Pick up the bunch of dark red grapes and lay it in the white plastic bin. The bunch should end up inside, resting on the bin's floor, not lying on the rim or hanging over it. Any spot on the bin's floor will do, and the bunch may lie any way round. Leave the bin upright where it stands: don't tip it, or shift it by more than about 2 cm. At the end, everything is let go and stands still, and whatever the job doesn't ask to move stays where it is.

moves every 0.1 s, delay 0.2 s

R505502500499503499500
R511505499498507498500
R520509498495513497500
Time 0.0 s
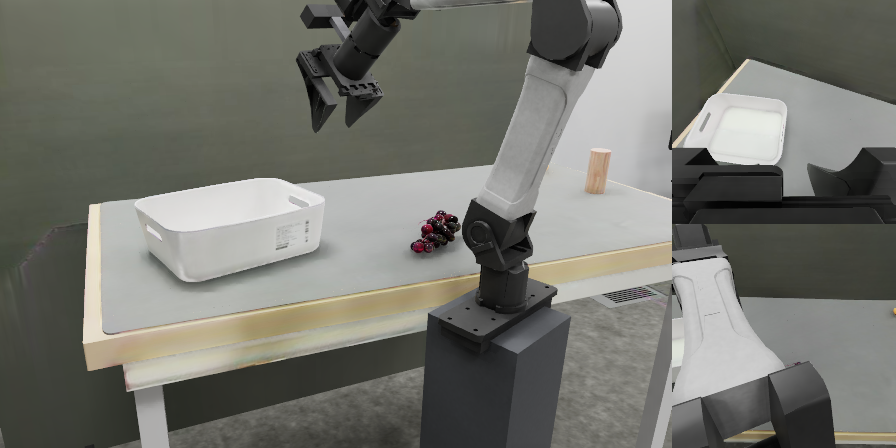C520 R498540484452570553573498569073

R530514496493518495500
R540520494490523493500
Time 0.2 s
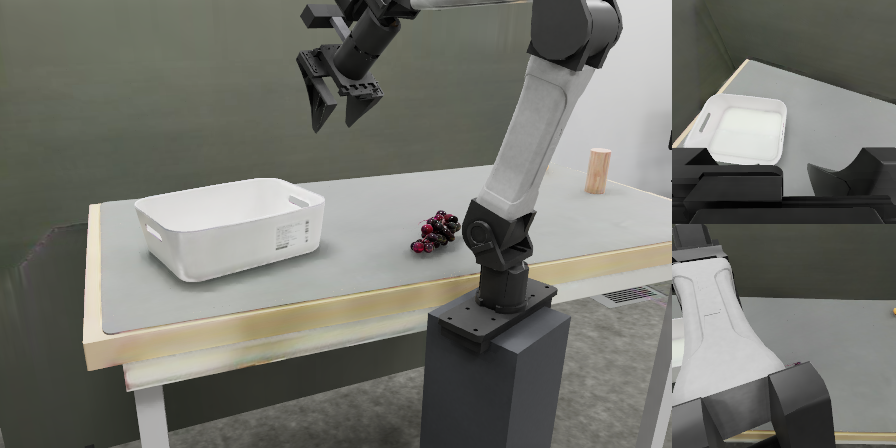C520 R498540484452570554574498567073

R546526491487525491500
R549532488485526490500
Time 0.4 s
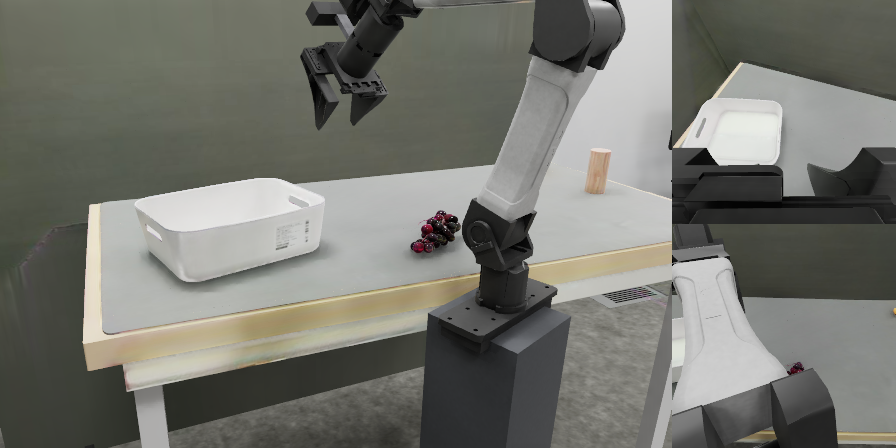C520 R501539485456569557579499562073

R550535486483526489500
R551538484482526490500
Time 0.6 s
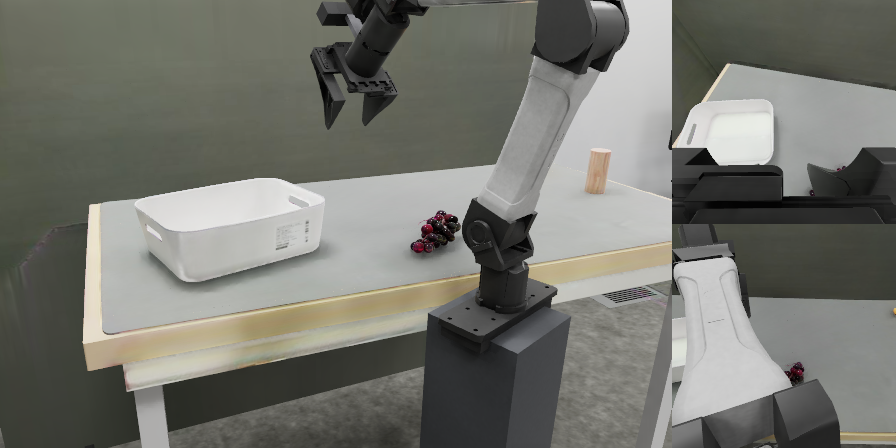C520 R506540485463571560585500552073

R550537483482526490500
R549538482482526491500
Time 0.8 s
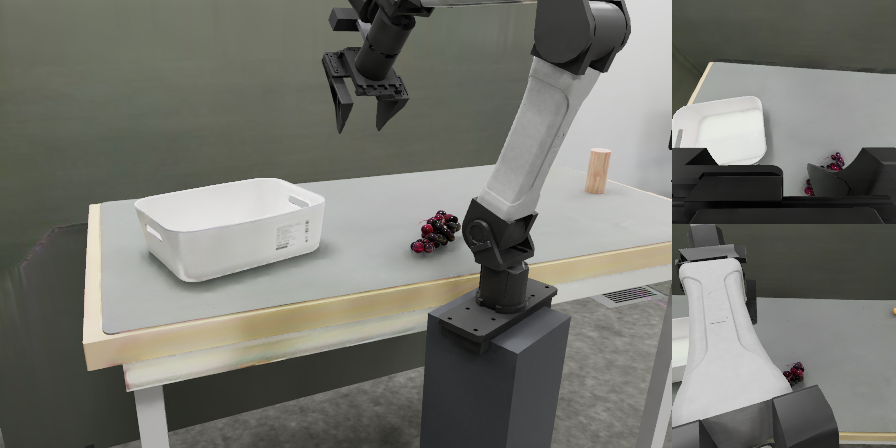C520 R511542485471575560591501542073

R548536481482525492500
R547537481481525493500
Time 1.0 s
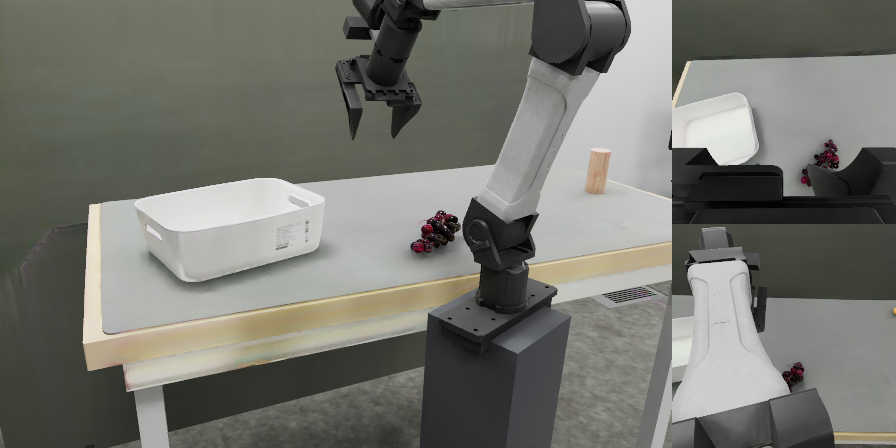C520 R517545485480579559595502530073

R545537480481525494500
R542538480481525495500
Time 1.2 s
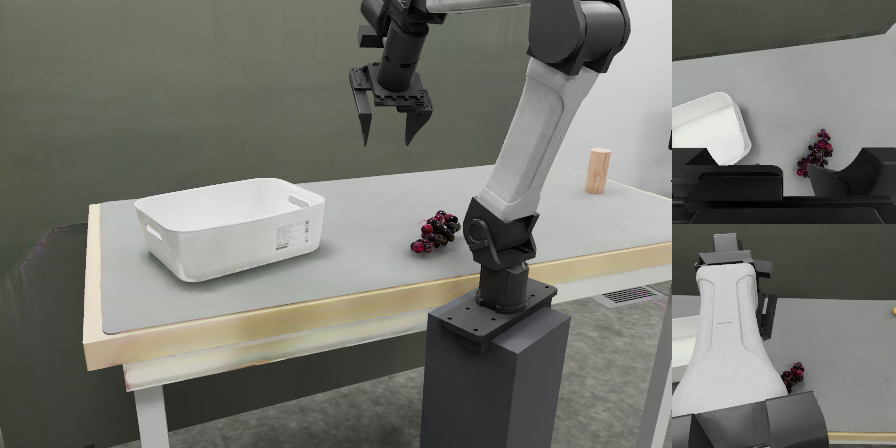C520 R523548485488582556598502518073

R540540480480524496500
R536542481481523497500
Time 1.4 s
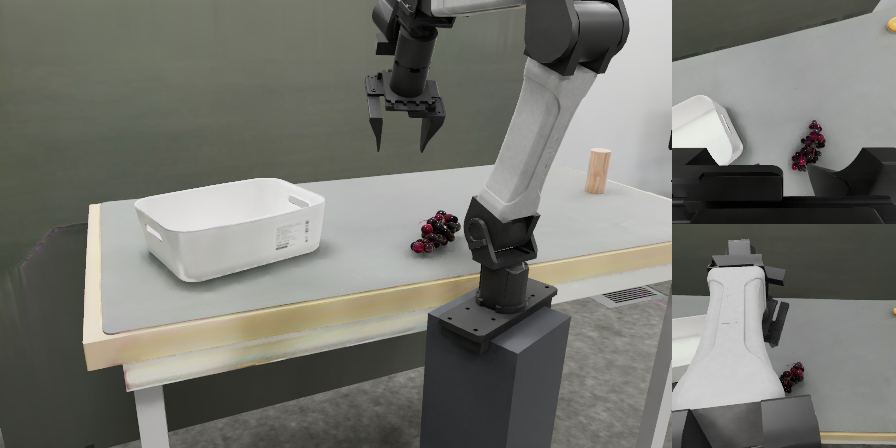C520 R529551484494585553600503506073

R531543481480522497500
R524542481481518498500
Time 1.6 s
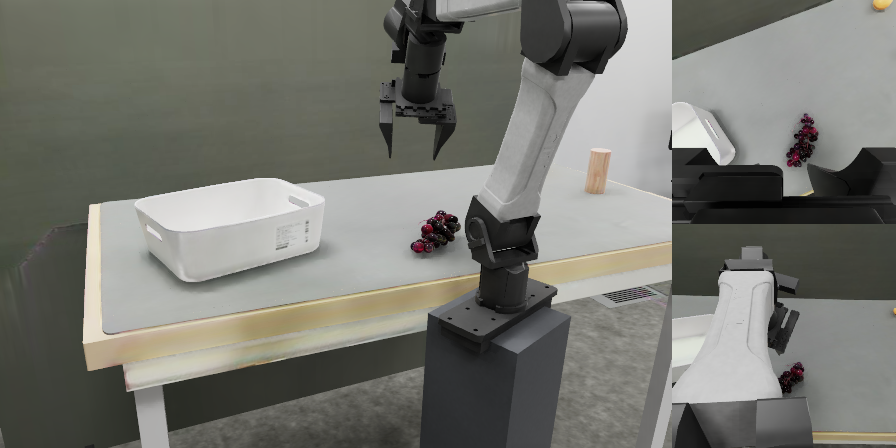C520 R534554484500587549600503493073

R519539483483515499500
R514537484486510499500
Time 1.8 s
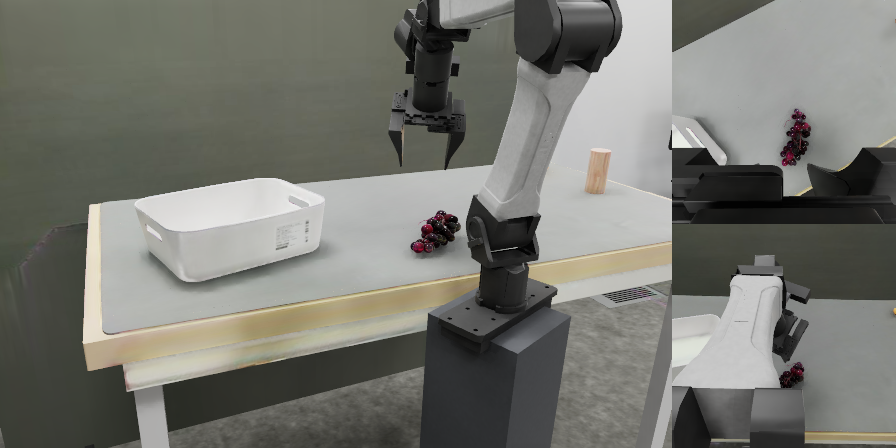C520 R539558484505590544598503482073

R509536486489506499500
R504529489492503499500
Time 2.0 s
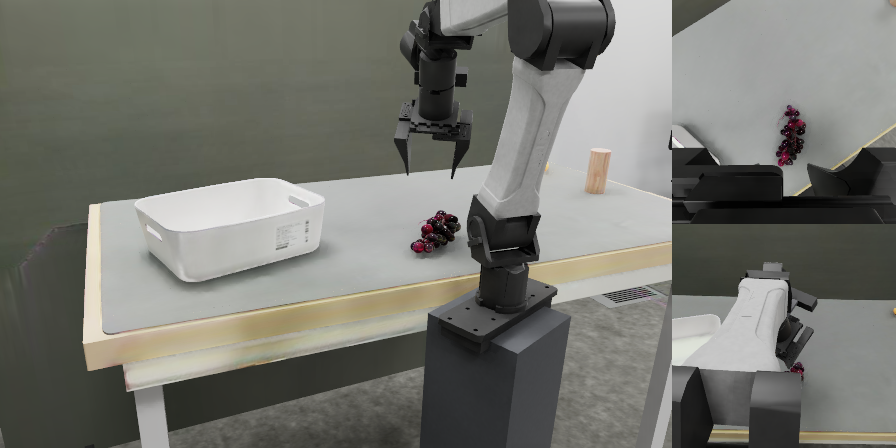C520 R542562483509592539597501475073

R502522492494502500500
R501516494495502500500
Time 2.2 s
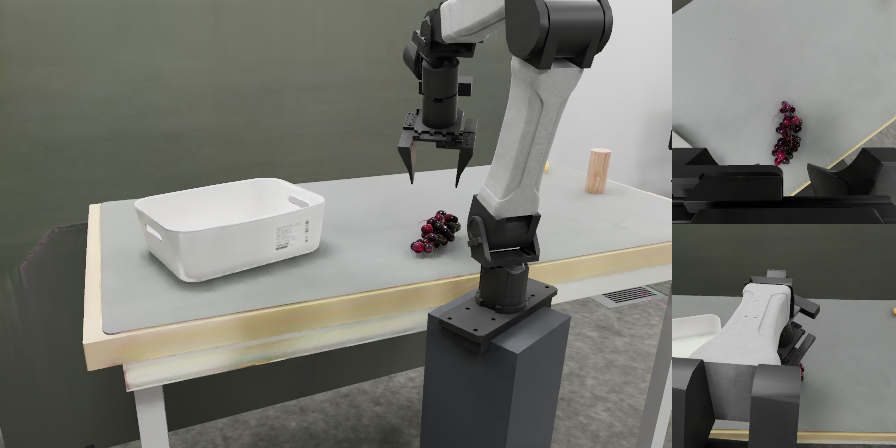C520 R543565481510593536596500473073

R501515494495502500500
R502516492494502500500
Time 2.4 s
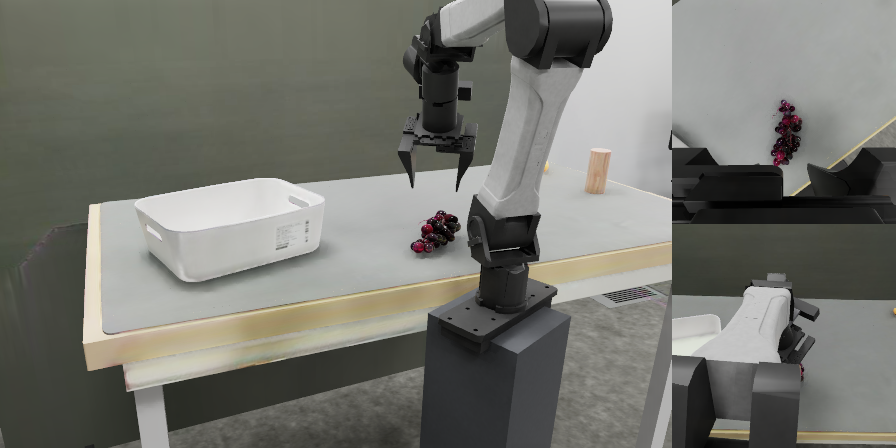C520 R543566481510593535596500473073

R502516492494502500500
R502516491493501500500
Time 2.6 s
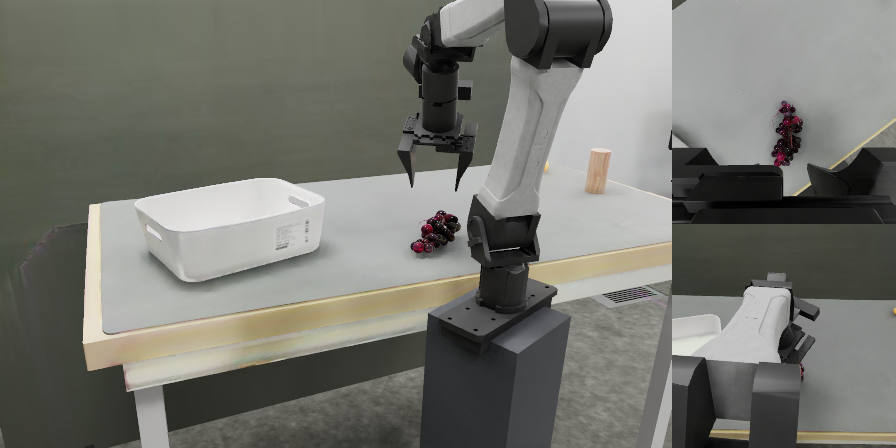C520 R543566482510593536596500473073

R502516491493501500500
R502516491493501500500
R502516491493501499500
R502516491493501499500
R501516491493501499500
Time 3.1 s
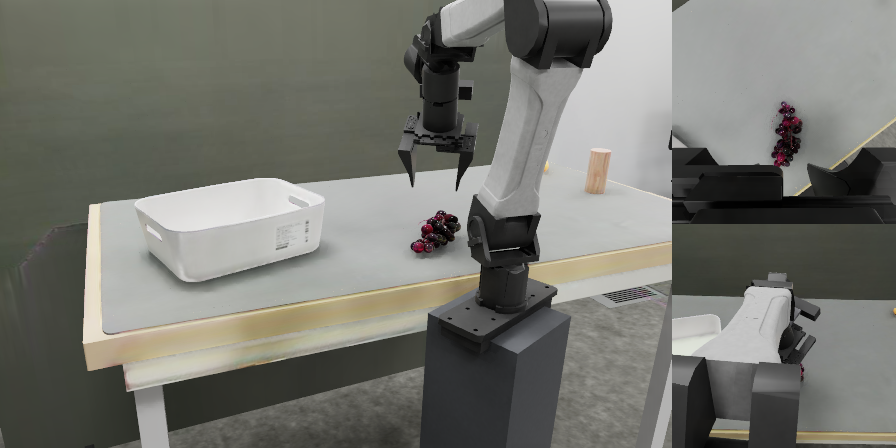C520 R543566482510593536596500472073

R501515491494501500500
R501515491494501500500
R501515491494501500500
R501515491494501500500
R501515490494501500500
R501513492494501499500
R501509495496501500500
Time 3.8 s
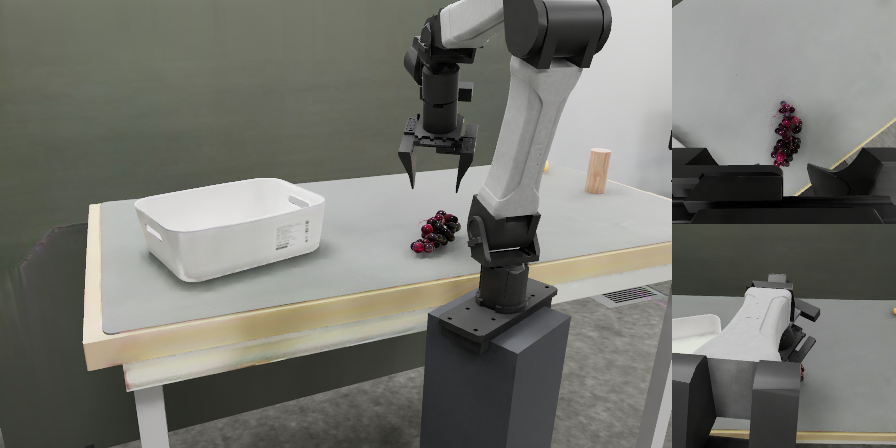C520 R543567482510593535596500472073

R500505496497501500500
R500504496
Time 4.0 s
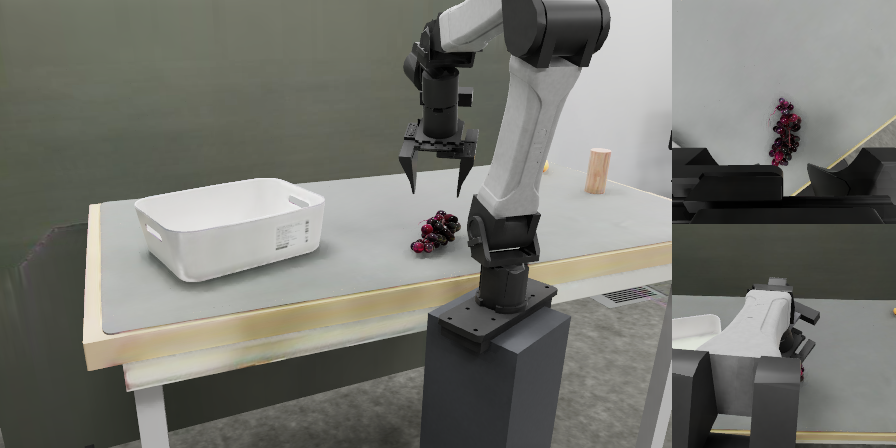C520 R543569481511594533596499472073

R500504496
R500504496
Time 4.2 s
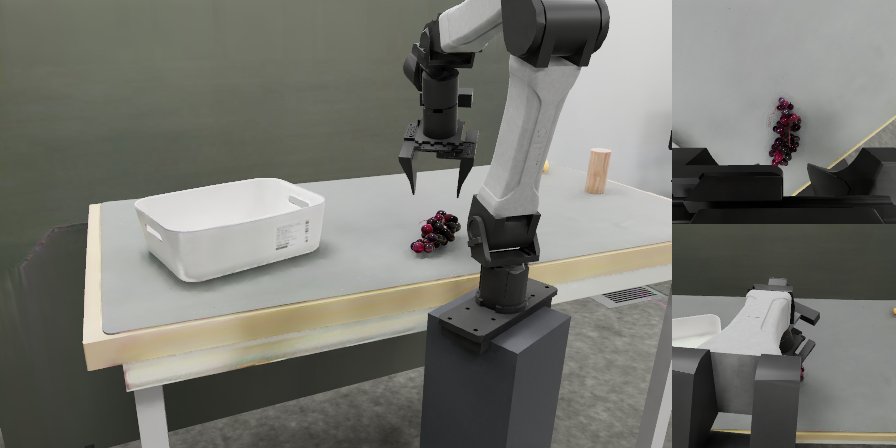C520 R543569481511594533596499471073

R500504496
R500504496
R504513501
R507521505
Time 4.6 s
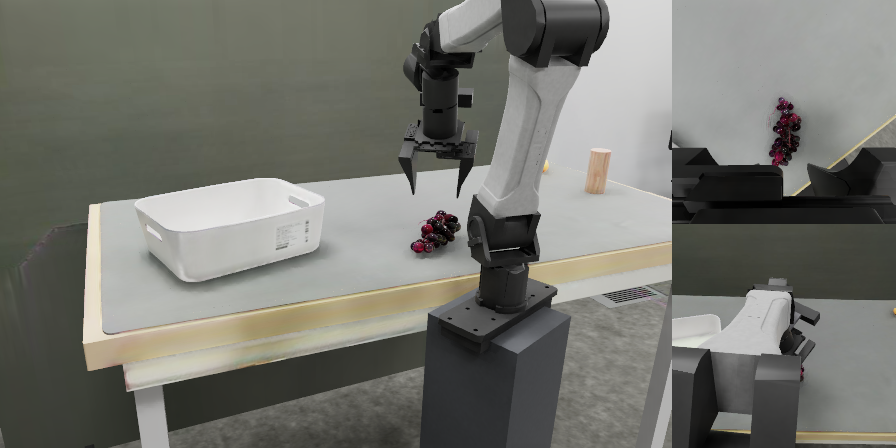C520 R543569481511594533596499471073

R509530509
R507533514501499500500
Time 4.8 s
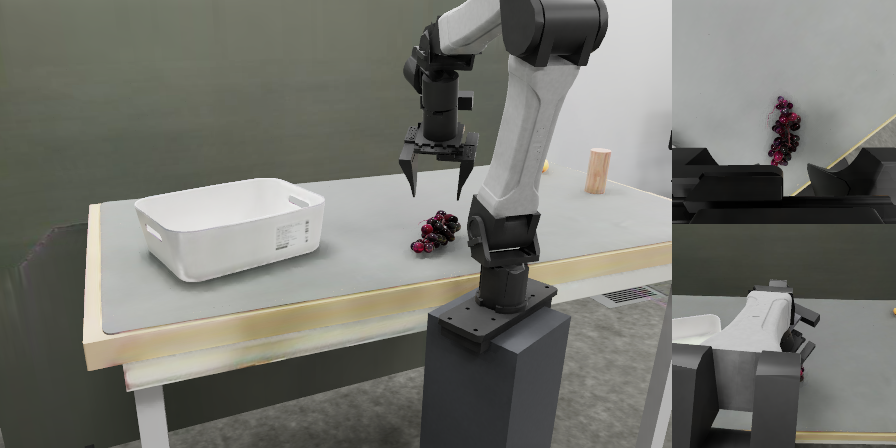C520 R544571480512595530595498470073

R503521515503498501500
R500519516505497501500
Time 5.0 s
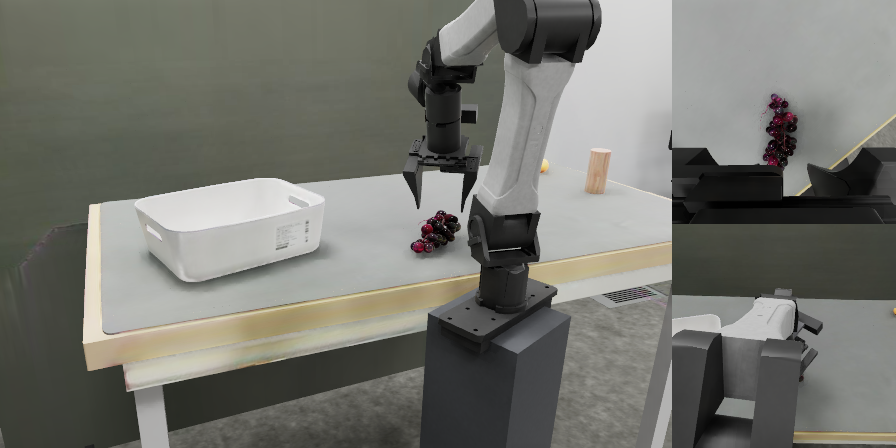C520 R546577480513595527595496468073

R499517516506496501500
R500516513505496500500
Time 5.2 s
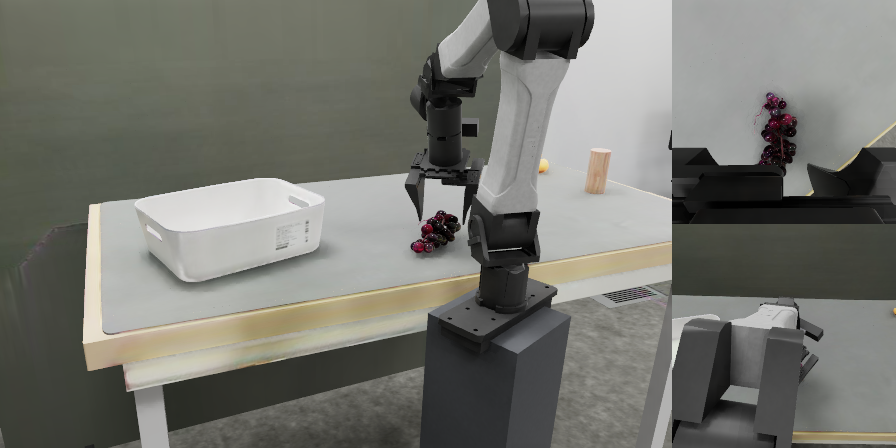C520 R547582480513596526594496467073

R500515511503496500500
R500512512504497500500
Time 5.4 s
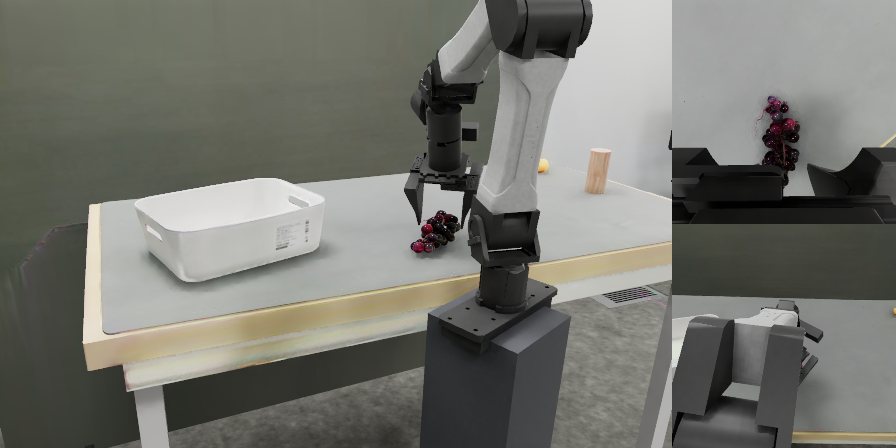C520 R547585482513595527594497467073

R500511512504497500500
R500510510503497500500
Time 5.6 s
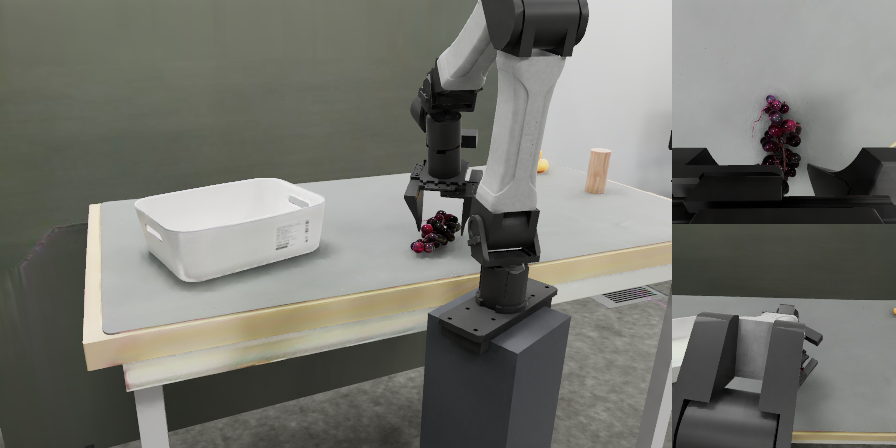C520 R547587482513595527594497467073

R501508509503497500500
R501507509503497500500
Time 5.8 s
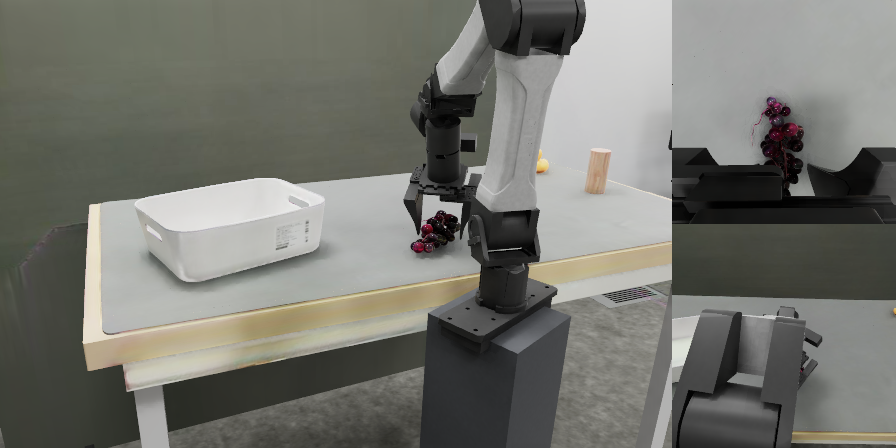C520 R547589483512595528594497467073

R501508507502496500500
R500508507502496500500
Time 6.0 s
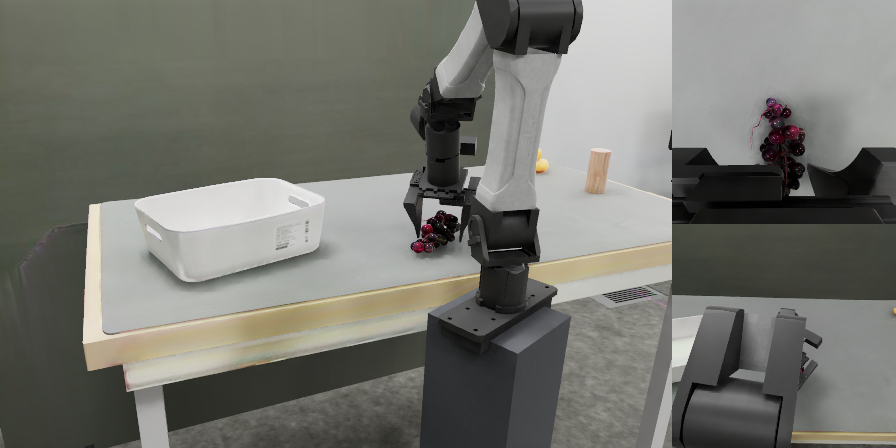C520 R547591484512595528594498467073

R500506506502496500500
R500503505502497500460
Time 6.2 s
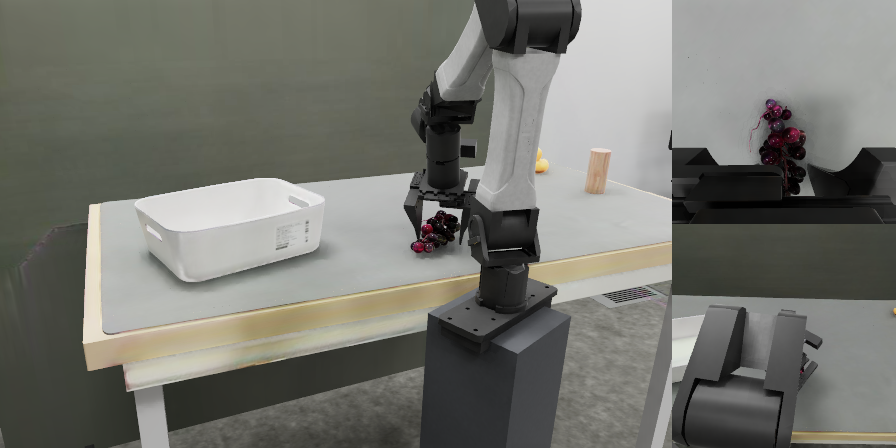C520 R547592484512595529594498467073

R500500505502497500460
R501499505502497500460
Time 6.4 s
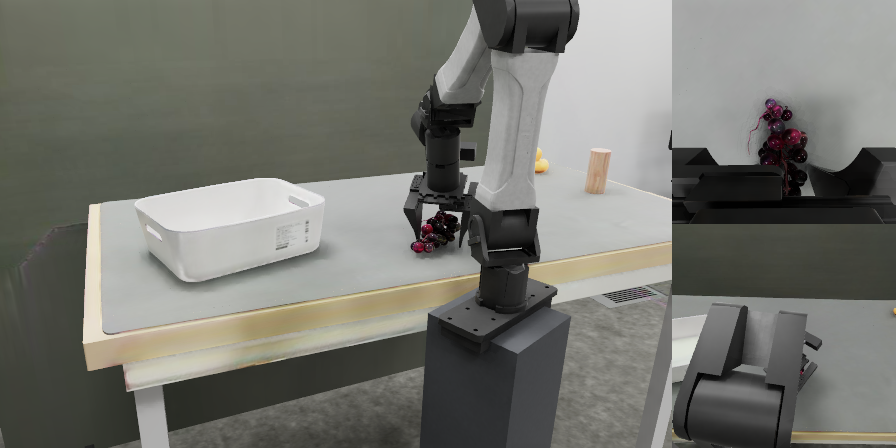C520 R547593484512595529594498467066

R501500504501497500460
R501500504501497499460
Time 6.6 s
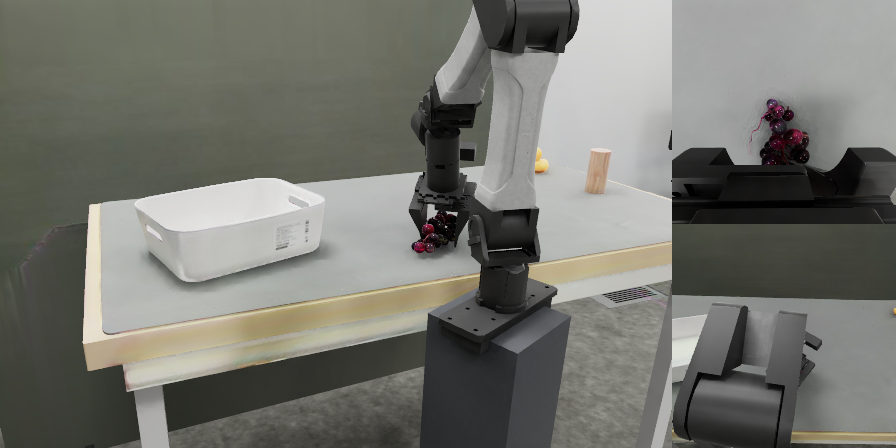C520 R547593484512595529595498467053

R501499504501497499460
R501499504501497499490
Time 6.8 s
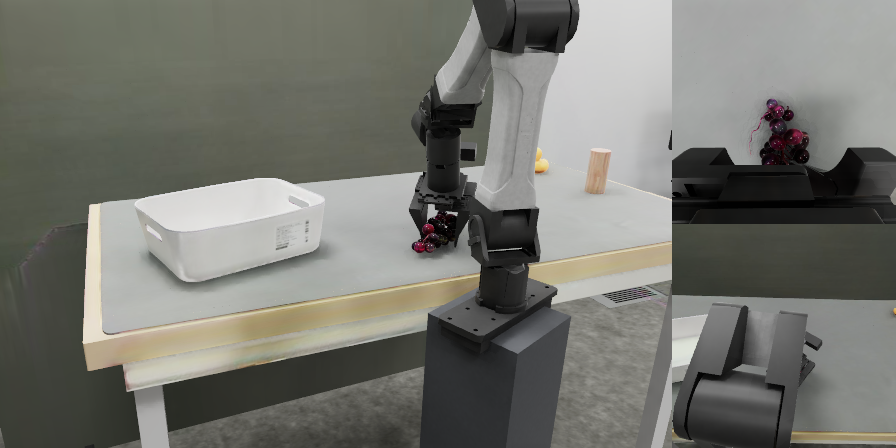C520 R547593484512595529594498467053

R501499504501497499490
R501500504501497499490
R501499504501497499490
R500499504501497499490
R500500504501497499490
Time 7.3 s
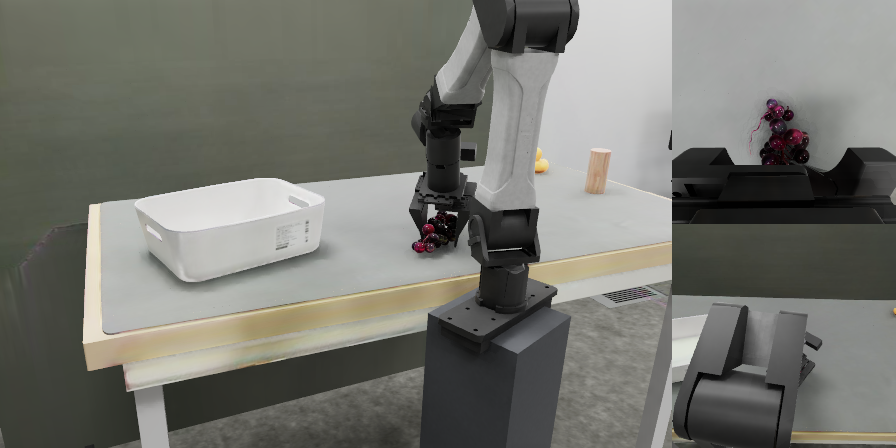C520 R547593484512595529595498468053

R500500504
R500500504
R500500504
R500500504
R500499504
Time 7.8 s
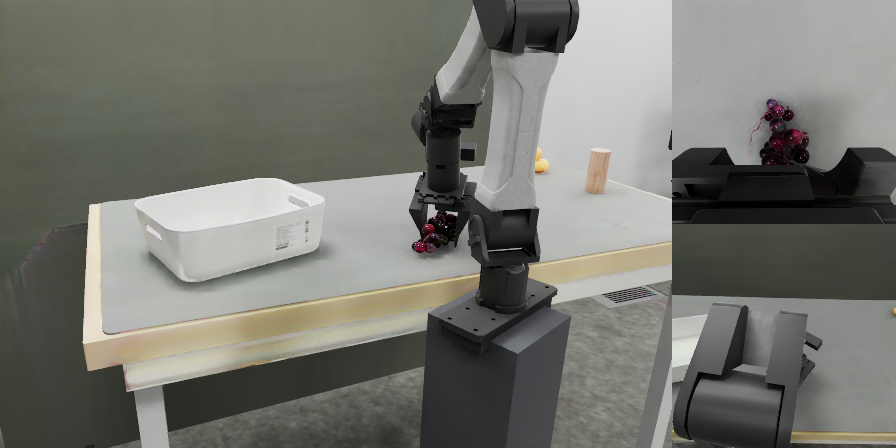C520 R547593484512595529595498468053

R500499503
R500499503
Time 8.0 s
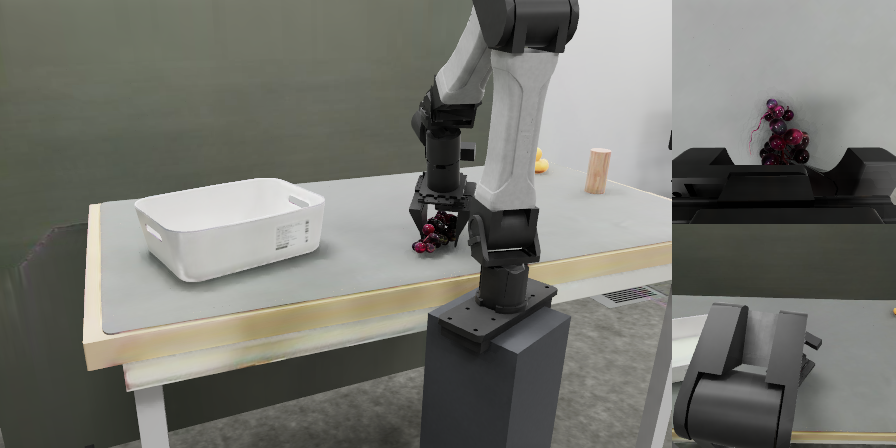C520 R547593484511595529595498469053

R500499503
R500488503
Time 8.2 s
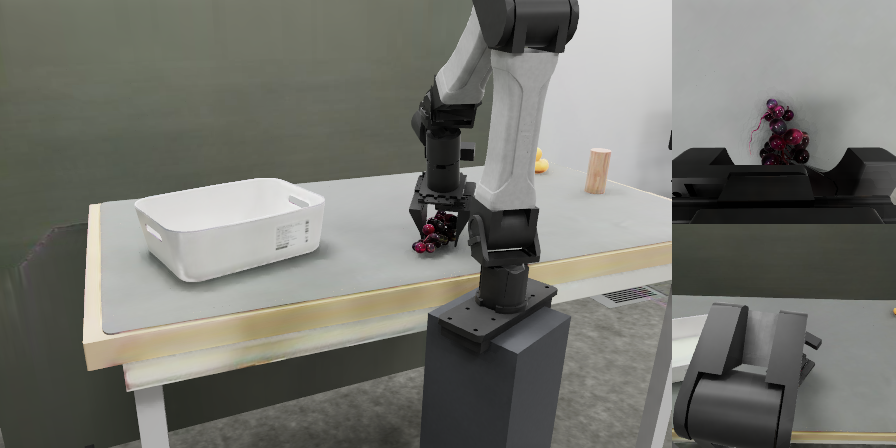C520 R547593484511595529595498470053

R499477503
R497456503501502501490
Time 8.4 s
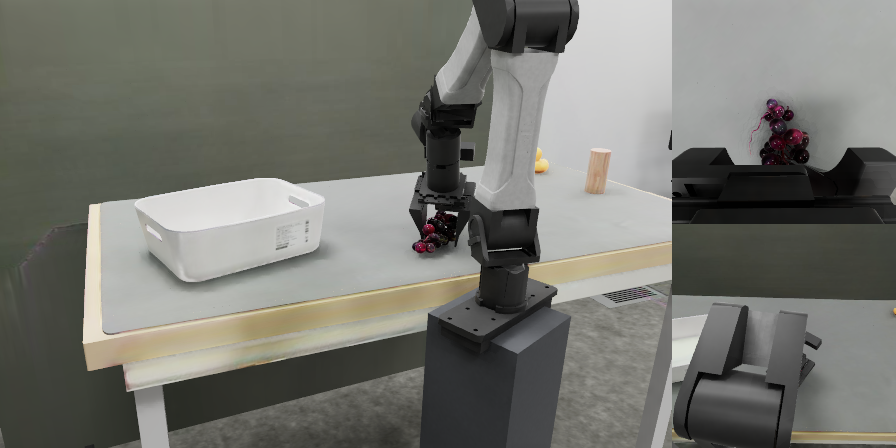C520 R547593484511595529595498470053

R494436502501504501490
R484424498502507502490
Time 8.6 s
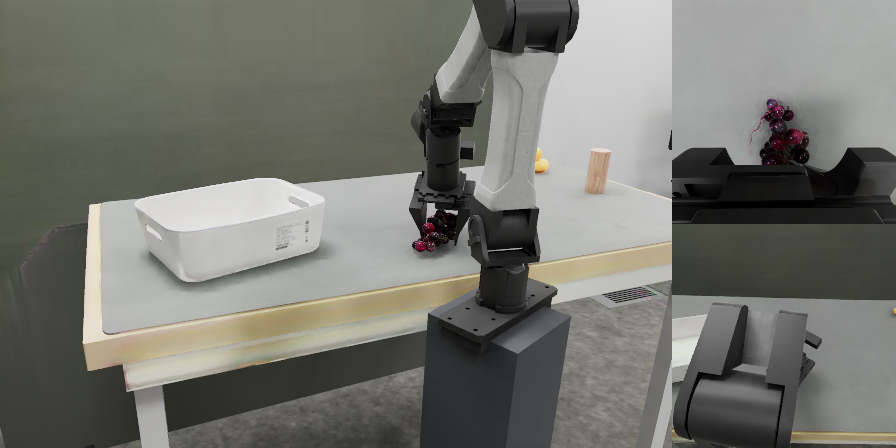C520 R547592485511595529595498470053

R476423492500509502490
R463436483497511501490
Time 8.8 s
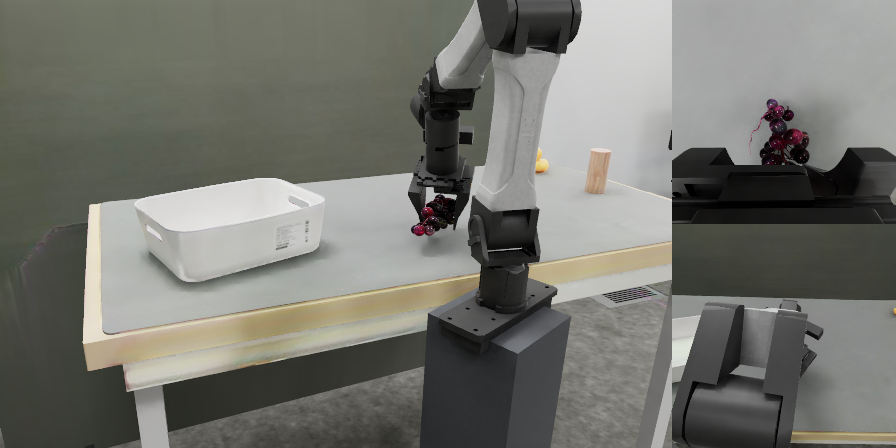C520 R546583488511594531595499470053

R457447477495513500490
R450464475494515499490
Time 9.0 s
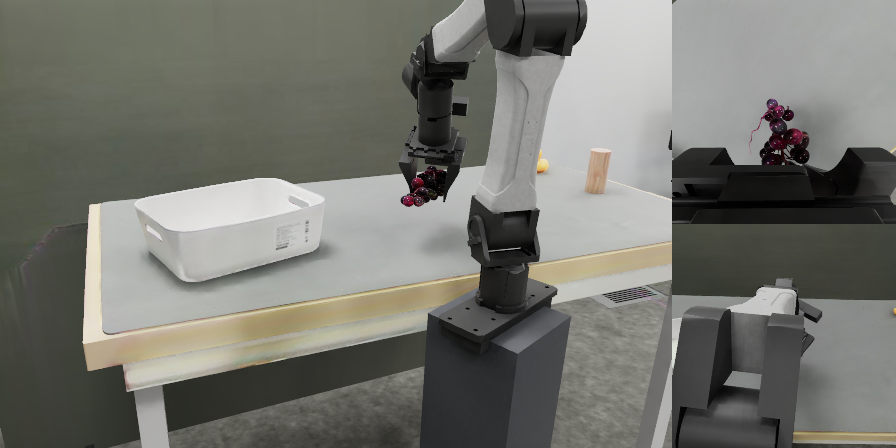C520 R540571491508593535595503469053

R448476478493516498490
R447487481494517497490
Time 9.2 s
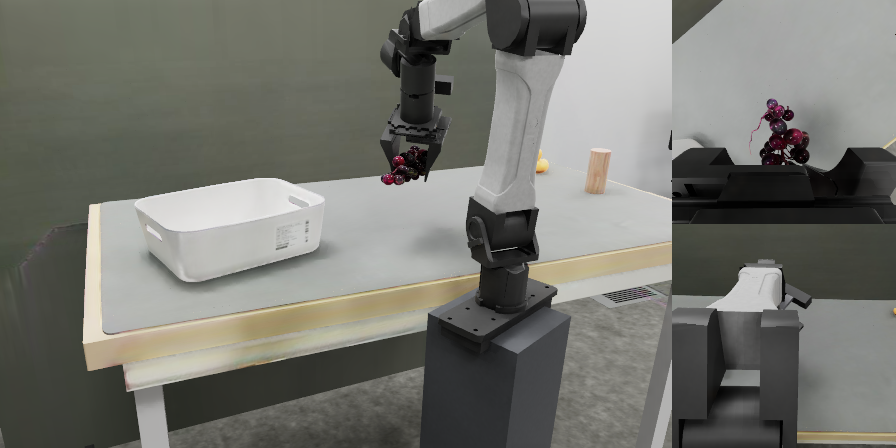C520 R530563490506593536594506467053

R446491485496518498490
R445492488500519499490
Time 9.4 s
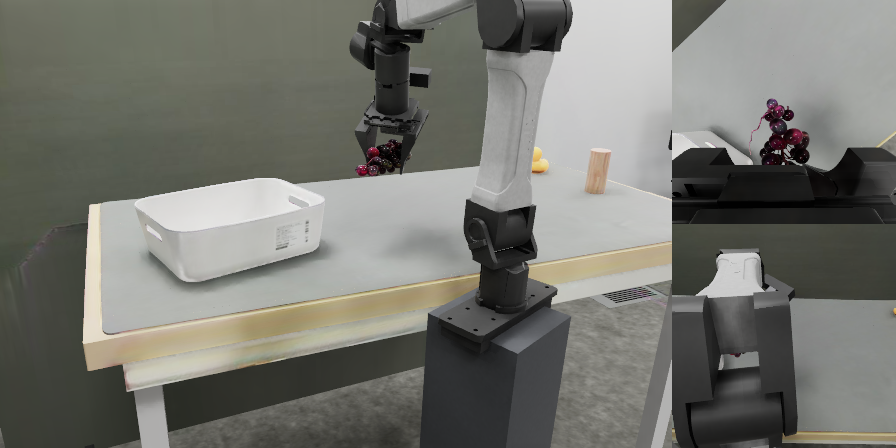C520 R519560488507594532593505465053

R444492490502519500490
R443491492504518502490
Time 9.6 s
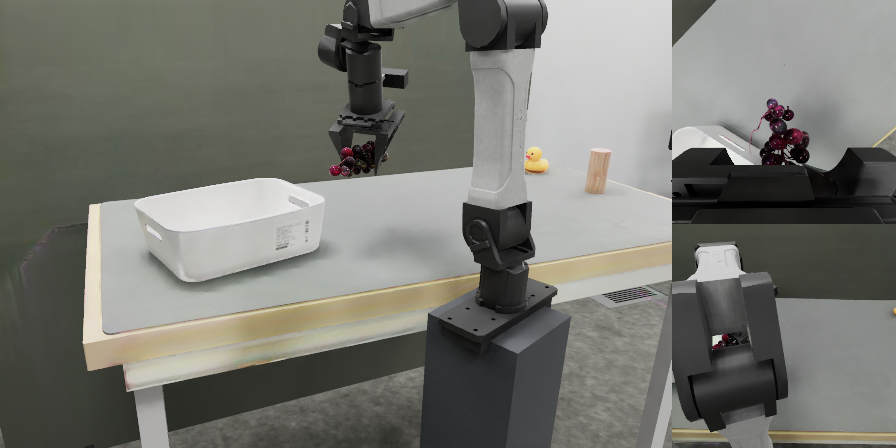C520 R508560486508595530592504461053

R443491494505518504490
R443491496505518506490
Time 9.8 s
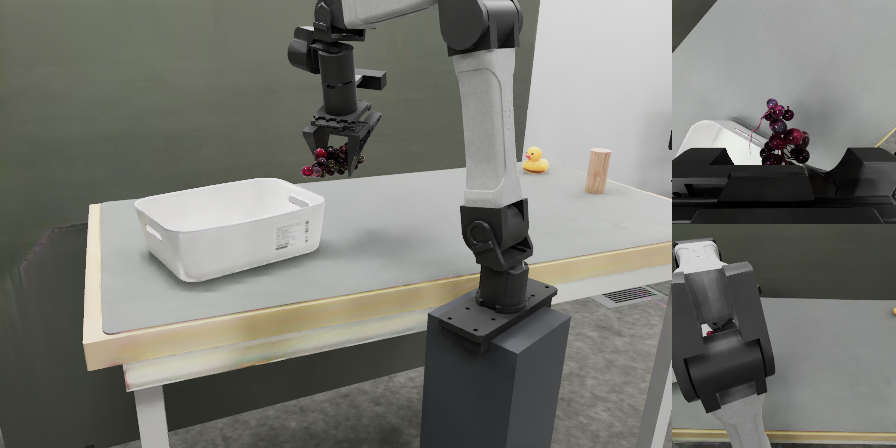C520 R497560485509595530590505456053

R442491497506517507490
R444492497505516506490
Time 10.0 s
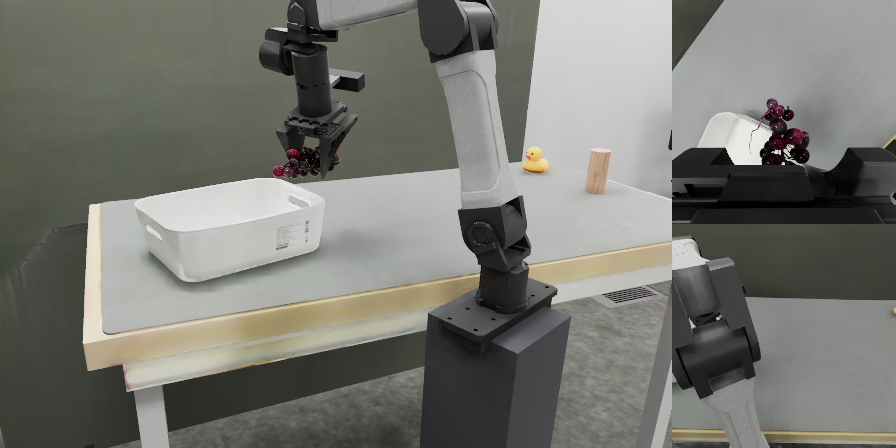C520 R486561484507595531587509452053

R447493496504515505490
R457498496502514503490
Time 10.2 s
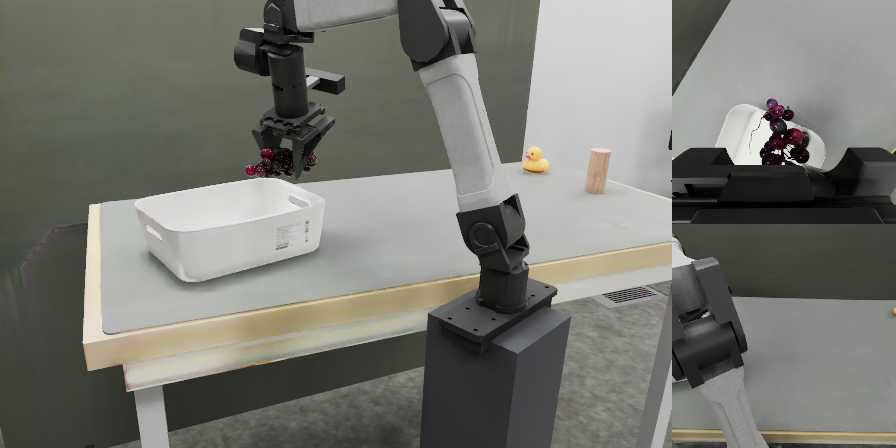C520 R474561484505594533584514448053

R467503497501513501490
R482506497500511498490
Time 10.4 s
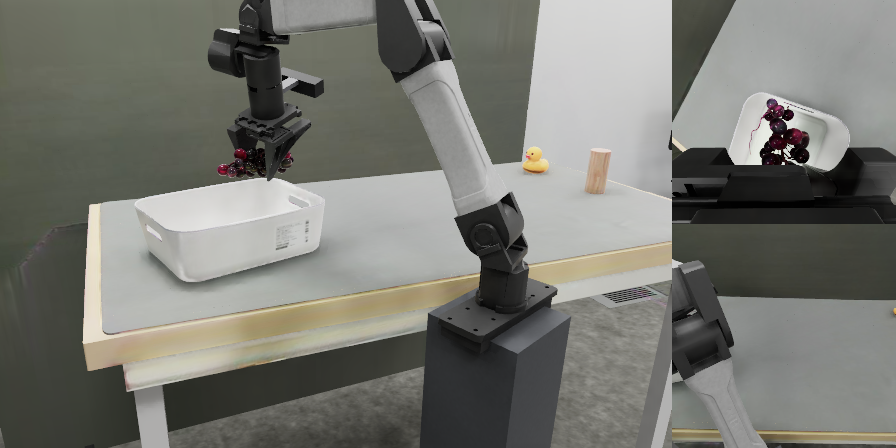C520 R463561484502594534581519444053

R490507497500510497490
R500502496501508497490
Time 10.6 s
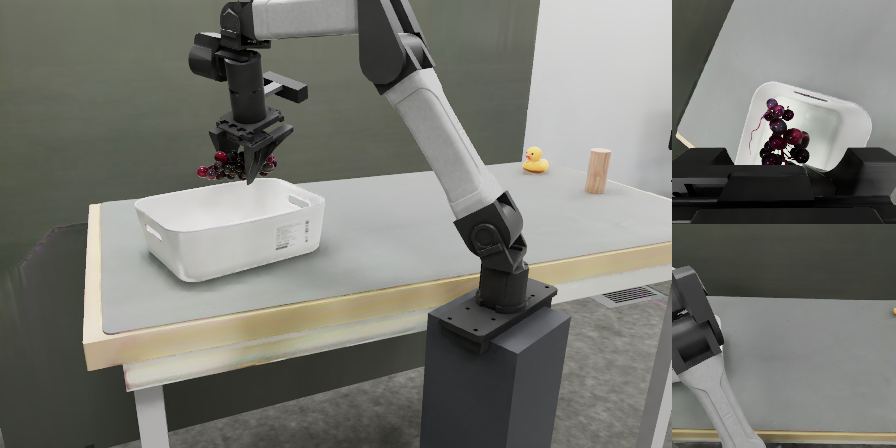C520 R456563484501594534578520441053

R505497496501506497490
R507492497502505498490
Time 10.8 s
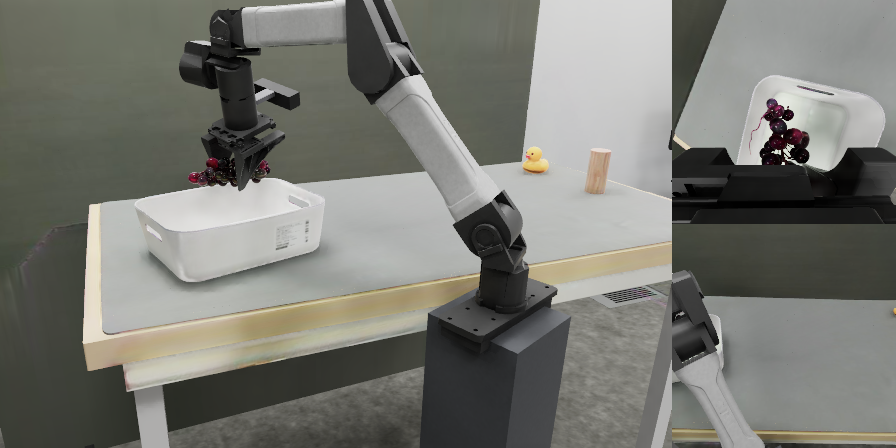C520 R454565484503594533576520438053

R508492498502504498490
R507492498502503498490
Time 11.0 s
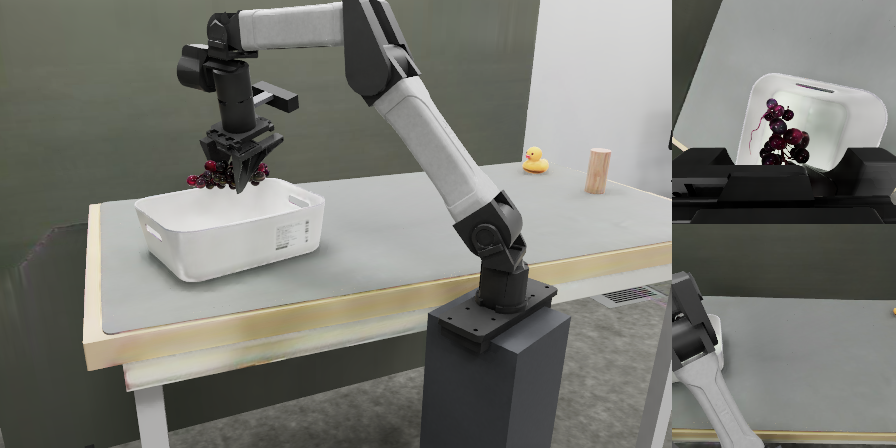C520 R453566484503594533575519437053

R507492497502503498490
R507492497502503498490
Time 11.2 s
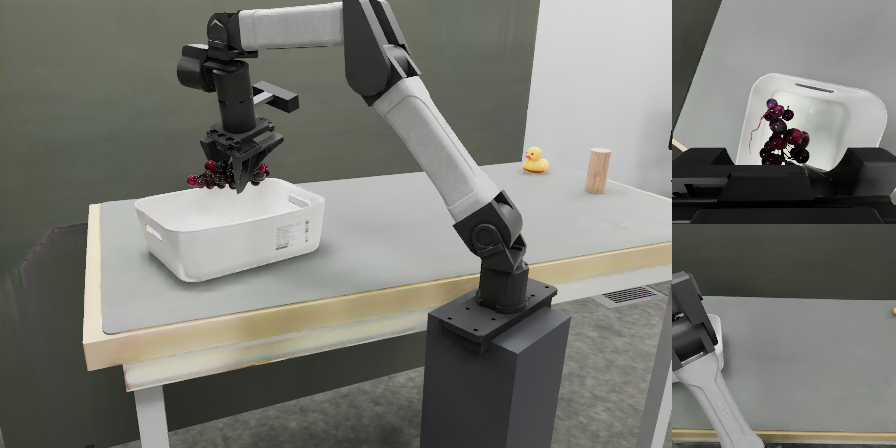C520 R453566484503594533575519437053

R507492497502503498490
R507492497502503498490
R507492497502503498490
R507492497501502498490
R506492497
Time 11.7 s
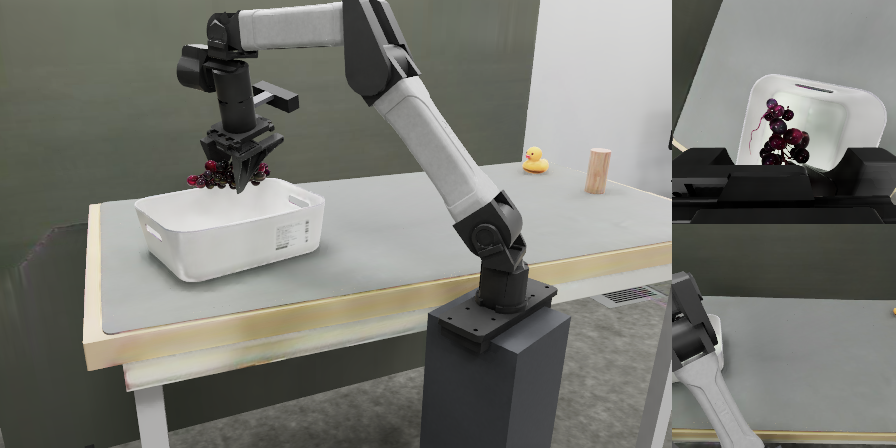C520 R453566484504594533575519436053

R504492499
R502492500
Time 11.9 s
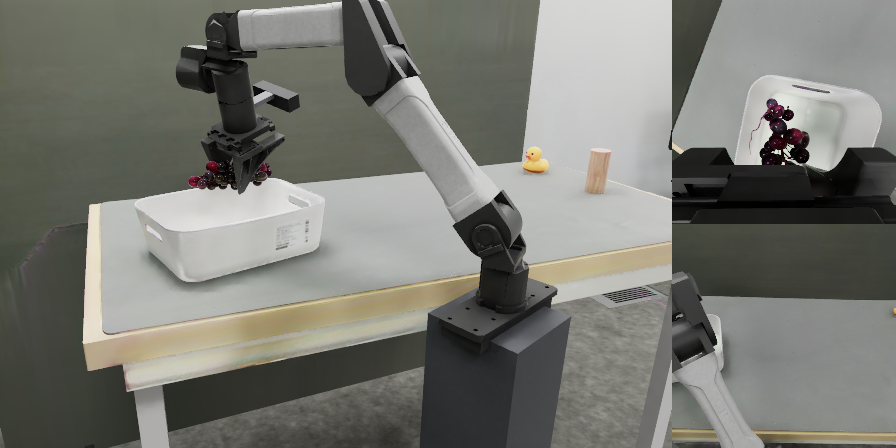C520 R454566483506594534575518436053

R501492500
R500492500
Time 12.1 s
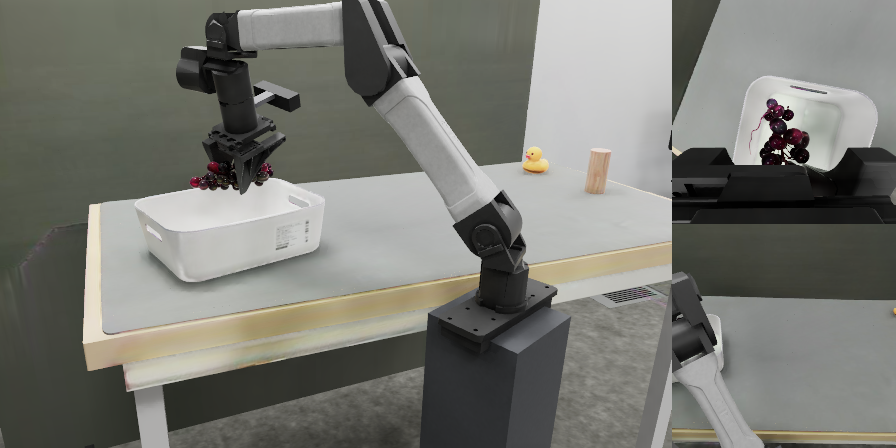C520 R455566483507594533575517436053

R500492500
R500492500
R500492500
R500492500
R500492500
R500492501
R500492501
R500492501
R500492501
R497503500500501500490
R494514500499501498490
R492532500498501495490
R491550500496501493490
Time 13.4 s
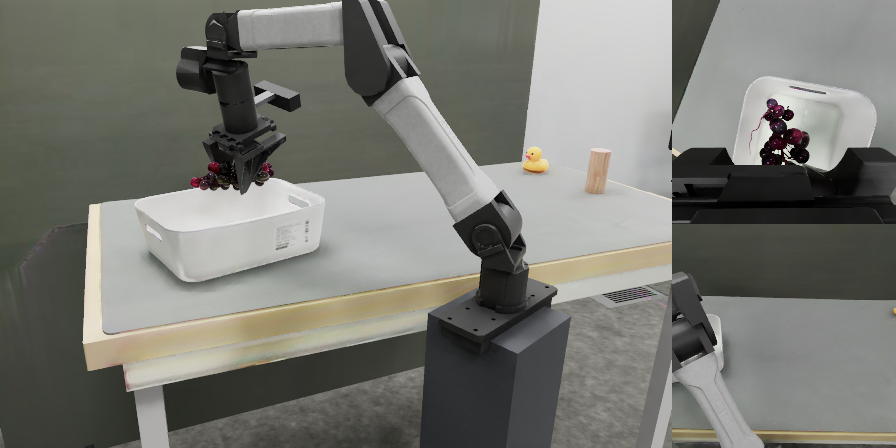C520 R455566483507594533574517435053

R494559500495501492490
R495556501495501493490
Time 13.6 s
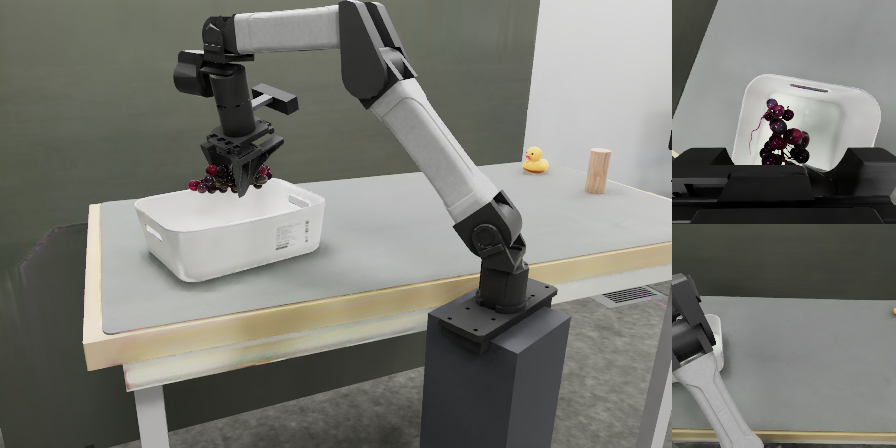C520 R454570483509594533574515435053

R495545502497501497490
R494539503
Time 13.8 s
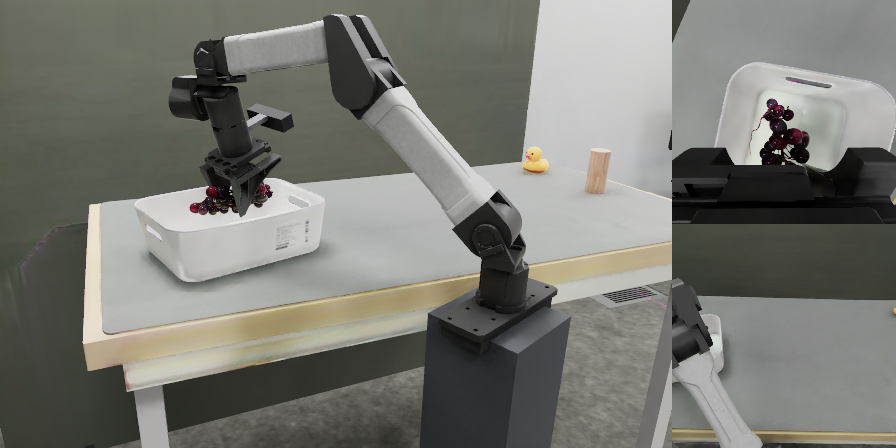C520 R454578482515594529575508434053

R493534503
R492532504
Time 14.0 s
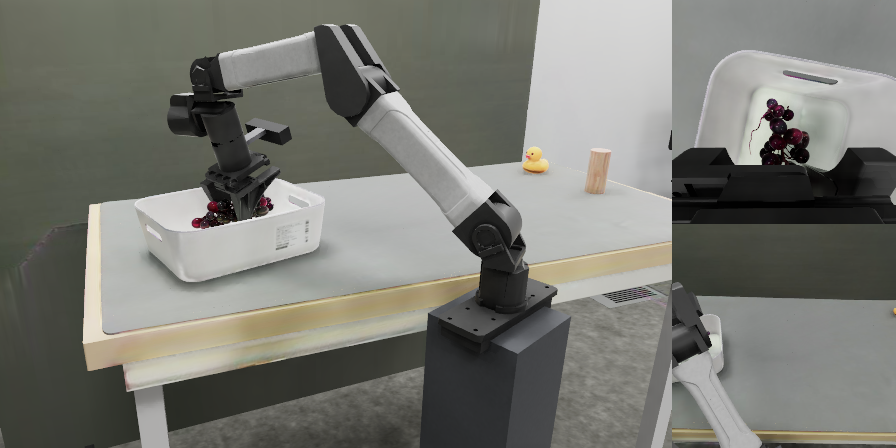C520 R455584482518594528575505434053

R491524504
R492520504
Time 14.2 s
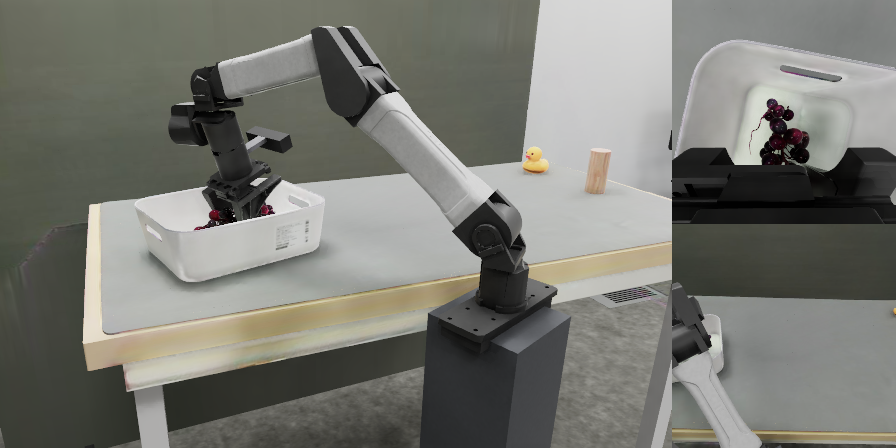C520 R455587482519594527575504434053

R493516503
R494515502
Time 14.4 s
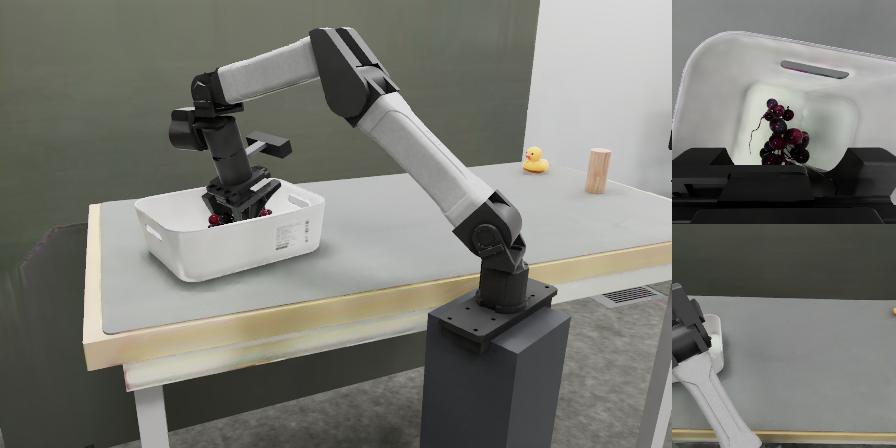C520 R455589482518594528575505434053

R496515501
R496515501
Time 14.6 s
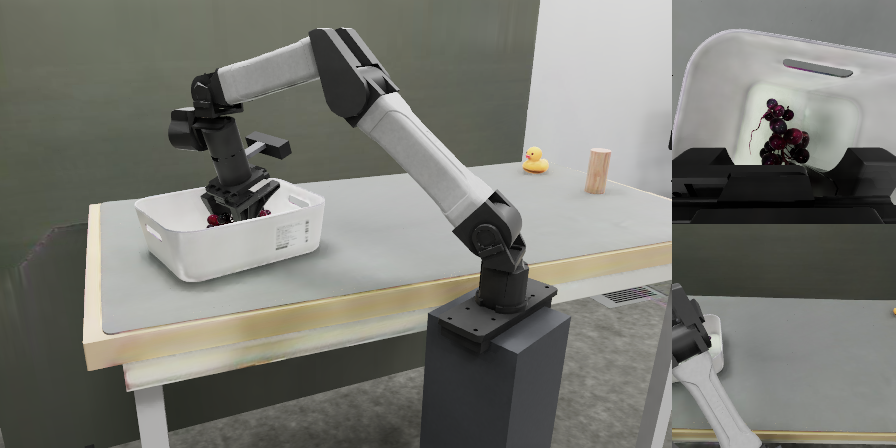C520 R454589482518594528575506434053

R496515501
R496514501
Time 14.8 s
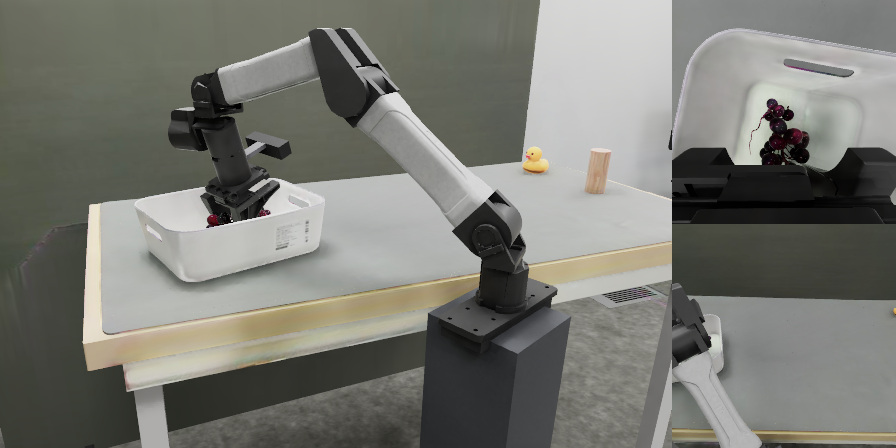C520 R454589482517594528575506434053

R496514501
R496514501
R496514501
R496514501
R497513501
R498510500
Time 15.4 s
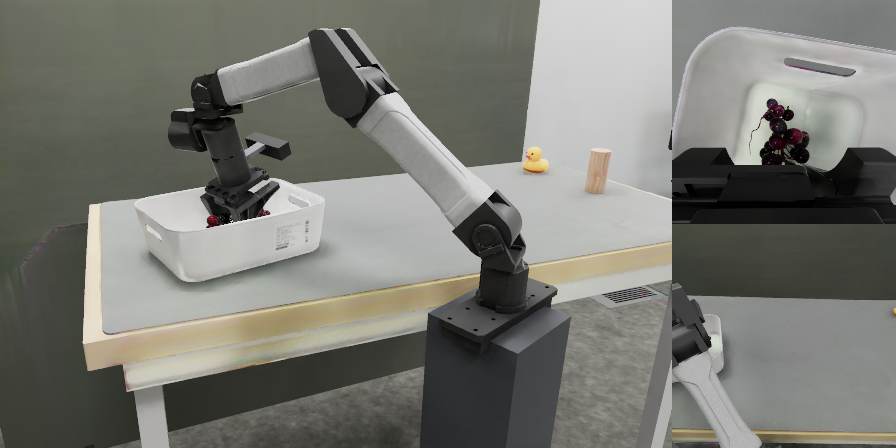C520 R453590482517594528574506434053

R499505500
R499502500
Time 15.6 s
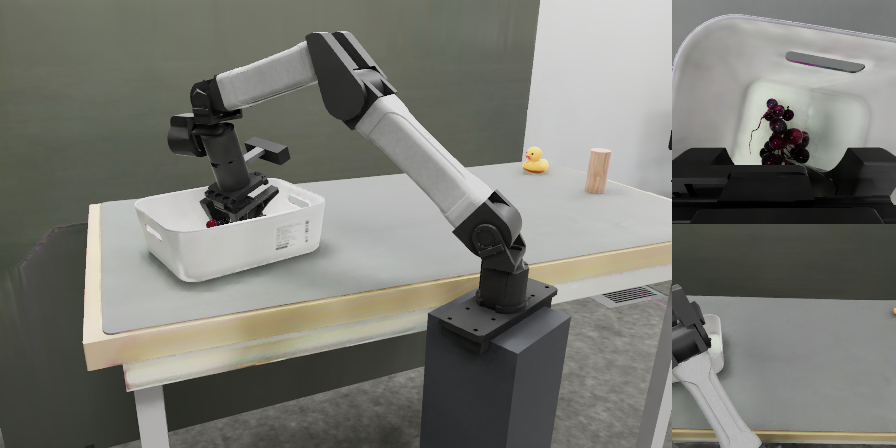C520 R453592483518594528575506434053

R499502500
R499503500499501500521
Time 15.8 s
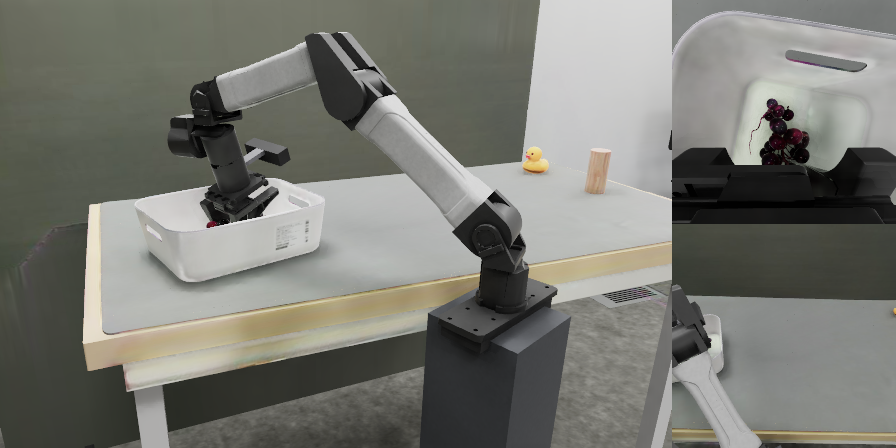C520 R453592483518594528575506434053

R499502500499500500521
R499502500499500500520
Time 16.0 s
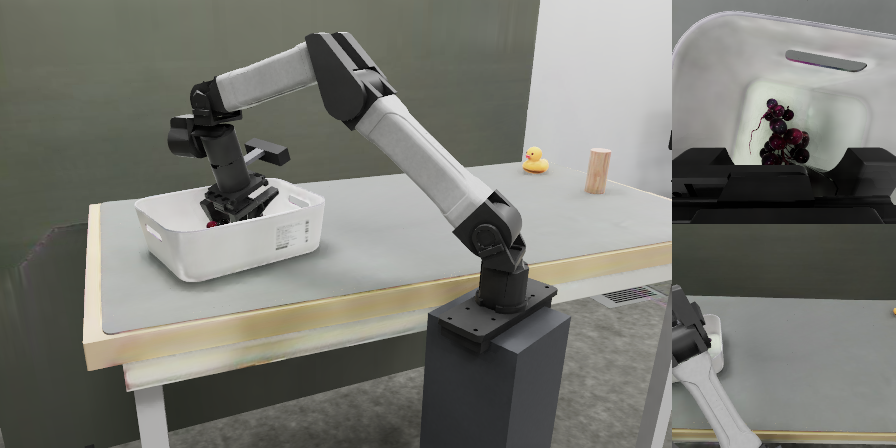C520 R453592483518594528575506434053

R503504497
R504504495497500498500
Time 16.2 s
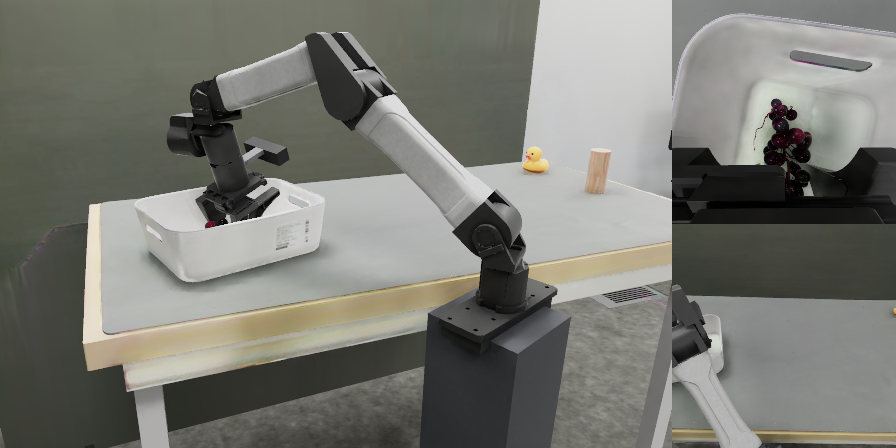C520 R452592484516594530574508433072

R504504495497500498500
R504504495497500498500
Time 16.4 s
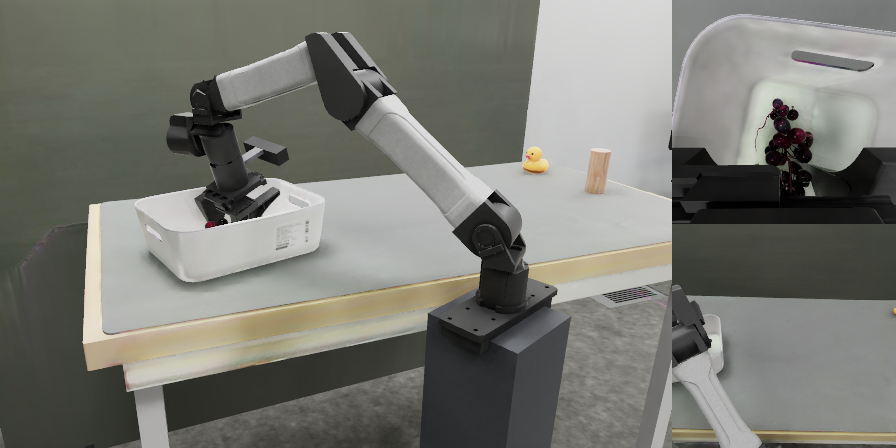C520 R452592484516594530574509433074

R504494494497500498500
R503483492
R502463488499500501500
R499443485500500504500
R499431483502500507500
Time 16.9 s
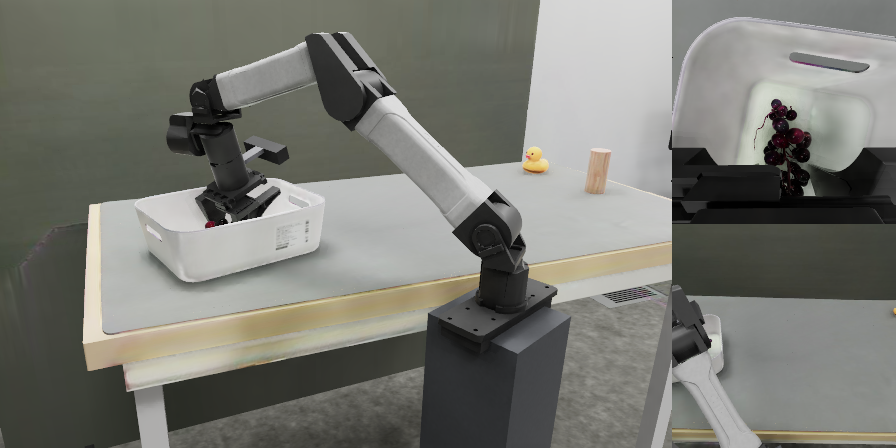C520 R452591483517594529574508433074

R497416484504500512500
R498414487506500515500
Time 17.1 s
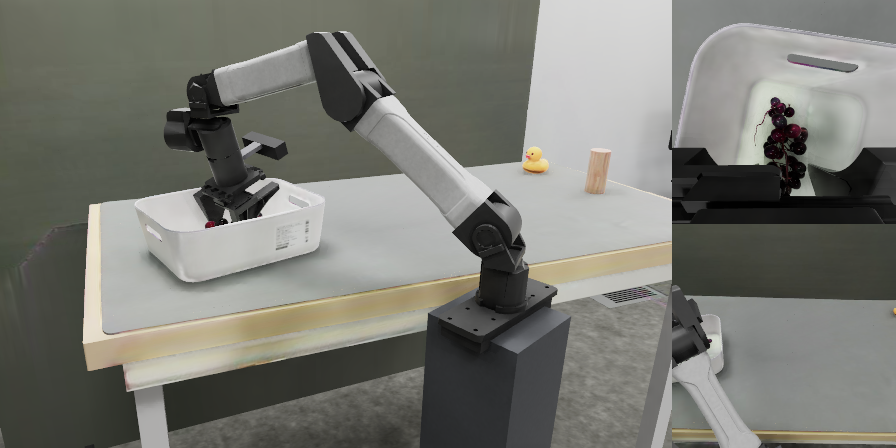C520 R452588482518594529574507433074

R498417489506500516500
R499433491506500514500
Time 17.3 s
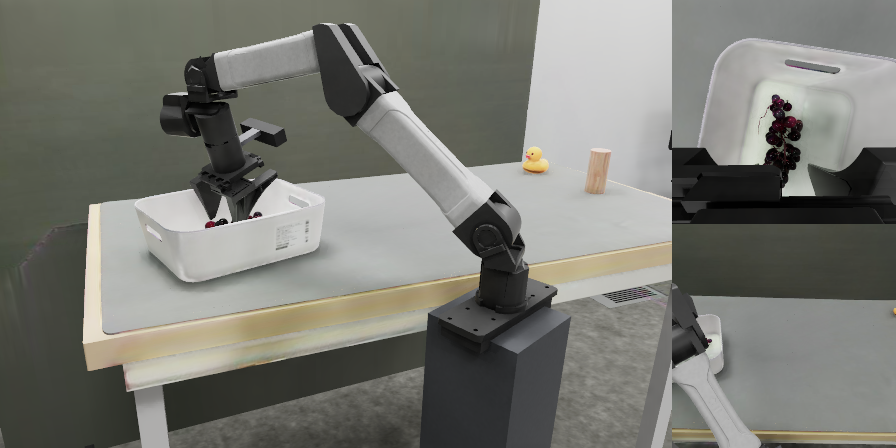C520 R451580479514594531574511434074

R501449491504500511500
R503466493502500507500
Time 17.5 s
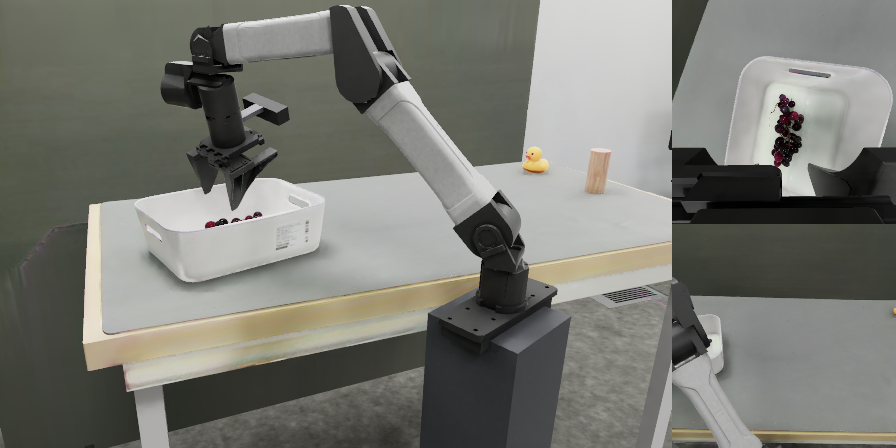C520 R450569479506594534573519434074

R504477494501500504500
R504481496501500503500
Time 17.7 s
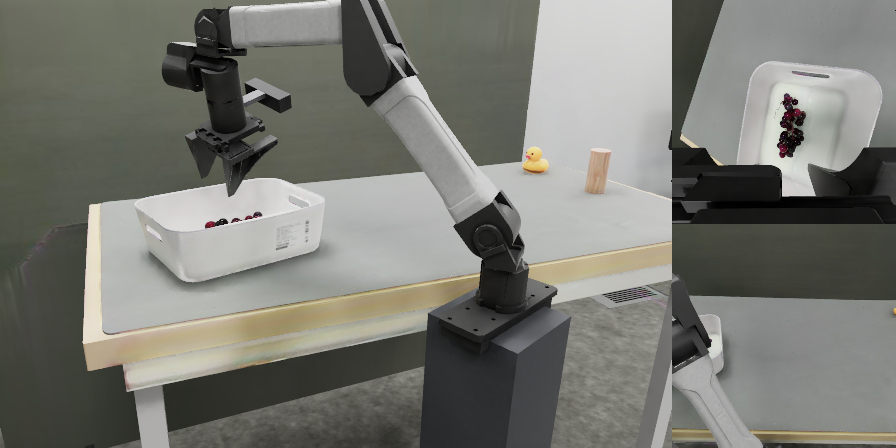C520 R450564478502593536572524435074

R504482496501500503500
R504481496501500503500
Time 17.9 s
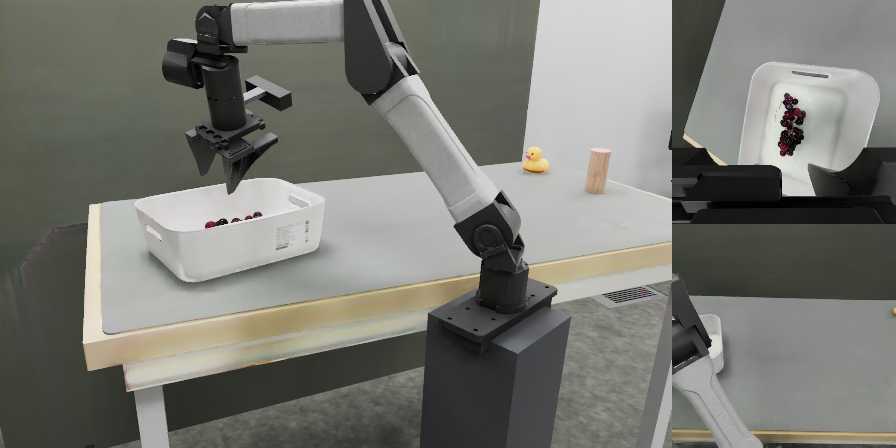C520 R450563478502593536572524434074

R504481496501500503500
R504481496501499503500
R504481496501499503500
R504481496501499503500
R504481496501499503500
R504480496501499503500
R503481496501499503500
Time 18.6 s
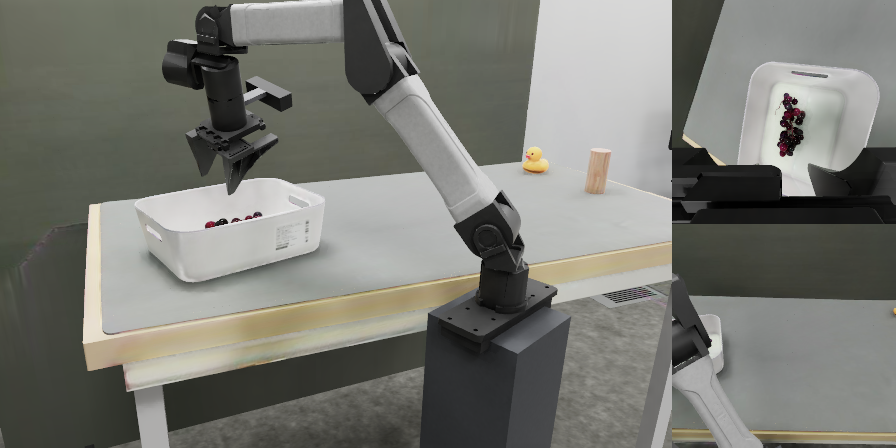C520 R450563478502593536571524434074

R503483496
R503484496
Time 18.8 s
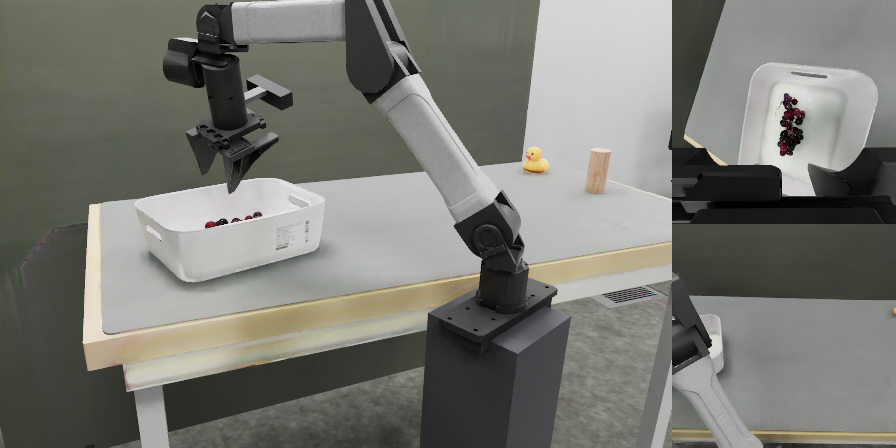C520 R450563478502593537571524434074

R503484497
R503484497
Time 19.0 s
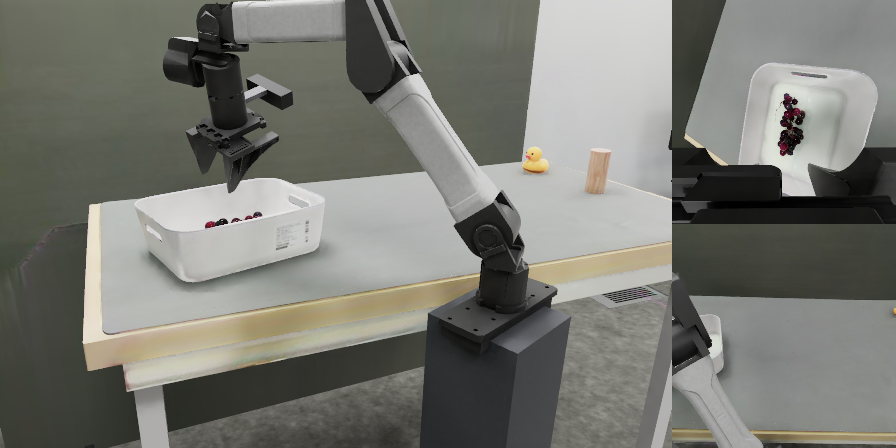C520 R450563478502593537571525434074

R503484497
R503484497
R503484497
R503484497
R503486497
R503489497
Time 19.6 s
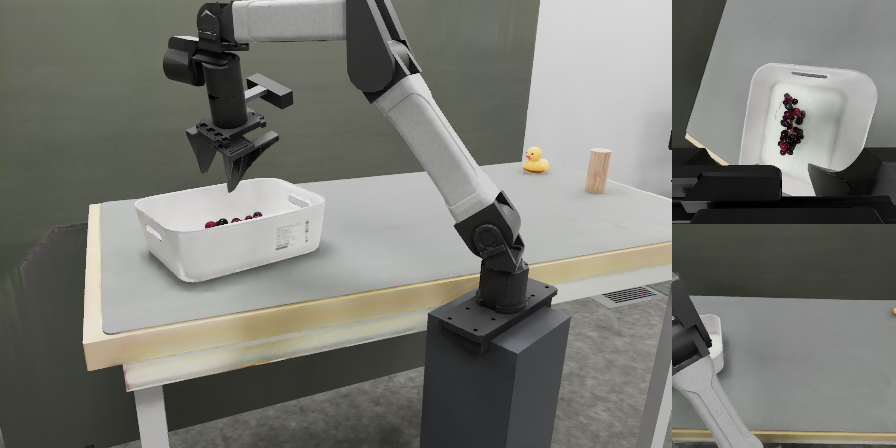C520 R450562478501593537571525434074

R503490497
R503491497
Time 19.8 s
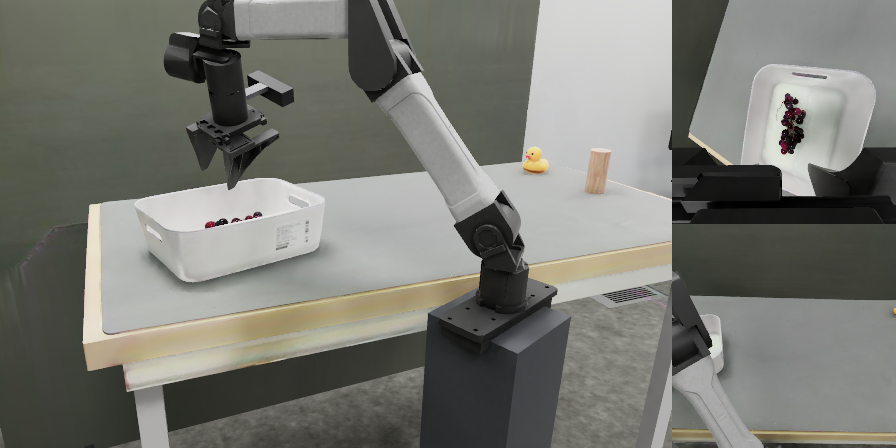C520 R450561478501593537571526434074

R503491497
R503491497
R503491497
R503491497
R503492497
R502494497
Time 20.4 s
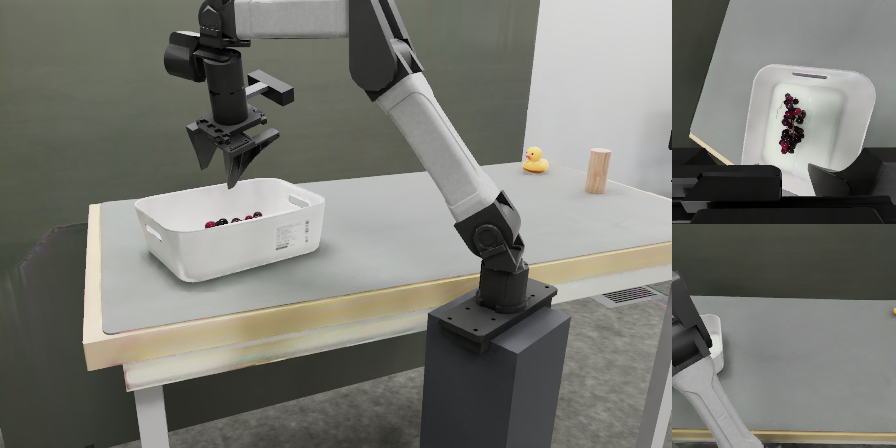C520 R450560478500593537571526435074

R503495497
R502495497
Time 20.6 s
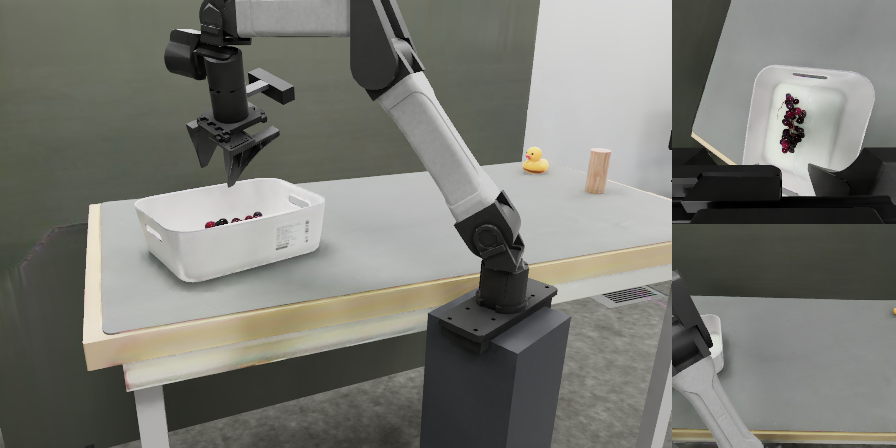C520 R450560478500593538571527435074

R502495497
R502495497
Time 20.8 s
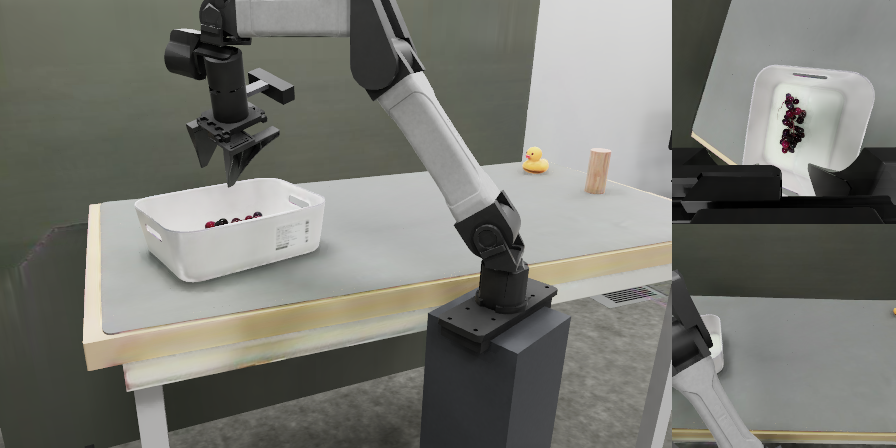C520 R450560477500593538571527435074

R503495497
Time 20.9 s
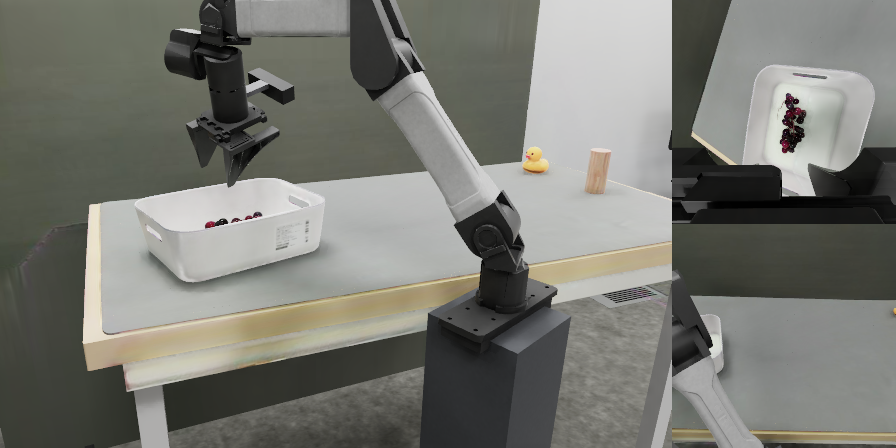C520 R450560477500593538571527435074

done
